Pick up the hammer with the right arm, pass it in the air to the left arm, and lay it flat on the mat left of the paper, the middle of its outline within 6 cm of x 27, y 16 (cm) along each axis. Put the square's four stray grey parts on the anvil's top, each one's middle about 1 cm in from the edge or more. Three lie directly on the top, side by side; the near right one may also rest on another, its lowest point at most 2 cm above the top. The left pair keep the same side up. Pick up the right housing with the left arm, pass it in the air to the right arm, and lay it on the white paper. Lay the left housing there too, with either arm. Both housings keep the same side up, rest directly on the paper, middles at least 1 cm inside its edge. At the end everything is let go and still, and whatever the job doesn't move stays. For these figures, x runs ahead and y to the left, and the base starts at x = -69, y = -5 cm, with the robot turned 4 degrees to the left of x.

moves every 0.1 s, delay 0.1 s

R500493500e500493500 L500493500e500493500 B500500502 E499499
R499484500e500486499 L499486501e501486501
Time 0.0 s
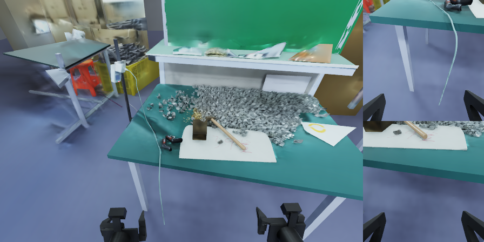C538 R578654329499535594600500501089e573645170 L456657327500537593600498501089e462645168 E500538

R499478500e500479499 L499479501e501480501
R499476500e500477499 L500477500e501477500
R499475499e500476499 L500477500e501477500
R499475499e501476499 L500477500e501477500
R499475500e500476499 L500476500e501477501
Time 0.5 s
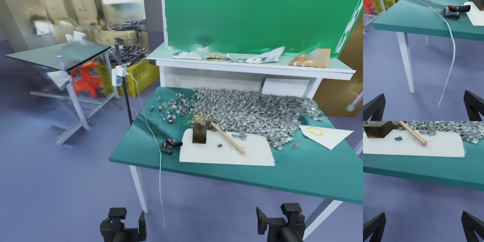C538 R575655325499535594600500502089e571647166 L453658323499537593600498501089e460646164 E500538

R499475500e500476500 L500477500e500477500
R498475500e500476500 L500476501e500477501
R499475499e500476499 L500476501e500477501
R499475500e500476499 L500476500e501477500
R499475500e500476500 L500477500e501477500
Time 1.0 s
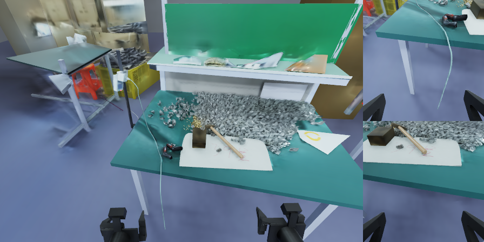C538 R570653328499535594600500501089e565645168 L448656325500536593600498501089e454645166 E500538

R499475500e500476500 L500476500e500477500
R499475499e501476499 L500476501e500477501
R499475499e500476499 L499476501e500477501
R499475500e500476500 L499476500e501477500
R499475500e500476500 L500477500e501476500
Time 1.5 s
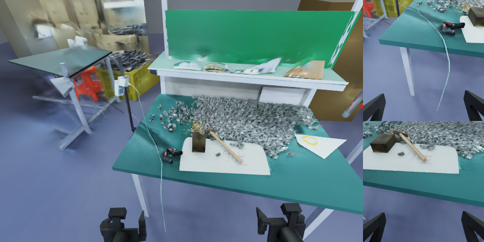C538 R572654325498535594600500502089e569646165 L450657322499536593600498502089e458646163 E500538

R499476500e501476500 L500477500e501477500
R499476500e500476500 L500476500e500477500
R498476500e500477500 L500476500e500477500
R499475500e500476500 L499476501e500477501
R499475500e500476500 L499476501e500477501
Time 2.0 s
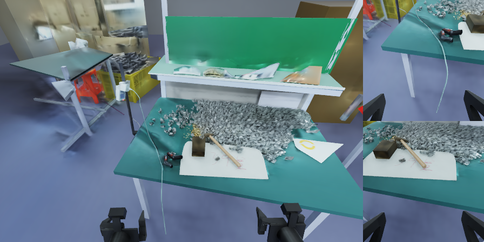C538 R575655327499535594600500501089e571647167 L453658325500536593600498501089e460646166 E500538

R499475500e500476500 L500477500e501476500
R499475500e500476500 L500477500e501477500
R499475500e500476500 L500477500e501477500
R499476500e500476499 L500476500e500477500
R499477500e500476499 L499477500e500477500
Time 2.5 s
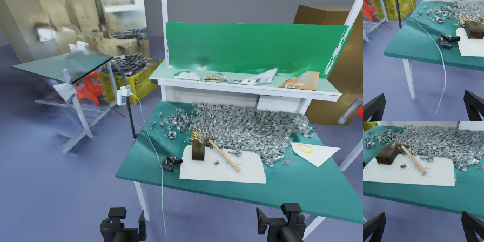C538 R578655327499535594600500502089e574647168 L456658325500536593600498501089e463646166 E500538

R499477500e500476500 L499476501e500477501
R500476500e500476500 L500477501e501477501
R500476500e500476500 L500477500e501477500
R500476500e500476500 L500477500e500477500
R500476500e500477500 L500477500e500477500
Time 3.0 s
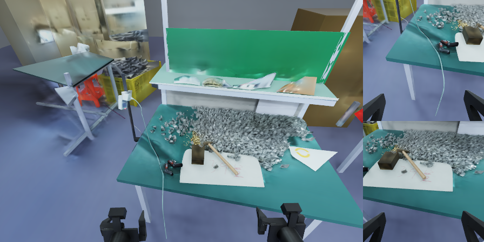C538 R577659326498535594600500502089e574651167 L455662323499536593600498502089e463651164 E500538

R500477499e500476499 L500476500e500477501
R500477499e500476499 L499477500e501477500
R500477500e500476500 L499477500e501477501
R500476500e500476500 L500476501e500477501
R500476500e500476500 L500476501e500477501
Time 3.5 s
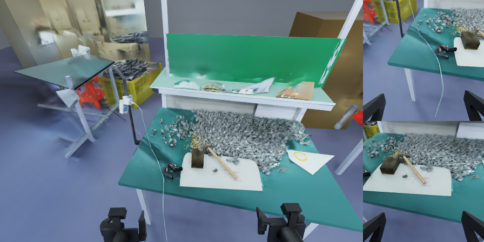C538 R578655329498535594600500503089e575647170 L456658325499536593600498502089e464646166 E500538

R500476500e500476500 L499477500e500477500
R500476500e500477500 L499477500e501476500
R500476500e500476500 L500477500e501477500
R500477500e500476500 L500476500e501477501
R500476500e500476500 L500477500e500477500
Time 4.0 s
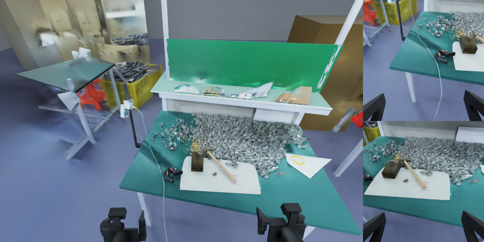C538 R577654327499535594600500501089e572646168 L455657326500536593600498501089e461646167 E500538

R500476500e500476500 L500477501e500477501
R500479500e500479500 L500480501e500480501
R500486500e500486500 L500486500e501487500
R500493500e500493500 L500492500e501493500
R500497500e500497500 L500497500e500497500
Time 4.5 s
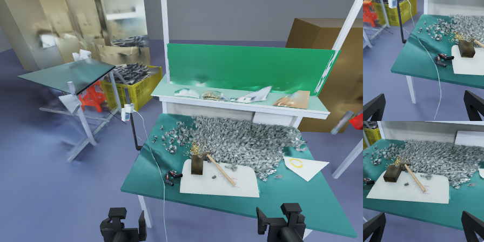C538 R579656328499535594600500502089e575648169 L457659325499536593600498501089e464647167 E500538

R500498500e500498500 L500498501e500498501
Re500498500 L499498500e500498500
L499498500
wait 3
R500498500
R500498500
L500498500
R500498500
R500498500 L500498500
R500498500 L500498500
R500498500
hold
R500498500
R500498500 L500498500 B505500500
R500498500 B510501499
R500498500 L500498500 B515501499
R500498500 L500498500 B518501499
R500498500 L500498500 B520502499
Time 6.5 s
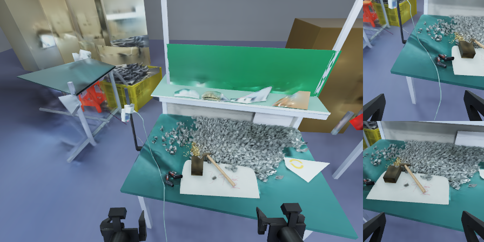C538 R579656328499535594600500502089e575648169 L457659326499536593600498501089e464647167 E500538

R500498500 L500498500 B520502499
R500498500 L500498500 B520502499
R500498500 L500498500 B520502499
R500498500 L500498500 B520503500
R500498500 L500498500 B520503500
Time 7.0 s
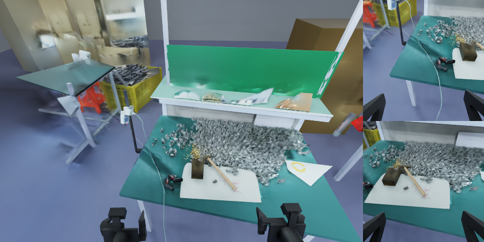C538 R577656331499535594600500502089e573648172 L455659328499536593600498501089e462648169 E500538

L500498500 B520503499
R500498500 L500498500 B520503499
R500498500 L500498500 B520502499
R500498500 L500498500 B520502499
R500498500 L500498500 B520502499
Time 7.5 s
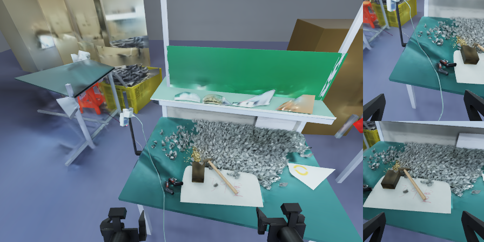C538 R577657330499535594600500501089e572649171 L455660328500536593600498501089e461648169 E500538

R500498500 L500498500 B520503499
R500498500 B520503499
R500498500 L500498500 B520503499
R500498500 L500498500 B520503499
R500498500 L500498500 B520503498
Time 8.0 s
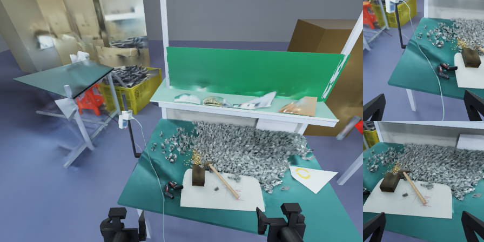C538 R573657330499535594600500502089e569649171 L451660328499536593600498501089e458648169 E500538

R500498500 L500498500 B520502498
R500498500 L500498500 B519502498
R500498500 B519502499
R500498500 L500498500 B519503499
R500498500 L500498500 B520503499
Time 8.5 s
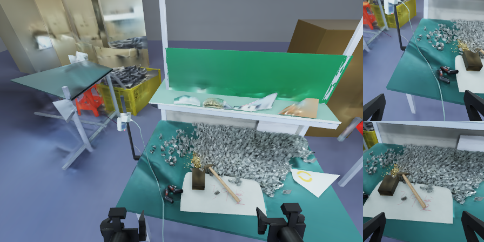C537 R577654327498535594600500502089e574646168 L455657324499536593600498502089e463645165 E500538

R500498500 L500498500 B520503499
R500498500 L500498500 B520503499
L500498500 B520502498
L500498500 B520502498
R500498500 L500498500 B520502498
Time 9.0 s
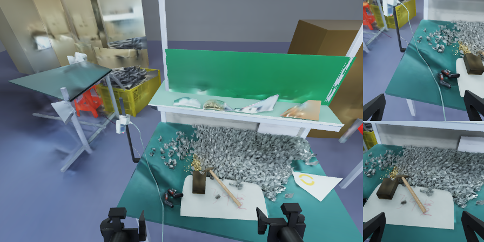C538 R576652326500535594600500500089e569644167 L453655325501536593600498500089e458644166 E500538

R500498500 L500498501 B520503499
R500498500 L500498500 B520503499
R500498500 L500498500 B520503499
R500498500 L500498500 B520503499
R500498500 L500498500 B520502499
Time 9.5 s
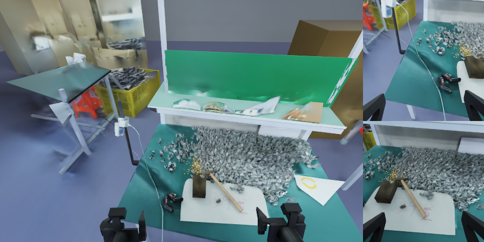C538 R575653329498535594600500502089e571645170 L453655327499536593600498501089e460644168 E500538

R500498500 L500498500 B520502498
R500498500 B520502498
R500498500 L500498500 B520503499
R500498500 L500498500 B520503499
R500498500 L500498500 B520503499
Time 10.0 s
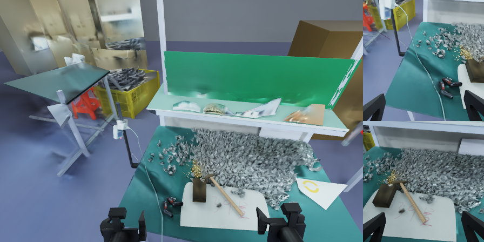C537 R575655333497535594600500503089e573647173 L453658329498536593600498502089e462647170 E500538

R500498500 L500498500 B519503499
R500498500 L500498500 B519502498
R500498500 L500498500 B519502498
R500498500 L500498500 B520502498
R500498500 L500498500 B520503499
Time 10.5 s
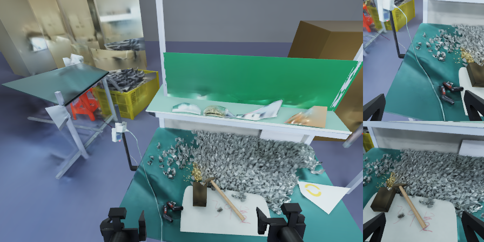C537 R577656326500535594600500501089e571648167 L455659325500536593600498500089e460647166 E500538

L500498500 B520503499
B520503499
R500498500 L500498500 B520503498
L500498500 B520502498
R500498500 L500498500 B520502499
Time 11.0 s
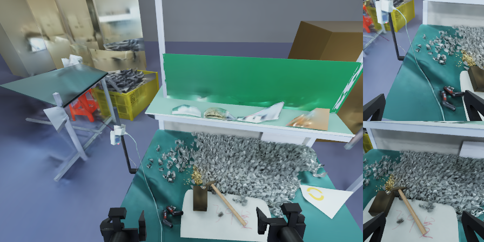C538 R578655328499535594600500502089e574647168 L456657325499536593600498501089e463646166 E500538

R500498500 L500498500 B520502499
R500498500 L500498500 B520503499
R500498500 L500498500 B520503499
R500498500 L500498500 B520503498
R500498500 L500498500 B520503498
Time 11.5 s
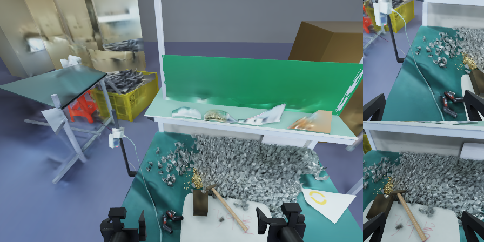C538 R576657328499535594600500502089e572649169 L454659326499536593600498501089e461648167 E500538

R500498500 L500498500 B520502499
R500498500 L500498500 B520502499
R500498500 B519502499
R500498500 L500498500 B519503499
R500498500 L500498500 B519503498
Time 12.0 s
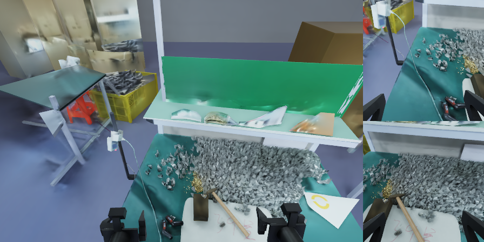C538 R576657326499535594600500502089e572649167 L454660323499536593600498501089e461648164 E500538

L500497500 B520503498
R500498500 L500498500 B520503499
R500498500 B520502499
R500498500 B520502499
R500498500 L500498500 B520502499
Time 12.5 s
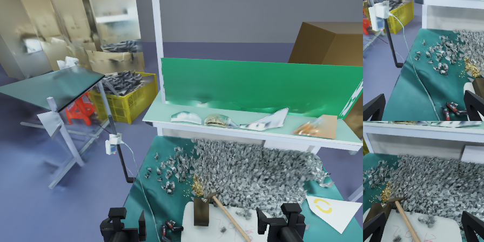C538 R580655328498535594600500502089e577647168 L458658325499536593600498501089e466646166 E500538

R500498500 L500498500 B520503498
R500498500 L500498500 B520503498
R500498500 L500498500 B520503498
L500498500 B520503499
R500498500 L500498500 B520502499
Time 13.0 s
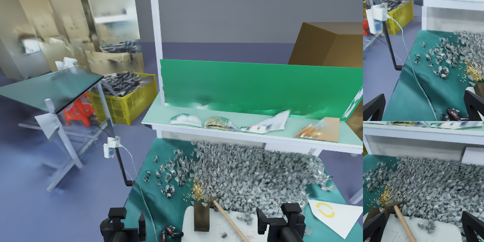C538 R581653327499535594600500501089e576644168 L459655325500536593600498501089e465644166 E500538

R500498500 L500498500 B520502499
R500498500 L500498500 B520502499
R500498500 B520502499
R500498500 L500498500 B520503498
R500498500 L500498500 B519503498
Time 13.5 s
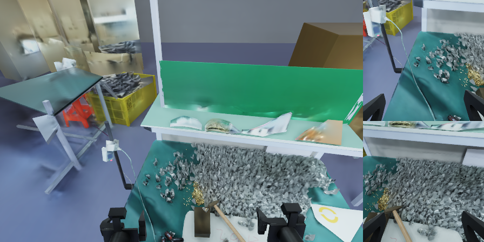C538 R576654328499535594600500501089e572646169 L454657326500536593600498501089e461645167 E500538

R500498500 L500498500 B519503499
L500498500 B519503499
R500498500 L500498500 B520503499
R500498500 L500498500 B520502499
L500498500 B520502499
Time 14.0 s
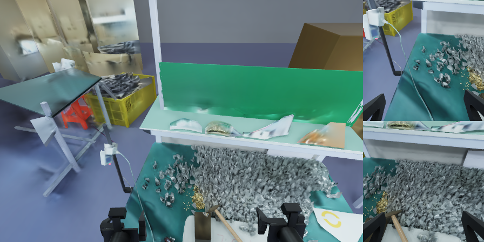C538 R576654328499535594600500501089e571646168 L454657326500536593600498501089e460646167 E500538

L500498500 B520502498
R500498500 B520502498
R500498500 L500498500 B520503498
R500498500 L500498500 B520503499
B520503499
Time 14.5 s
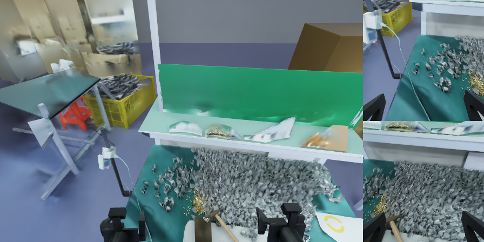C538 R576655327498535594600500503089e573647168 L454658324499536593600498502089e462646165 E500538

R500498500 L500498500 B520503499
L500498500 B520502499
R500498500 L500498500 B520502499
R500498500 L500498500 B520502498
R500498500 L500498500 B520503498
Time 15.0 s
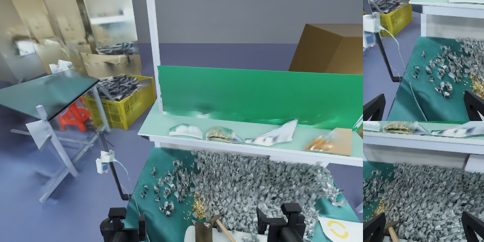C538 R574657328498535594600500502089e571649168 L452660325499536593600498502089e460648166 E500538

R500498500 L500498500 B519503499
R500498500 L500498500 B519503499
L500498500 B519503499
R500498500 B520502498
R500498500 L500498500 B520502498
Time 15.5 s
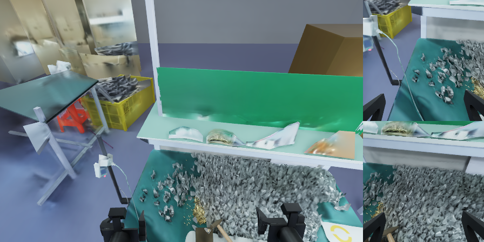C538 R576654328499535594600500502089e572646169 L454657326499536593600498501089e461646167 E500538

R500498500 L500498500 B520502499
B520502499
R500498500 L500498500 B520502499
R500498500 B520503499
R500498500 L500498500 B520503499
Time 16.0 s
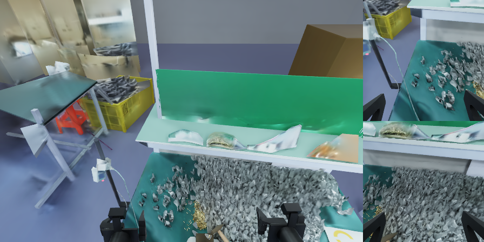C538 R580653328499535594600500501089e575645169 L458656326500536593600498501089e464645167 E500538

R500498500 L500498500 B520503498
R500498500 L500498500 B520503498
L500498500 B520502498
R500498500 L500498500 B520502499
L500498500 B520502499
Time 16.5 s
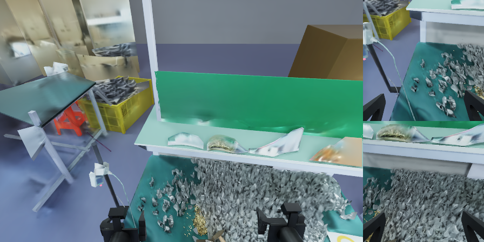C538 R577657327499535594600500502089e573649168 L455660325499536593600498501089e462648166 E500538

R500498500 L500498500 B520502499
R500498500 L500498500 B520502499
R500498500 L500498500 B519502499
R500498500 L500498500 B519503498
L500498500 B519503498
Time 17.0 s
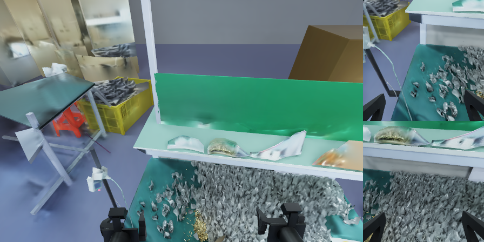C538 R577658327498535594600500502089e574649168 L455660325499536593600498501089e463649166 E500538

R500498500 L500498500 B520503498
R500498500 L500498500 B520503499
R500498500 L500498500 B515502499
R500498500 L500498500 B510502500
L500498500 B505501500
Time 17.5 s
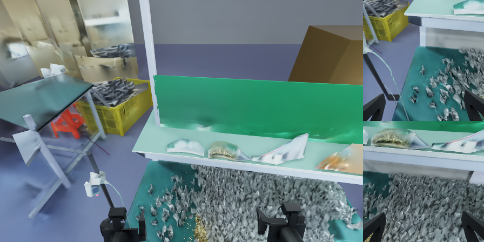C538 R579651325499535594600500501089e574643165 L457653323500536593600498500089e463642164 E500538

R500498500 L500498500
R500498500
L500498500
R500498500 L500498500 E500651
R500498500 E500651
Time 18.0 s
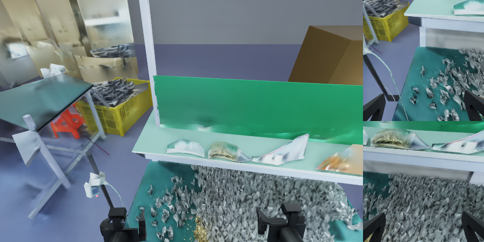C538 R577655322499535594600500502089e572647162 L455658320500536593600498501089e461647161 E500541

R501498500 L500498500 E500611
R500498500 L500498500 E500537
R500498500
R500498500 L500498500
R498509494496496501495
R497520487492492502495 L500498500
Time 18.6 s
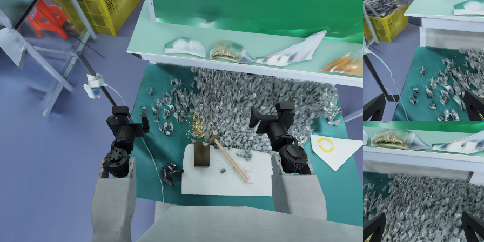C567 R576647325498536593600500502088e573638165 L454650323500536593600498501089e461638164 E500567

R495539474485485503487 L500498500
R497552466480482502490
R497560461478479500484
R497559462478478499490 L500498500
R496558462478477498485
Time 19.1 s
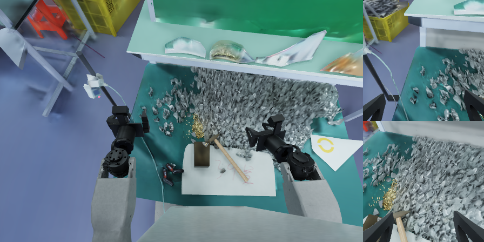C567 R572668312471558576595509529067e590634162 L454650323500536593600498501089e461638164 E500567

R496560460477475496491e569482517 L500498500
R494561463478475495486e565484526 L500498500
R495564466479475494491e561487536 L500498500
R491563481484481494493e538497539 L500498500
R488560497490488495500e516507539 L500498500
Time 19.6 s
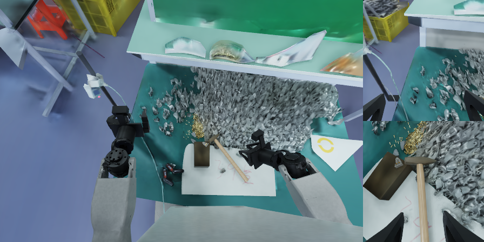C567 R566695295453579540580520556045e613630169 L454649323500536593600498501089e461638164 E500567

R488541511497496497500 L500498500
R488525516 L500498500
R491509511
R497503504 L500498500
L500498501
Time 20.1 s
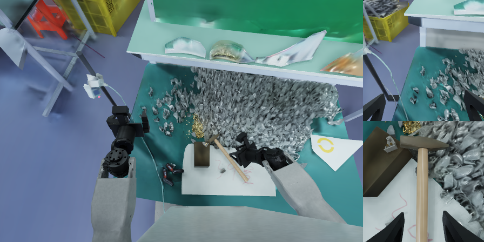C567 R561712298453582532577521560045e614634181 L454650323500536593600498501089e461638164 E500567

hold
L500498500
L500498500
hold
L500498500
L500498500
hold
L500498500
L500498500
hold
R494509503 L500498500
R488520506 L500498500
R483527507498500500500
R482523511
R489516513 L500498500
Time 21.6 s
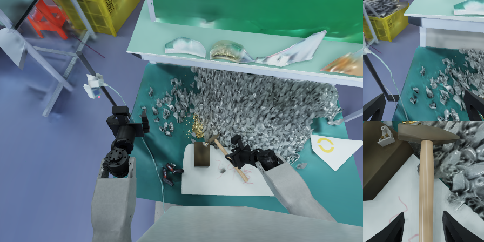C567 R555722298453583529577522560045e609637183 L454650323500536593600498501089e461638164 E500567

R492512510 L500498500
R495508507
R496505505 L500498500
R495502504 L500498500
R496502503
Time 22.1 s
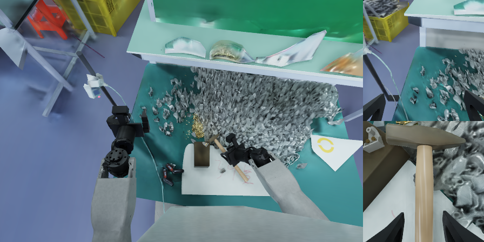C567 R553726301454583530577521560045e606639187 L454650323500536593600498501089e461638164 E500567

R498500502501500500460
R498499502501500500460
R499498501500500501469
R498498501500500501479
R499498501500500500479 L500498500
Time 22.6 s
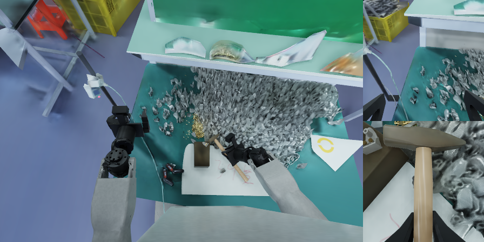C567 R553727302454583531578521560021e605639187 L454650323500536593600498501089e460638164 E500567

R499498501500500500479 L500498500
R499498501
R499498500 L500498500
R499498500 L500498500
R499498500
R499498500
R499498500
R499498500
L500498500
hold
L500498500
R499498500
L500498500
L500498500
R500483500502501502490 L505500498502506500500
R500468500504501503490 L510501495504512500500
R494445502510499507490 L516504490508521500491
R490432503514496509490 L518510486509527500491
R482428505520489513490 L520512484509531499488
R475430506524485515490 L519511486510531498494
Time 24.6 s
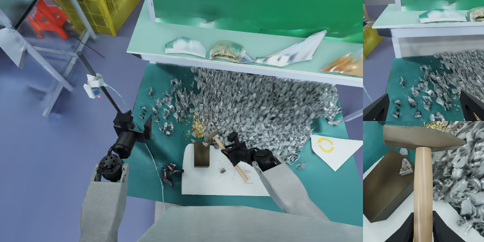C567 R548709301445573540573520565021e608637181 L463650320531524592595498469079e446635161 E500567

R470436507524483518490 L520509487510530496490
R467442506523482519490 L520508488509530496493
R463451507522482521490 L522506489509531494490
R460457509520482522490 L520506490509530493494
R459467511517483523490 L518506492507529492490
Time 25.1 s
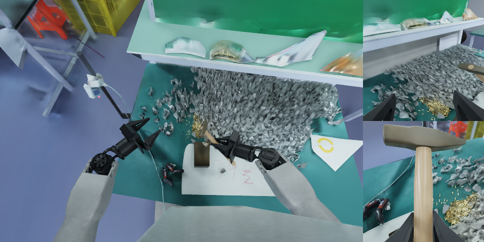C567 R531683303414533539544510589021e611635183 L476655311577504564564498423063e425633170 E500567

R455470512516484526490 L519506492506530492493
R453473512514484527490 L519505493506530491490
R453475512513484527490 L517504495505528491494
R464479513509488522490 L513502498503522493493
R474482515506492516490 L510501500502516495500
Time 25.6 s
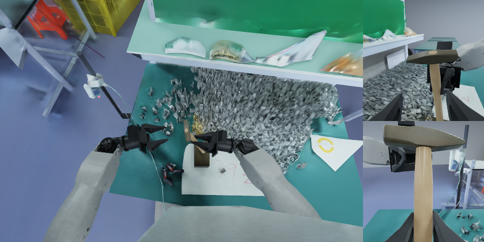C567 R505673303402482509509500600021e597644200 L488660304598485513513499401048e418637191 E500567

R489487511503497509490 L503498503502507497500
R499492507502500503490 L501498503
R504493505 L500499500
R505495503
R504495502
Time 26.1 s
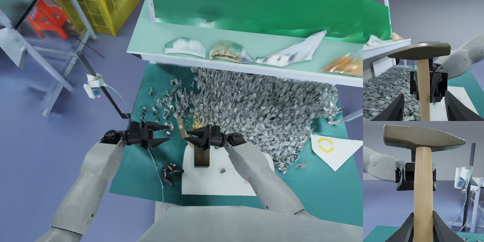C567 R502671306403475505506498600021e592647208 L489661304598483507507501400046e419640198 E500567

R504494502
R504494502
R503495503 L500498500
R501497501 L500498500
R500498500 L500498500
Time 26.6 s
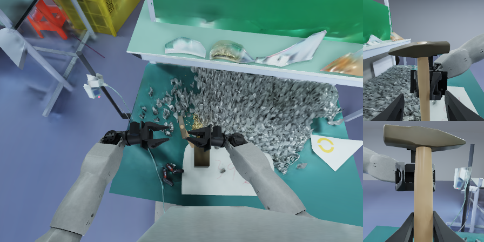C567 R503671306403475506506498600021e592647207 L489661304598482507507501400046e419640197 E500567

R500498500 L500498500
R499498500 L500498500
R500498500
R500498500
R500498500
R500498500
L500498500
R500498500 L500498500
R500498500 L509493501499500499500
R500498500 L519488502
R500498500 L529486502498501499494
L533484502498501499494
R500498500 L528488503
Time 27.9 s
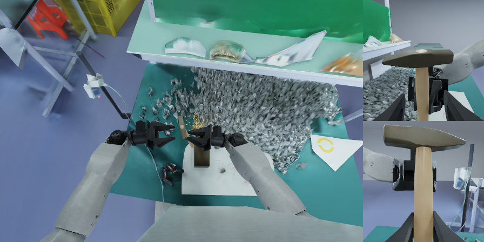C567 R503671306403475506506498600021e592647207 L496658304598481507507498400042e422641197 E500567

R500498500 L522490504
R500498500 L512494503
L506495503
R499498500 L502497502501500500460
L500497502501500500460
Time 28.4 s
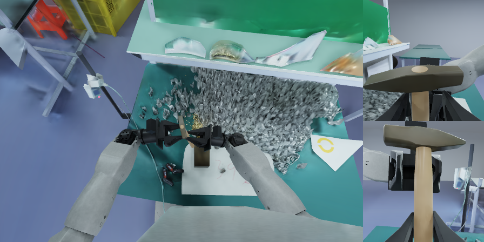C567 R503671306403475506506498600021e592647207 L504656305598480507507497400033e425642198 E500567

R500498500 L500497502500500500474
L500497500500501500481
L500497500500501501481
R500498501 L500497500501501500481
L500498500
hold
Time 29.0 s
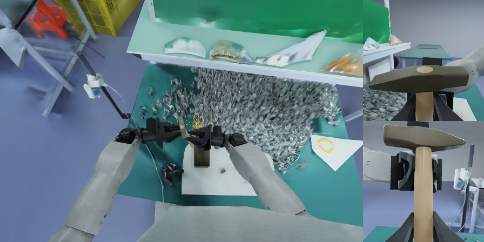C567 R503671306404474506506498600021e592647207 L504656305598480508507497400019e425642198 E500567

L500498499
L500498499
L500498499
L500498499
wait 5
L500498500
hold
R500498500500500500529
R500498500500500500529
R500499500500500500526 L500498501
R500501499500500499507 L500495505
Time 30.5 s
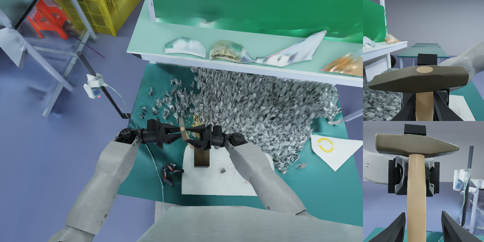C567 R503670306404474506507498600048e592647207 L504657304598481505505498400019e426642198 E500567

L499495505
L499496503
L499496502
R515503498 L500496501
R530507497 L500497501
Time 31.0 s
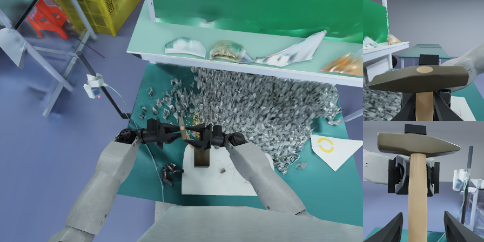C567 R503670306404474506507498600048e594646207 L504657305598481506506498400019e426642198 E500567

R556515493500498495500 L500498500
R572524487499496489500 L500498500
R571524479498493482500 L498501501500503505490
R547515484499495485500 L498501501500503505490
R539512480500492483500 L496502502500505508490
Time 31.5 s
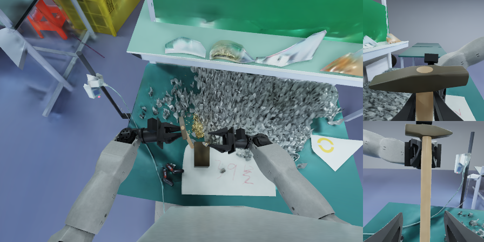C567 R530678302401489501501498600048e609642205 L504657305598483505505497400019e425642199 E500567

R523507484499494488500 L496500501500503506490
R534510479500492484496 L494506500501509513490
R529508485501494488500 L496504500501507510490
R540512480501492482500 L493507503502510515490
R527506487500495488500 L492503505502506510490
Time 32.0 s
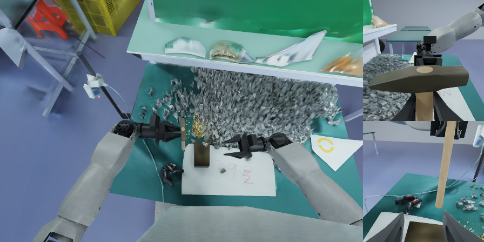C567 R544683294401513489489498599045e625634203 L503660305600499495495498400019e419640206 E500567

R537509481502492483500 L492507503503511515490
R549515474503490477500 L489510504504513520490
R548514474503490478500 L488513504506516525490
R541509481502492484500 L484510509508515524490
R520504491501496492500 L484512510510515524490
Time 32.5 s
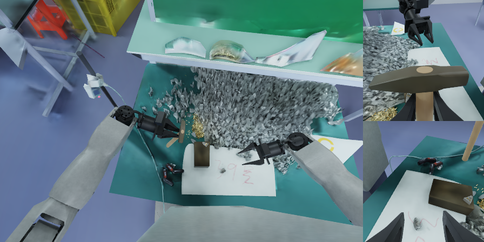C567 R563690285413543477475500597045e639624201 L499667305592531475474498404019e411635218 E500567

R504499495 L486516508510515524490e481479538
R497498497 L488520507511514523490e482479534
R498498498 L487524507513513524490
R499498499 L484528511515510524490
R499498499 L487531510515509523490
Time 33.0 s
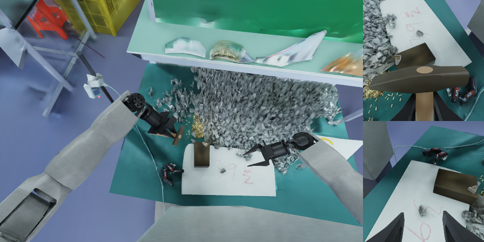C567 R567691284415548476472500596045e642621201 L493679307562570465451500413019e404629233 E500567

R499498499 L490539506515508524490
L492544504515507524490e503496510
L494547504517506522490e507500507
L493548506517505522490
L493553506516504521490
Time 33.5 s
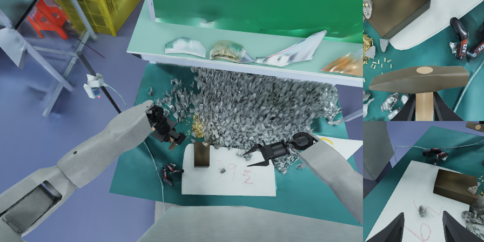C567 R567691284415547475472500596045e642621201 L488702308523596482440500420019e406628238 E500567

L495557505514503518490
L499551503510502512490
L500543501506500507490
L499528502503499504490
L498519501502500504490
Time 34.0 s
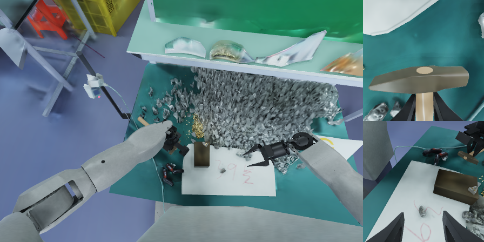C567 R567691283415547475472500596045e642621201 L487727310501600499437500422019e414633239 E500567

L499510501502500503490
L499506502
L499502502
L498501501
L498500501
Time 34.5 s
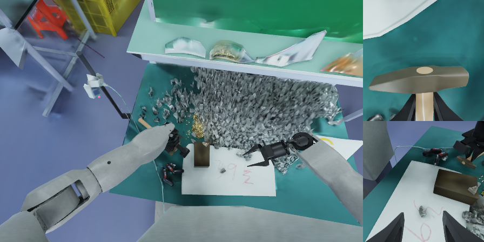C567 R567691283415547475472500596045e642621201 L487731310499600500437499422019e417634239 E500567

L498499501
hold
hold
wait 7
L500498500500500500515
L500498500500500500515
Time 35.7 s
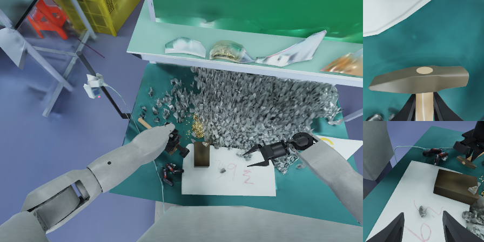C567 R567691283415547475472500596045e642621201 L486732310498600501437499422019e417634239 E500567

L500498500500500500514
L500498499
L500483498
L499468499
L487459517501501501500
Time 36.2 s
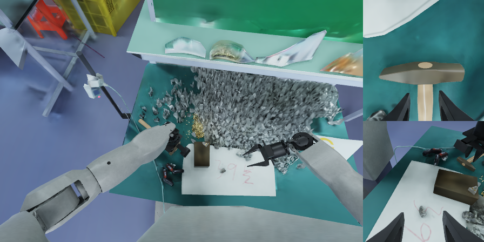C567 R567691283415547475472500596045e642621201 L488728310498600501437500423032e416634239 E500567

L470459537502501503500
L455473558504502505505
L450487568506502505505
L448498568505502506505
L450499565504502506500
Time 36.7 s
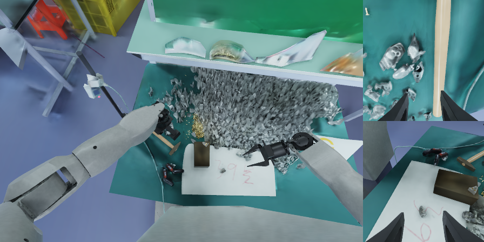C567 R567691283415547475472500596045e642621201 L473715332494600507434501425036e411627248 E500567

L451498565504502505505
L455497565504503505500
L468502550503502504500
L480507534502501502500
L494507513
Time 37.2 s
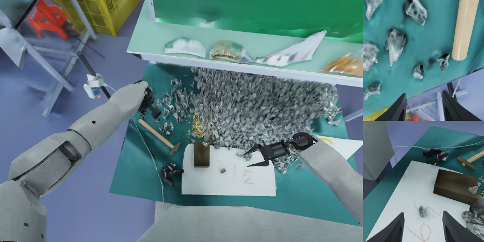C567 R567691283415547475472500596045e642621201 L450717360485598514432500427040e414622261 E500567

L501506498
L501502496
L500500498
L500500498
L500500498
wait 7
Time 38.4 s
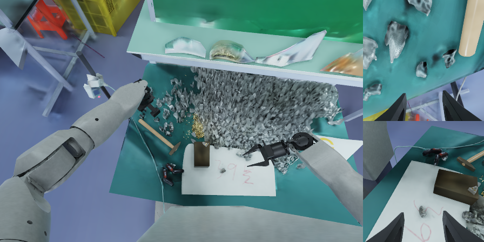C567 R567691283415547475472500596045e642621201 L449719362485598514431500427040e417622263 E500567

L498509503
L497519507500499500500
L497525507
L499522508
L500516507
L499509507
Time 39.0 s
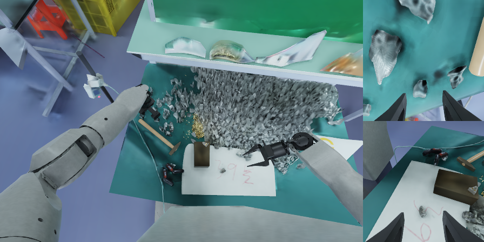C567 R567691283415547475472500596045e642621201 L448730362485598513432499427040e423624265 E500567

L498505506
L499504505
L499502504
L499501503
L500498503501500500460
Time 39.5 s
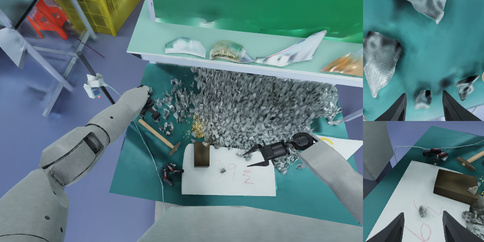C567 R567691283415547475472500596045e642621201 L448734364486598513432500427040e428625267 E500567

L499497503501499500460
L499496503501499500473
L499497503501500501482
L499497502501500501482
L500496502501500500482
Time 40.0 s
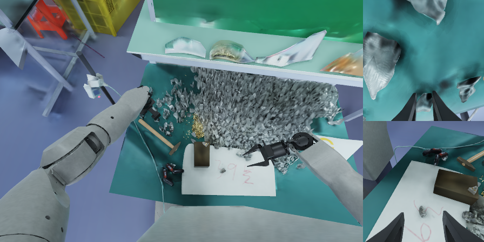C567 R567691283415547475472500596045e642621201 L448734364485598513432500427018e428625267 E500567

L500496502
L498498501
L499498501
L499497501
L500497501
L499498500
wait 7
L502484498
L505470496
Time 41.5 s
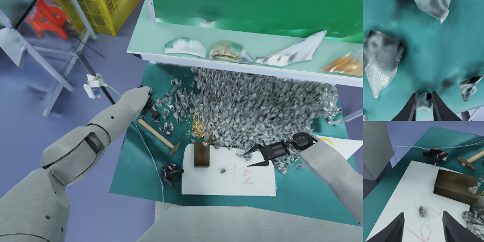C567 R567691283415547475472500596045e642621201 L448734364485598514432500427018e427625267 E500567

L516459486500503500490
L511473486
L521472478500505500490
L536480461499508500490
L556482450499513499490
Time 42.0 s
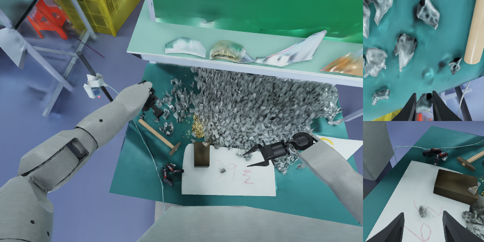C567 R567691283415547475472500596045e642621201 L456718359485598515428500430018e417623262 E500567

L558489447499514500490
L560490446499514500490
L560488448500514499490
L559487450500514499490
L559489451500514500490
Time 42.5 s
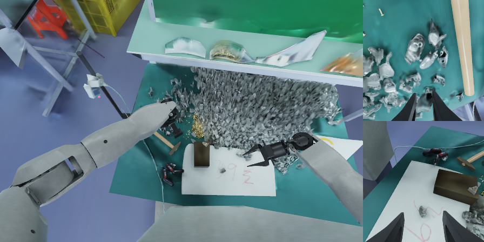C567 R567691283415547475472500596045e642621201 L484712334489598518414500449018e415626254 E500567

L562491450500514499490
L565496449499514499490e524516489
L565499448499513499490e528517488
L565502447499513499490
L563503446499514499490
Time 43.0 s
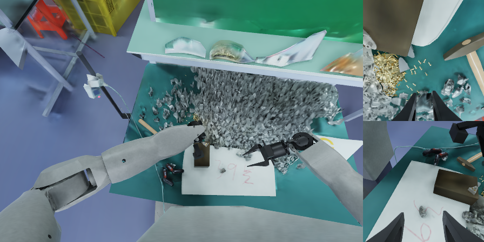C567 R567691283415547475472500596045e642621201 L513710312493598520405500470018e423633250 E500567

L550506459499511499490
L537510472500507499490
L519513488500503500490
L504517496
L498513501
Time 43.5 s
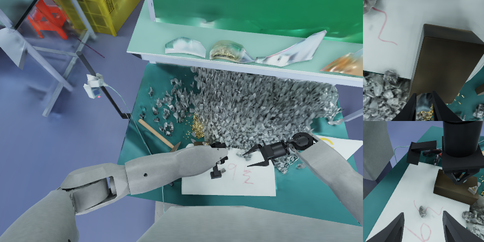C567 R567691283415547475472500596045e642621201 L532715296498598520401501484018e434638248 E500567

L499510499
L501506499
L501504498
L502502497
L502500498
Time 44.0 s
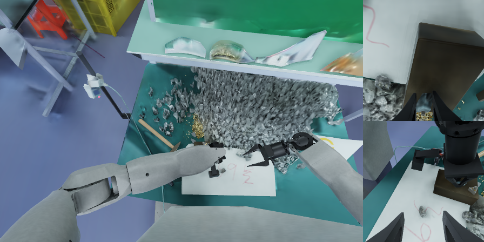C567 R567691283415547475472500596045e642621201 L531719297496598520401500483018e435638248 E500567

L502499498
L501499498
L501499498
L501499498
L501498499
L501498499
hold
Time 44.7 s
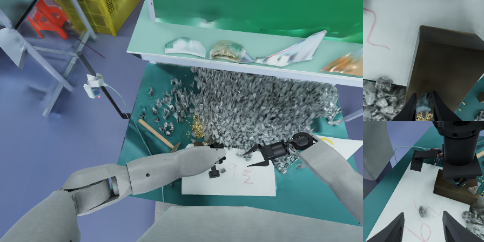C567 R567691283415547475472500596045e642621201 L531720297497598520401500483018e435638247 E500567

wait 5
L500498500500500500514
L500498500500500500508
L499498500500500500507
L499498501
L498483501
L498468501
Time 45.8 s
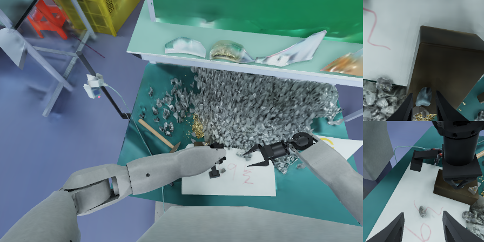C567 R567691283415547475472500596045e642621201 L531719296496598520401500483025e434638247 E500567

L473467511497488498500
L445477522494476498500
L419495529492468499500
L412509524491468499500
L419518516491469497513
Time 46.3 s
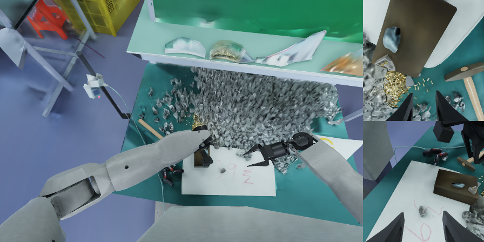C567 R567691283415547475472500596045e642621201 L513708306497599511412502453025e423635245 E500567

L424521514492469496513
L444523511495478497512
L464523506497487498505
L487515499498495499500
L499504496
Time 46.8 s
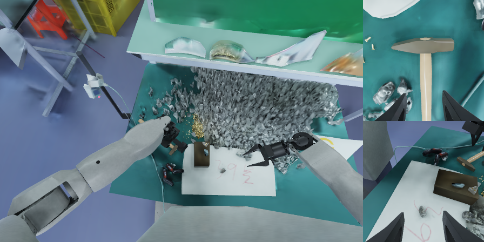C567 R567691283415547475472500596045e642621201 L484719312499600501436500423040e412632238 E500567

L503498500
L502497501
L501497501
L501497501
L501497501
L500498501
L501498500
L500498501
L500498501
L500498500
L500498500
L500498501
L500498500
L500508501
L500518502
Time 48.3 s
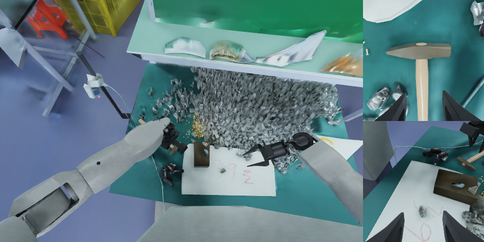C567 R567691283415547475472500596045e642621201 L484720311500600500437500422040e412633237 E500567

L501523501
L501522498
L501517499
L500513499
L499509499
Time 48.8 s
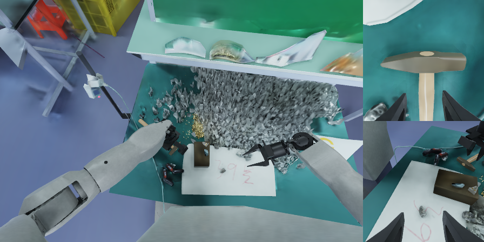C567 R567691283415547475472500596045e642621201 L485729312501600500437501422040e416635237 E500567

L500507498
L500505498
L500504498
L499502499500500500460
L499500499500500501460
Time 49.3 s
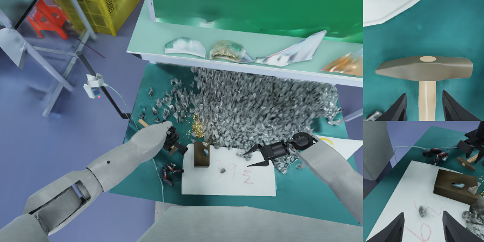C567 R567691283415547475472500596045e642621201 L485732312501600500437501422033e418635238 E500567

L500499498500501501473
L500499499500501500481
L499500498500500500481
L500499499500500500481
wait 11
L503492497
L506485494
L509488491
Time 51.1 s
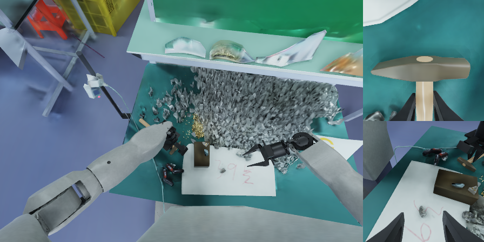C567 R567691283415547475472500596045e642621201 L486732312501600500437501422020e418635237 E500567

L512494490
L506502493
L504503497
L503502500
L501501503
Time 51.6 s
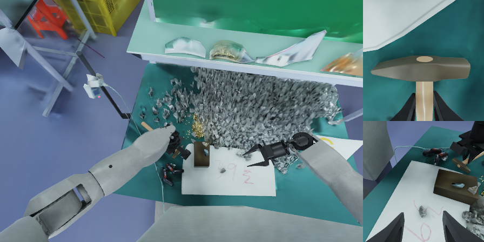C567 R567691283415547475472500596045e642621201 L489732307500600499437500423020e418636236 E500567

L502499502
L502498502
L502498502
L502498502
L502498502
L501498502
L501498501
L501498501
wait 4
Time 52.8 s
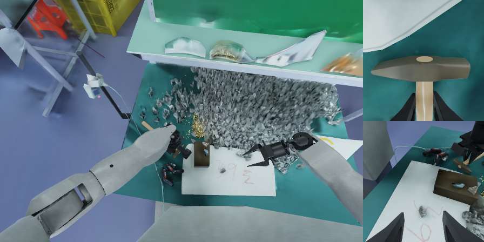C567 R567691283415547475472500596045e642621201 L489732308501600500437500422020e419636236 E500567

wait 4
L500498500500500500515
L500498500500500500515
L500498500500500500513
L498498498
L497484499
L498470498
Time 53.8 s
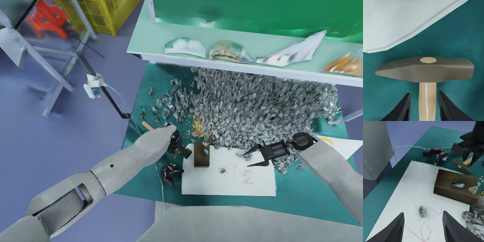C567 R567691283415547475472500596045e642621201 L490732308501600500437501422032e419636236 E500567

L487459514502500502500
L471456528504499505500
L454471546507498508505
L444487556508497510505
L442498557508497511506
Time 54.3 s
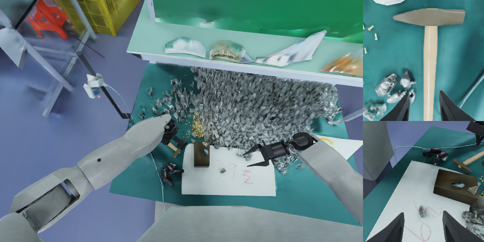C568 R567691283415547475472500596045e642621201 L480717319494600505438501422035e412631240 E500567

L444500554507497510500
L446498554507498510505
L446498554507498510500
L460503541506498507500
L475509525504499505500
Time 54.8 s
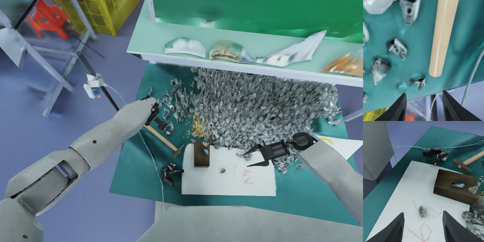C568 R567691283415547475472500596045e642621201 L453718345477596517441500419041e411627250 E500567

L492508508
L503505498
L504500498
L501498499
L500498499
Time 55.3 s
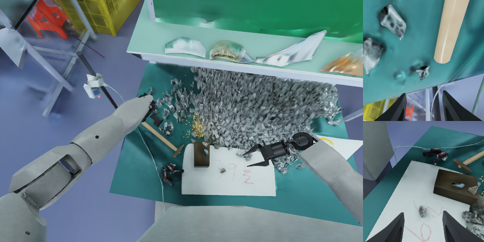C568 R567691283415547475472500596045e642621201 L448721350473594519441500419041e413626253 E500567

L499498499
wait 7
L496508504497500502500
L492517508494500504500
L491522510493500505505
L496518512495500503505
L498512510
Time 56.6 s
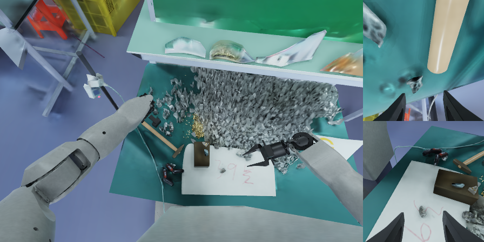C568 R567691283415547475472500596045e642621201 L444729351469594511441491419043e419627257 E500567

L498509507
L498506503
L497505501
L498503502
L498502502
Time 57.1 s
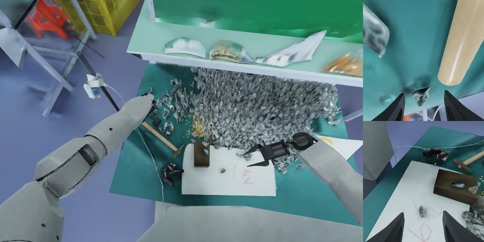C568 R567691283415547475472500596045e642621201 L444733353469595510442490420044e424628260 E500567

L501500502500501500460
L502497503500501500460
L501497503501500501469
L500497503501500501479
L501497502500500500479
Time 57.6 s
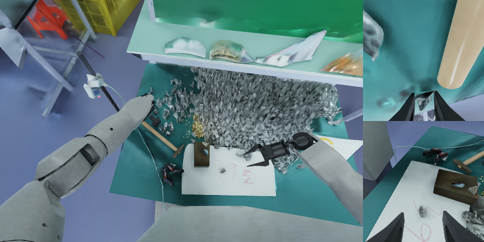C568 R567691283415547475472500596045e642621201 L443734353469594510441489420021e424628260 E500567

L501497501500500500479
L499497502
L499498501
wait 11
L505484498
L509471496
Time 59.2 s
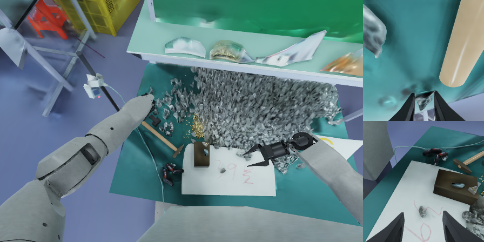C568 R567691283415547475472500596045e642621201 L444733353468594510441489420021e424628260 E500567

L525459487501504499490
L532456477501507500490
L544467462501512500490
L551482450499515500490
L557490443498516500490
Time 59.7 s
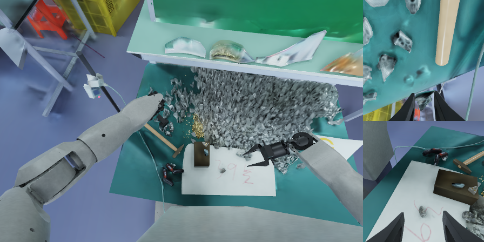C568 R567691283415547475472500596045e642621201 L459715345469594516432490427021e415626255 E500567

L558489445499516499490
L557485451501516499490
L557485452500516499490
L558488452500515500490
L562491451500516499490
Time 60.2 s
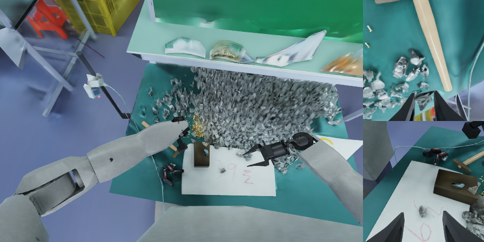C568 R567691283415547475472500596045e642621201 L487711319474594522415489449021e415630248 E500567

L565496450500516499490
L564498450499516499490
L563500451499515499490
L562500453499515499490
L550505463500512499490
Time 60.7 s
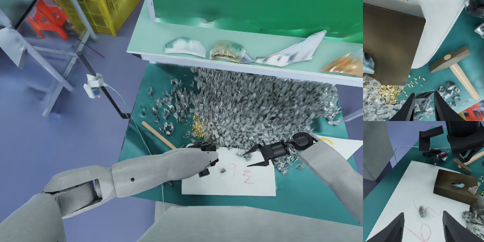C568 R567691283415547475472500596045e642621201 L516711296481594528404489473021e426636246 E500567

L537511472500508499490
L517515487500503500490
L503517496
L498513501
L499509500
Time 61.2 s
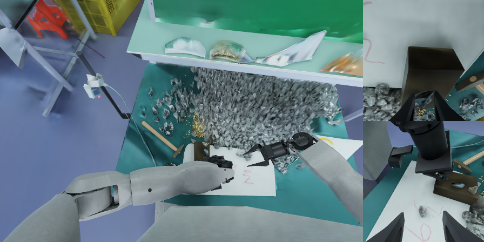C568 R567691283415547475472500596045e642621201 L529717286485594530402489483021e436640244 E500567

L500505500
L502503498
L501502498
hold
hold
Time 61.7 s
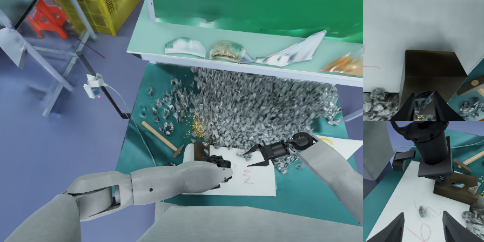C568 R567691283415547475472500596045e642621201 L529719287484594530402489483021e436640243 E500567

hold
L501499499
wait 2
L500498500
L500498500
L500498500
L500498500
L500498500
L500498500
L500498500500500500514
L500498500500501500508
L500497500500501500507
L499497500
L499485501
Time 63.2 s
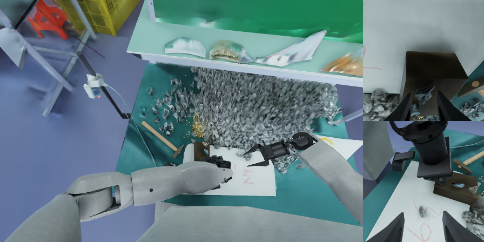C568 R567691283415547475472500596045e642621201 L529720287485594530402489483029e436640243 E500568

L498472501
L483470517499489498500
L465475537499478497500
L448487553499471498493
L442498551498470499493
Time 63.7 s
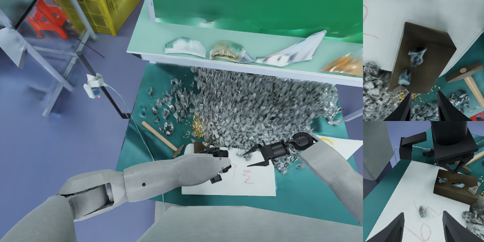C568 R567691283415547475472500596045e642621201 L523709295484595525406493465027e432639244 E500568

L444504547498470498495
L446504548499470498500
L447507547499470497500
L448508547499470497500
L448510547500470497510
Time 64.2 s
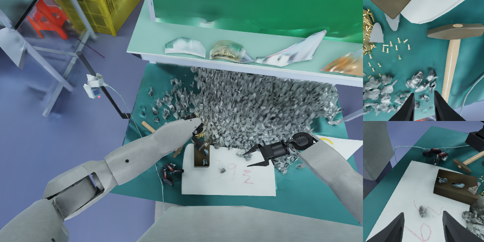C568 R567691283415547475472500596045e642621201 L497710321478597513437496422022e427636246 E500568

L449510547500469497510
L451510547501470497513
L455509547501471497508
L471511534501480498506e512494517
L485515521501489498500
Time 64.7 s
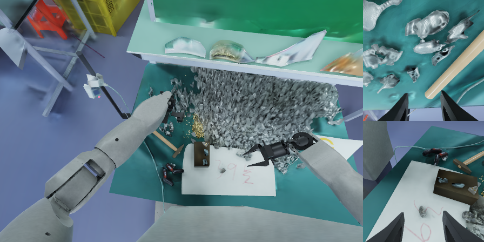C568 R567691283415547475472500596045e642621201 L471717343479598503484499401037e429635251 E500568

L497510507500497499500
L503504499
L503499498
L501497500
L501497500
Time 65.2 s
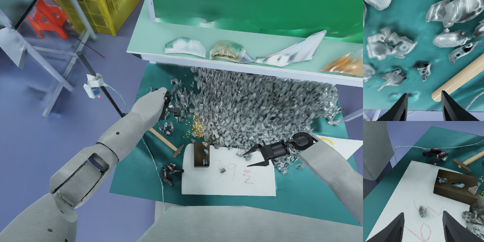C568 R567691283415547475472500596045e642621201 L468721347479598502490500400038e432634254 E500568

L501497500
L501498500
L501497500
L501498500
L500498500
hold
hold
L500498500
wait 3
L497508500
L494517501500499500500
L493522500
L494522498
L497517499
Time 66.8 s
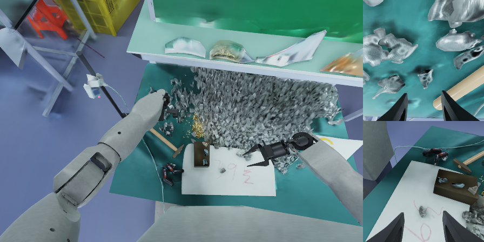C568 R567691283415547475472500596045e642621201 L466726348480598503491501400038e434635254 E500568

L499513499
L500508500
L500506500
L500504500
L500503500
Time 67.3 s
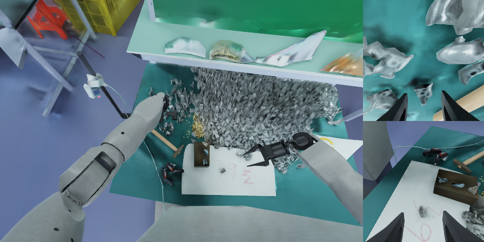C568 R567691283415547475472500596045e642621201 L465732347480598502491500400038e437635255 E500568

L500500500500499500462
L501499500500499500461
L500499501500500500475
L500499500500500500481
L500499500500500500481
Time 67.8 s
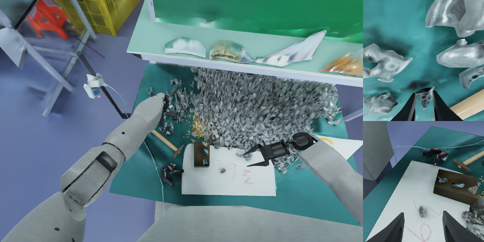C568 R567691283415547475472500596045e642621201 L465733347480598502491500400019e437635255 E500568

L500499500500500500482
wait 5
L500498500
hold
L500498500
L500498501
L500498501
L500498500
hold
L500498500
L503482500
L507467500
L520455486500509500490
L528452472501518501490
L537464455500528501490
L542481441498534501490
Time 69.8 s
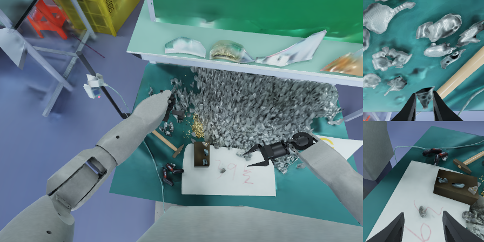C568 R567691283415547475472500596045e642621201 L476716342481598507475502403019e429634251 E500568

L542488437498535501490
L542486440499534500490
L543486445500534500490
L544488446500535501490
L547494446500535501490
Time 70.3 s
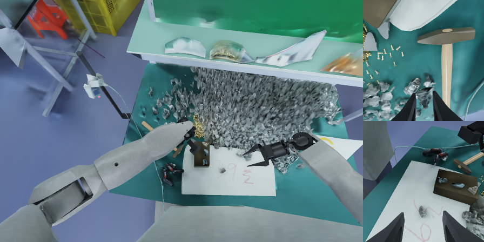C568 R567691283415547475472500596045e642621201 L502711310488598516420500441019e420635242 E500568

L549497445500535500490
L543503456500529500490
L537507465501524500490
L523510483501513500490
L508514497501504500490
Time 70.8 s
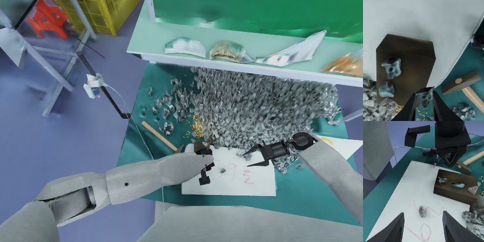C568 R567691283415547475472500596045e642621201 L520714288497598519402500482018e422636241 E500568

L498513504
L495510502
L498506500
L499503500
L499501499
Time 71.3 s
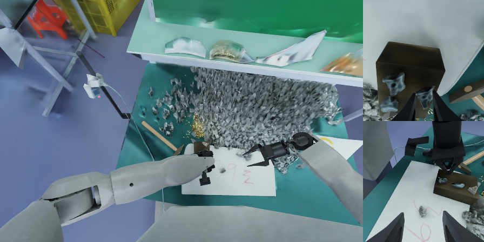C568 R567691283415547475472500596045e642621201 L521719289497598520401501483018e424637241 E500568

hold
hold
hold
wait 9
L500498500500500500514
L499498500500500500508
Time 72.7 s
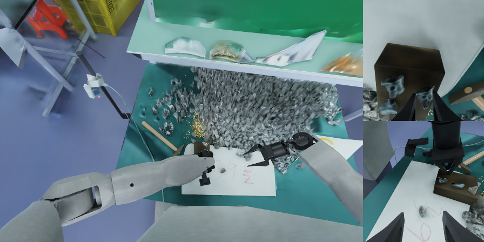C568 R567691283415547475472500596045e642621201 L521720289497598520401501483018e424637241 E500568

L500498500500500500507
L500498500
L499484500
L499471501
L486469521500499499500
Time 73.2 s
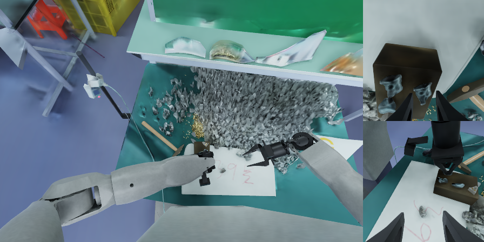C568 R567691283415547475472500596045e642621201 L521717288496598520401500483026e423636242 E500568

L469475541500497500500
L451485561501495501500
L446492565502495501500
L448499561501495501500
L449502558500495501500
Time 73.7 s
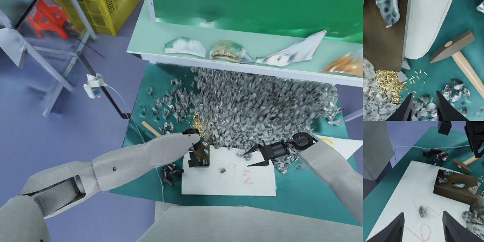C568 R567691283415547475472500596045e642621201 L505709309496598520402501478026e415630247 E500568

L450503559500495501505
L451504559500496500505
L450504561501495500512
L450505561501495501510e501490516
L452506559501495501513
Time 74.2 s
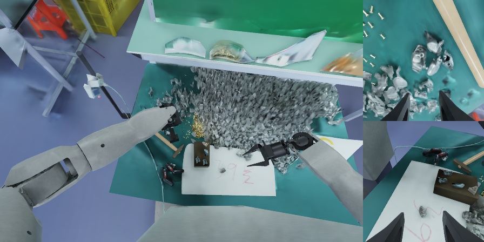C568 R567691283415547475472500596045e642621201 L482713336495598519404501471035e411624255 E500568

L454507556500495500509
L472510540500497500508
L485513526
L497508511
L504503501
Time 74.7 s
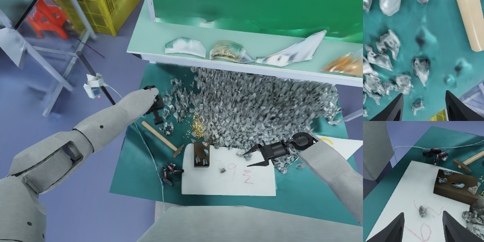C568 R567691283415547475472500596045e642621201 L463718357492598519406499465047e414622262 E500568

L503499499
L501498501
L501497501
L502497501
L501497501
L500498500
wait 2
L500498500
L500498500
L500498500
L499508504500501500500
L498518507500502500500
L498523507
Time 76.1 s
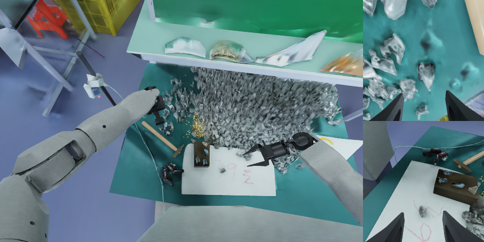C568 R567691283415547475472500596045e642621201 L465721357494598519406501466047e416622263 E500568

L500522505500502500500
L501515506
L499510505
L499507504
L499505503
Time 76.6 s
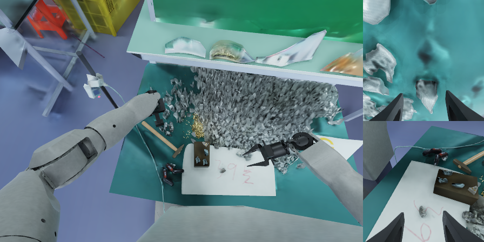C568 R567691283415547475472500596045e642621201 L464731359495598519405501468047e422624265 E500568

L500504501
L501502501
L500500501500500501460
L500499501500500501460
L500498501500500500465
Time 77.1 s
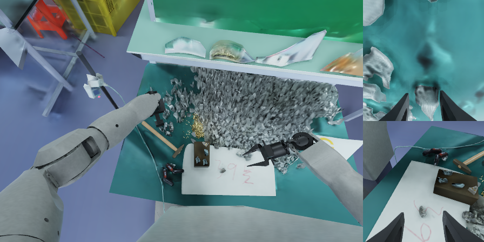C568 R567691283415547475472500596045e642621201 L464733360494598519405501468030e424624266 E500568

L499498501500500500475
L499498501500500501475
L499498501500500501475
L500498500
hold
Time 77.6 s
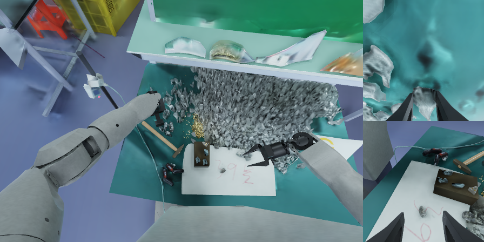C568 R567691283415547475472500596045e642621201 L464733360494598519405500468025e423624266 E500568

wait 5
L501483497
L502468494
L517456481500501498490
L523453469500502499490
L541464453500503499490
L551480442500505499490
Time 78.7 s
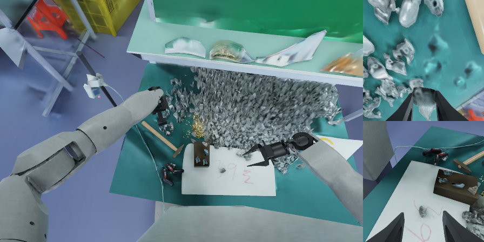C568 R567691283415547475472500596045e642621201 L471715353493598520405499470025e415623261 E500568

L561488437499506498490
L561488438499505499490
L559489443500504499490
L561491444500505498490
L561496443499505498490
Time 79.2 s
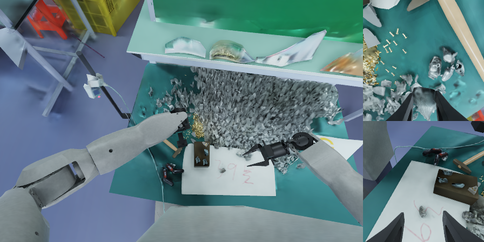C568 R567691283415547475472500596045e642621201 L497709325494598520403499477025e416628252 E500568

L559501442499505499490
L548508452499504499490e526518482
L537511464e523515484
L519514482
L506517493
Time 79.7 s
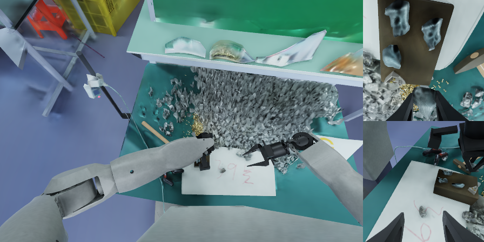C568 R567691283415547475472500596045e642621201 L521712302497598519401501484025e426636246 E500568

L498514503
L499510503
L501506501
L503503500
L502500500
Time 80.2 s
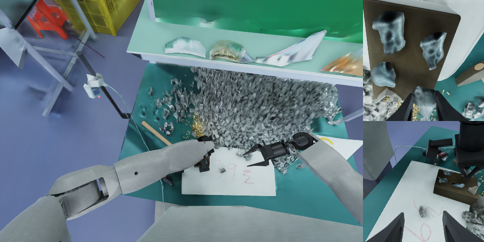C568 R567691283415547475472500596045e642621201 L520718303496598519401499483025e428637245 E500568

L502499500
hold
hold
L501498500
L501498500
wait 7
L500498500500500500514
L500498500500500500508
L500498500500500500507
hold
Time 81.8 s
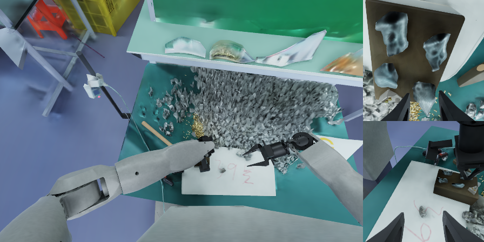C568 R567691283415547475472500596045e642621201 L521719303497598519401500483032e429637245 E500568

L499485500
L499472499
L493468492499488499495
L484474486497475499495
L479487478495469499493
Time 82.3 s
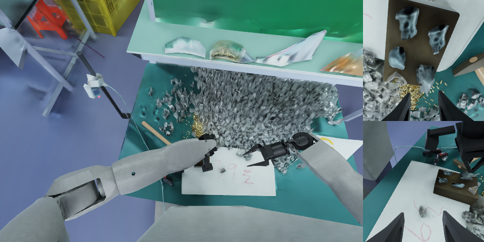C568 R567691283415547475472500596045e642621201 L520709302496598519404501472029e427637243 E500568

L480499470494470498500
L481504469494470497500
L480504472494469497500
L480504475495469497500
L481506474496470497500
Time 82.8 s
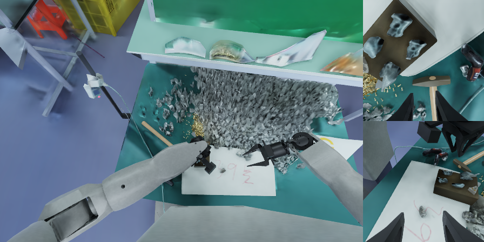C568 R567691283415547475472500596045e642621201 L511708292493599508434502425024e425640229 E500568

L481509471496470496510
L481510471496470496510
L481511472497470496514e497500455
L483511473497470496509
L488515477497479496507
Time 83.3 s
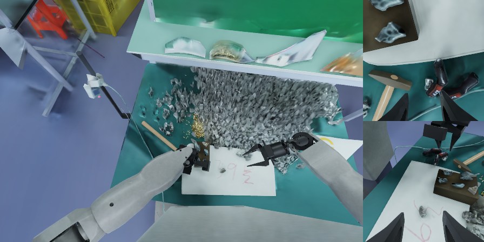C568 R567691283415547475472500596045e642621201 L502712283498600502482502402038e423642212 E500568

L494519481498488498500e519503459
L501511488498495499500e519503473
L505503494
L507499493
L499498501
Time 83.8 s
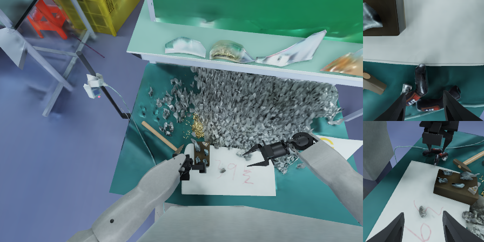C568 R567691283415547475472500596045e642621201 L501718276500600499499499400042e428643198 E500568

L498498503
L498498501
L499497501
L499498501
L499498501
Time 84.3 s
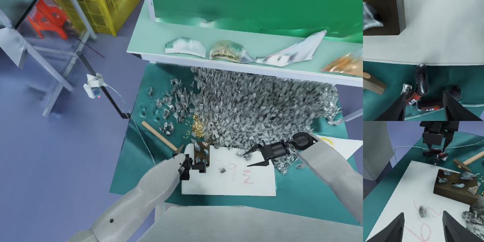C568 R567691283415547475472500596045e642621201 L500717277500600499499499400042e428643198 E500568

hold
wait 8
L499509501
L498519502
L498524502e521503487
L502522500e525504485
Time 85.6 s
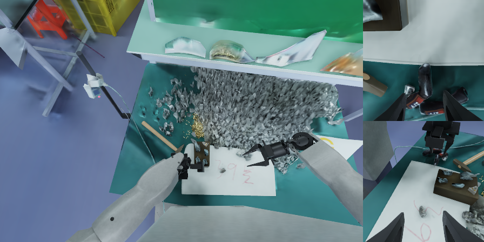C568 R567691283415547475472500596045e642621201 L498722278500600500499500400042e429643198 E500568

L507517495
L510514491
L504509496
L501506500e513500491
L501504500e514500490
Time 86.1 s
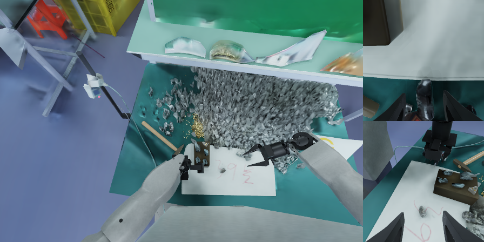C568 R567691283415547475472500596045e642621201 L499729278500600500499500400042e436645195 E500568

L504504498
L508502493499501499460
L504500496500500499460
L502499499501500500471
L501499499501500500481
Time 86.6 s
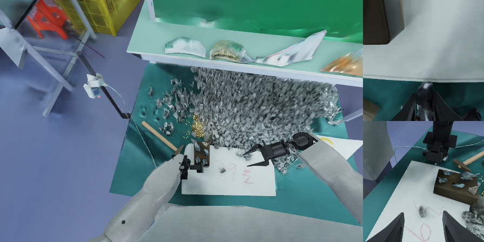C568 R567691283415547475472500596045e642621201 L499731278500600500499500400019e439645193 E500568

L501498499500500500481
L501498500500500500481
hold
hold
L501498500
L501498500
L501498500
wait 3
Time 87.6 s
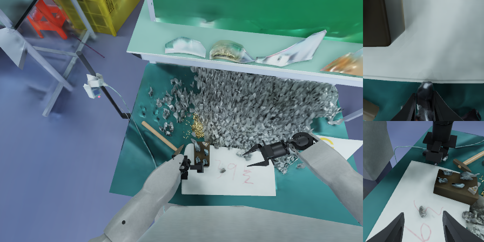C568 R567691283415547475472500596045e641621201 L499731278500600500499500400019e439645193 E500568

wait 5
L500485500
L500472500
R486500505500497500500 L500464501501511499490
R471502509500494501500 L496466502501521500490e475493509
R452502516501490502500 L493475502501531501490e469491518
R443500522501489503500 L493481507502534501490
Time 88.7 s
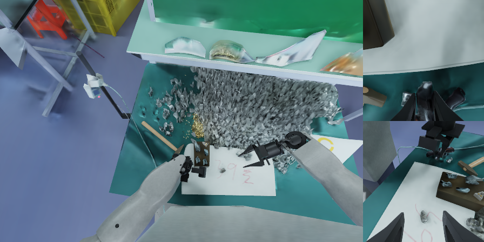C568 R560693283417547470466502594045e638625205 L501720276501600498479499402019e432644195 E500568

R442500524501489503500 L493485507501537501490
R442501526501490503500 L491487506501537501490
R445504523500490502500e464515547 L492487507501537500490
R446506522500489502500e464511549 L493487506501537500490
R449508522500489501500 L493486506501537501490
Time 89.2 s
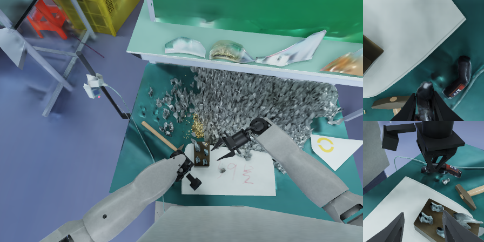C568 R533696290423544453449501586045e619636223 L499714275501600498423500436019e419640206 E500568

R450509525501490501500 L494486507502537500490
R452506522501491502500 L494486507502536500490
R457505515500492503500e469498540 L494487507501535500490
R477502509500496501500e489493529 L495489507501528500490
R496501506 L496490508501520500490
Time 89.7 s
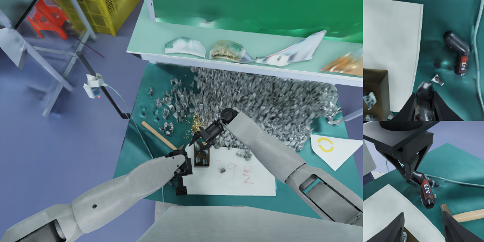C568 R511701296430542441436500576045e602640241 L498710275501600498400501494019e409634218 E500568

R506497509 L497493506501509501490
R506500503 L498496503
R503500501 L500497501
L500498500
L500498500
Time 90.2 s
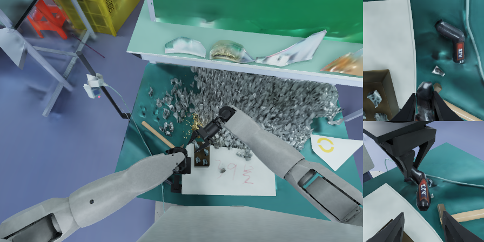C568 R511701298431542442436500576045e602639244 L497708277500600499400500507019e407633222 E500568

L499498500
L500498500
L500498500
L500498500
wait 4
R493503494500499500500
R486507489
R479511484500498501500
R473511480500497502500e490501503
R475509481e493499503
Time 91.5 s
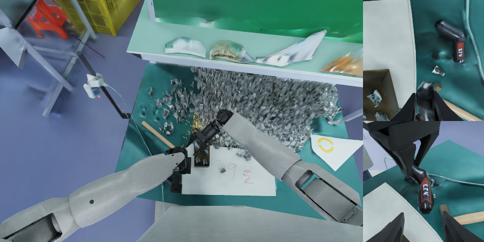C568 R506707293432543441434500575045e600639243 L497708277500600499400500507019e407633222 E500568

R483505487
R491499500
R494498500
R497498500500500500460
R496497500500500500460
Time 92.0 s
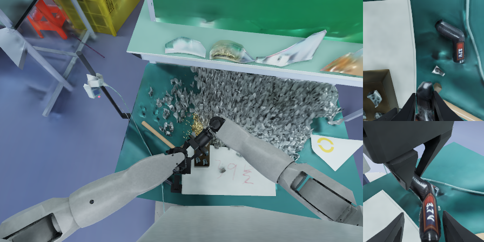C568 R502709289432542440434500575031e598640243 L497708277500600499400500507019e407633222 E500568

R497497499500500500469 L499498501
R498497499500499500477 L499498501
R498498499500499500477 L499498501
R498498499500499500477 L500498501
R498497499
R499497499
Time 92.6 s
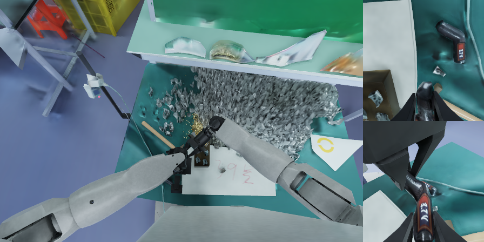C568 R501709290432542440434500575023e598640243 L498708277500600499400500507019e407633221 E500568

R499498499
R500498499
R500498499
R500498499
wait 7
L500498500500500500517
L500498500500500500517
L500498500500500500515
R499498503
R499498503
R499498502
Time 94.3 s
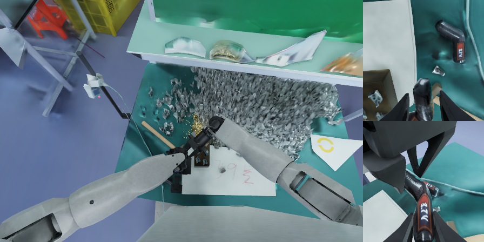C568 R502709289433542439433501574023e598640243 L497708277500600499400500507034e406633221 E500568

R499498501
R499498500 L500487500
L499475500
R513498494500507500490 L496479495501488499500
R526497487500513500490 L492491489501477499500
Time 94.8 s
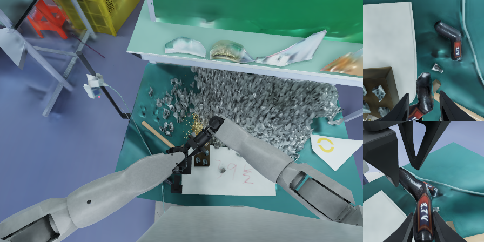C568 R501708290432542441434500575023e600640242 L498702277500600500400500504034e406632221 E500568

R545502474499517500490 L489505480499471500505
R546511472498512497490 L493509478497483501505
R546512470497512497490 L494509481498483500500
R532505478499509499490 L496503493500488500500
R536501479500512501490 L493505492500482500500
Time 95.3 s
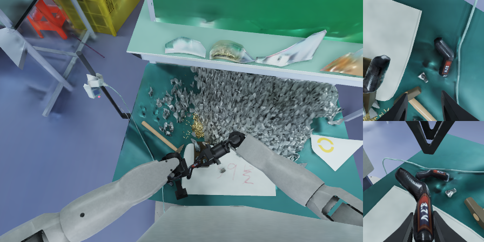C568 R517711281420543458454501589023e617637225 L493703272500600500405500467038e405633211 E500568

R528503485500508500490 L498505489499488499500
R539507479499510499490 L496508485499482499500
R528508480499506498490 L498506489499488500500e498497491
R533511477499509500490 L495507487499482500500e500497485
R543518472499511500490 L493509485500476500500
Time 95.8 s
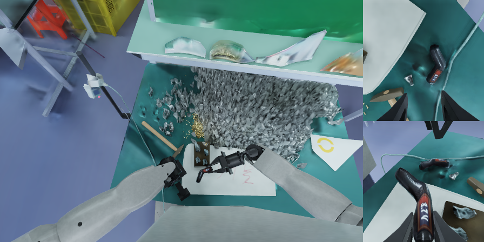C568 R530713275414542472469500595023e628632212 L491706268500600499418500443038e405633204 E500568

R536526480499510499490 L489515486501471500506
R526537479498503498490 L493522477499474499506
R509532490 L498526481498485499500
R496519502 L501526489498494499500
R494510506 L502515498
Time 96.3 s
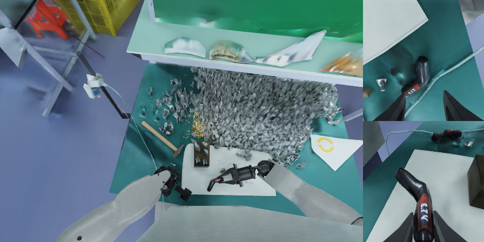C568 R543727267412543480478501598023e630631205 L487716262500600500444500417042e408633193 E500568

R498507504 L502504502
R501506501 L502498501
R502505500 L502498501
R501502501 L501498501
L501498501
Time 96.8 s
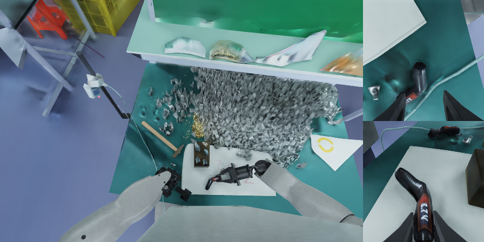C568 R542730268411542481479500598023e627633207 L487719262500600499445499417042e409634193 E500568

R499498500 L501498501
L501498501
L501498501
L501498500
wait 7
R500498500500500500518 L500508502
R500498500500500500518 L500518503
R500498500500500499516 L500523503
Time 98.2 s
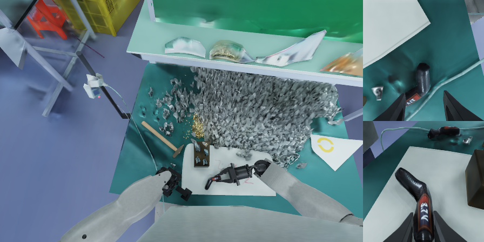C568 R542730268411542481479500598030e627633207 L487721263501600500445501417042e410634193 E500568

L500523500
R512494502 L500517499
R523488505 L500513499
R536480506 L500509500
R545475509 L500506500
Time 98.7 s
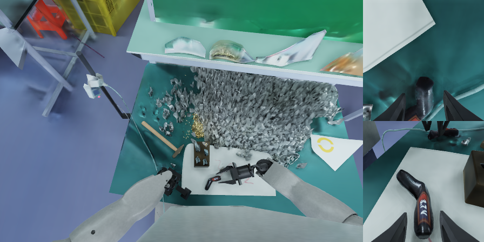C568 R545728269411542481479500598038e630631207 L487730263501600500445500417042e413636194 E500568

R544465506 L500504500
R541459502 L500503499
R538454500 L500501499500500500460
R539454500 L500500500500500500460
R534461499 L500499499500500501471
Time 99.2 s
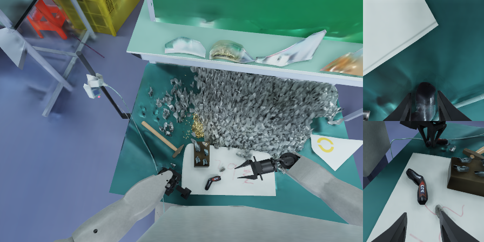C568 R564710273411542482480499598038e645618206 L487732264501600500445500416025e414637194 E500568

R529468499 L500499499500500501479
R516482498 L500499499500500500479
R505492497e503495496 L500499500500500500479
R498498497e498501496
R496499496
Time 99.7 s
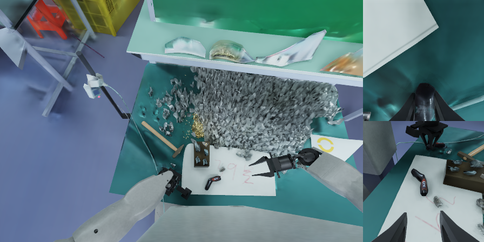C568 R574699274412543482480499598038e654608205 L488732263501600500445500417021e414637194 E500568

R497498498
R499497499
R499497500
R500498500
hold
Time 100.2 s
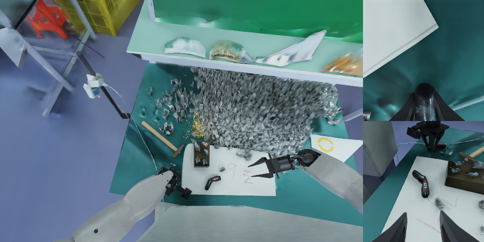C568 R573699273412543481479500598038e654608204 L488732263501600500445500417021e414637194 E500568

L499498500
L499498499
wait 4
L500484500
L501470500
L520465498500508500490
L537468495500516500490
L558480491500523499490
L569487495501525497490
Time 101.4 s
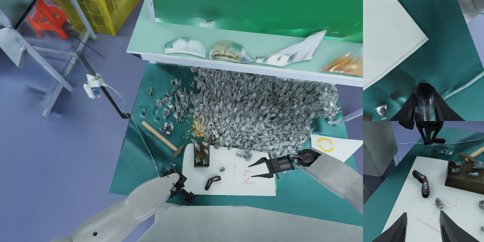C568 R573699273412543481479500598038e654608204 L495723260498600498433497425021e414637196 E500568

L556502500502519498490
L536515503501512499490
L514519504501506500490
L502518502
L500511502
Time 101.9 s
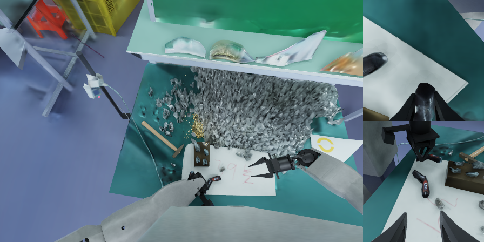C568 R573699273412543481479500598038e654608204 L515727258501600499417500444021e426643203 E500568

L501507501
L503503501
L503502501
L502500501
L502498502
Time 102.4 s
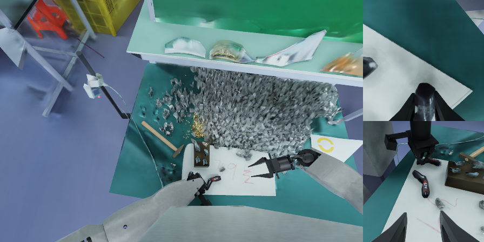C568 R573699273412543481479500598038e654608204 L514731258500600499417500444021e426643203 E500568

L502497502
L502497502
L502498501
L501498500
L500498499
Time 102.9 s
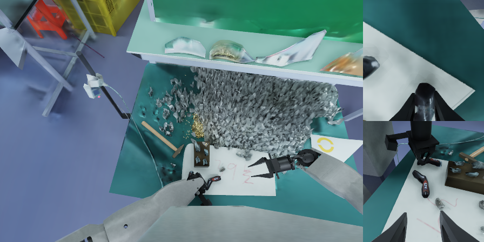C568 R573699273412543481479500598038e654608204 L514731259501600500417500444021e427643203 E500568

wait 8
L501498501500500500514
L501498500500500500511
L500498500500500500510
L500498500
L500483500
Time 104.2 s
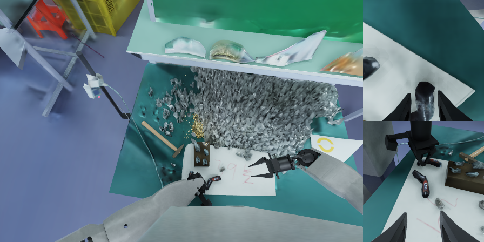C568 R573699273412543481479500598038e654608204 L514731259501600500417500444030e426643203 E500568

L500468500
L493451501
L481444502
L455449504
L436458503
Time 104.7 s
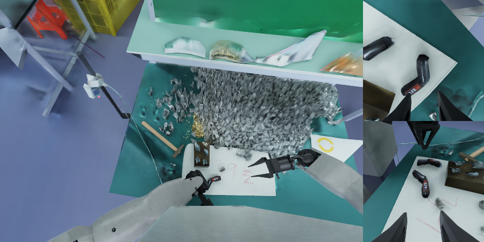C568 R573699273412543481479500598038e654608204 L512712260502600500417502445030e419640203 E500568

L423463501
L416462500e427449495
L428465499e436451497
L438467501e445453498
L457478500e463466499
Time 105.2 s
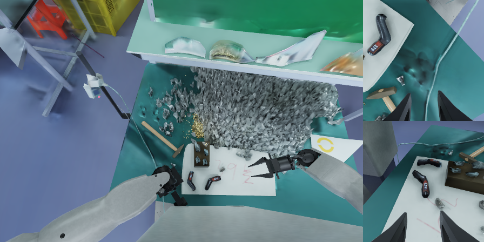C568 R573699273412543481479500598038e654608204 L486698261501600500417501444030e397627201 E500568

L476488499e480480499
L494496497
L503498496
L502499498
L501498499
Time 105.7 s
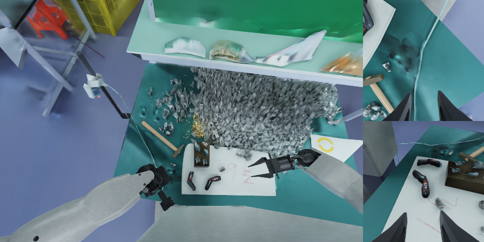C568 R573699273412543481479500598038e654608204 L476695261500600500417500444030e388619201 E500568

L501498499
hold
hold
hold
hold
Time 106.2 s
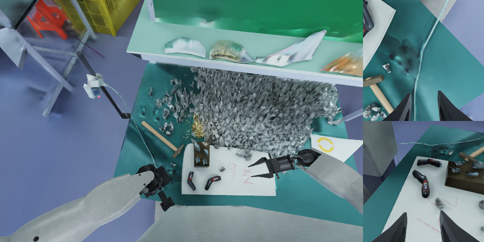C568 R573699273412543481479500598038e654608204 L476695261500600500417500444030e388619201 E500568

hold
hold
hold
hold
hold
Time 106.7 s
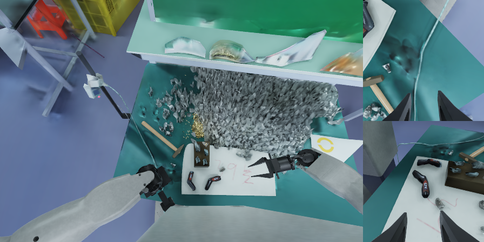C568 R573699273412543481479500598038e654608204 L476695261500600500417500444030e388619201 E500568

hold
hold
hold
hold
hold
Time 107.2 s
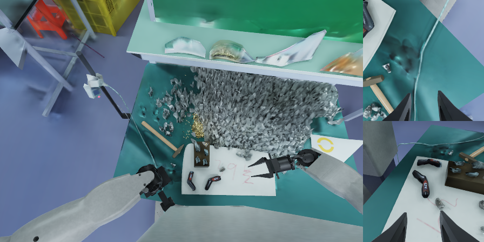C568 R573699273412543481479500598038e654608204 L476695261500600500417500444030e388619201 E500568

done
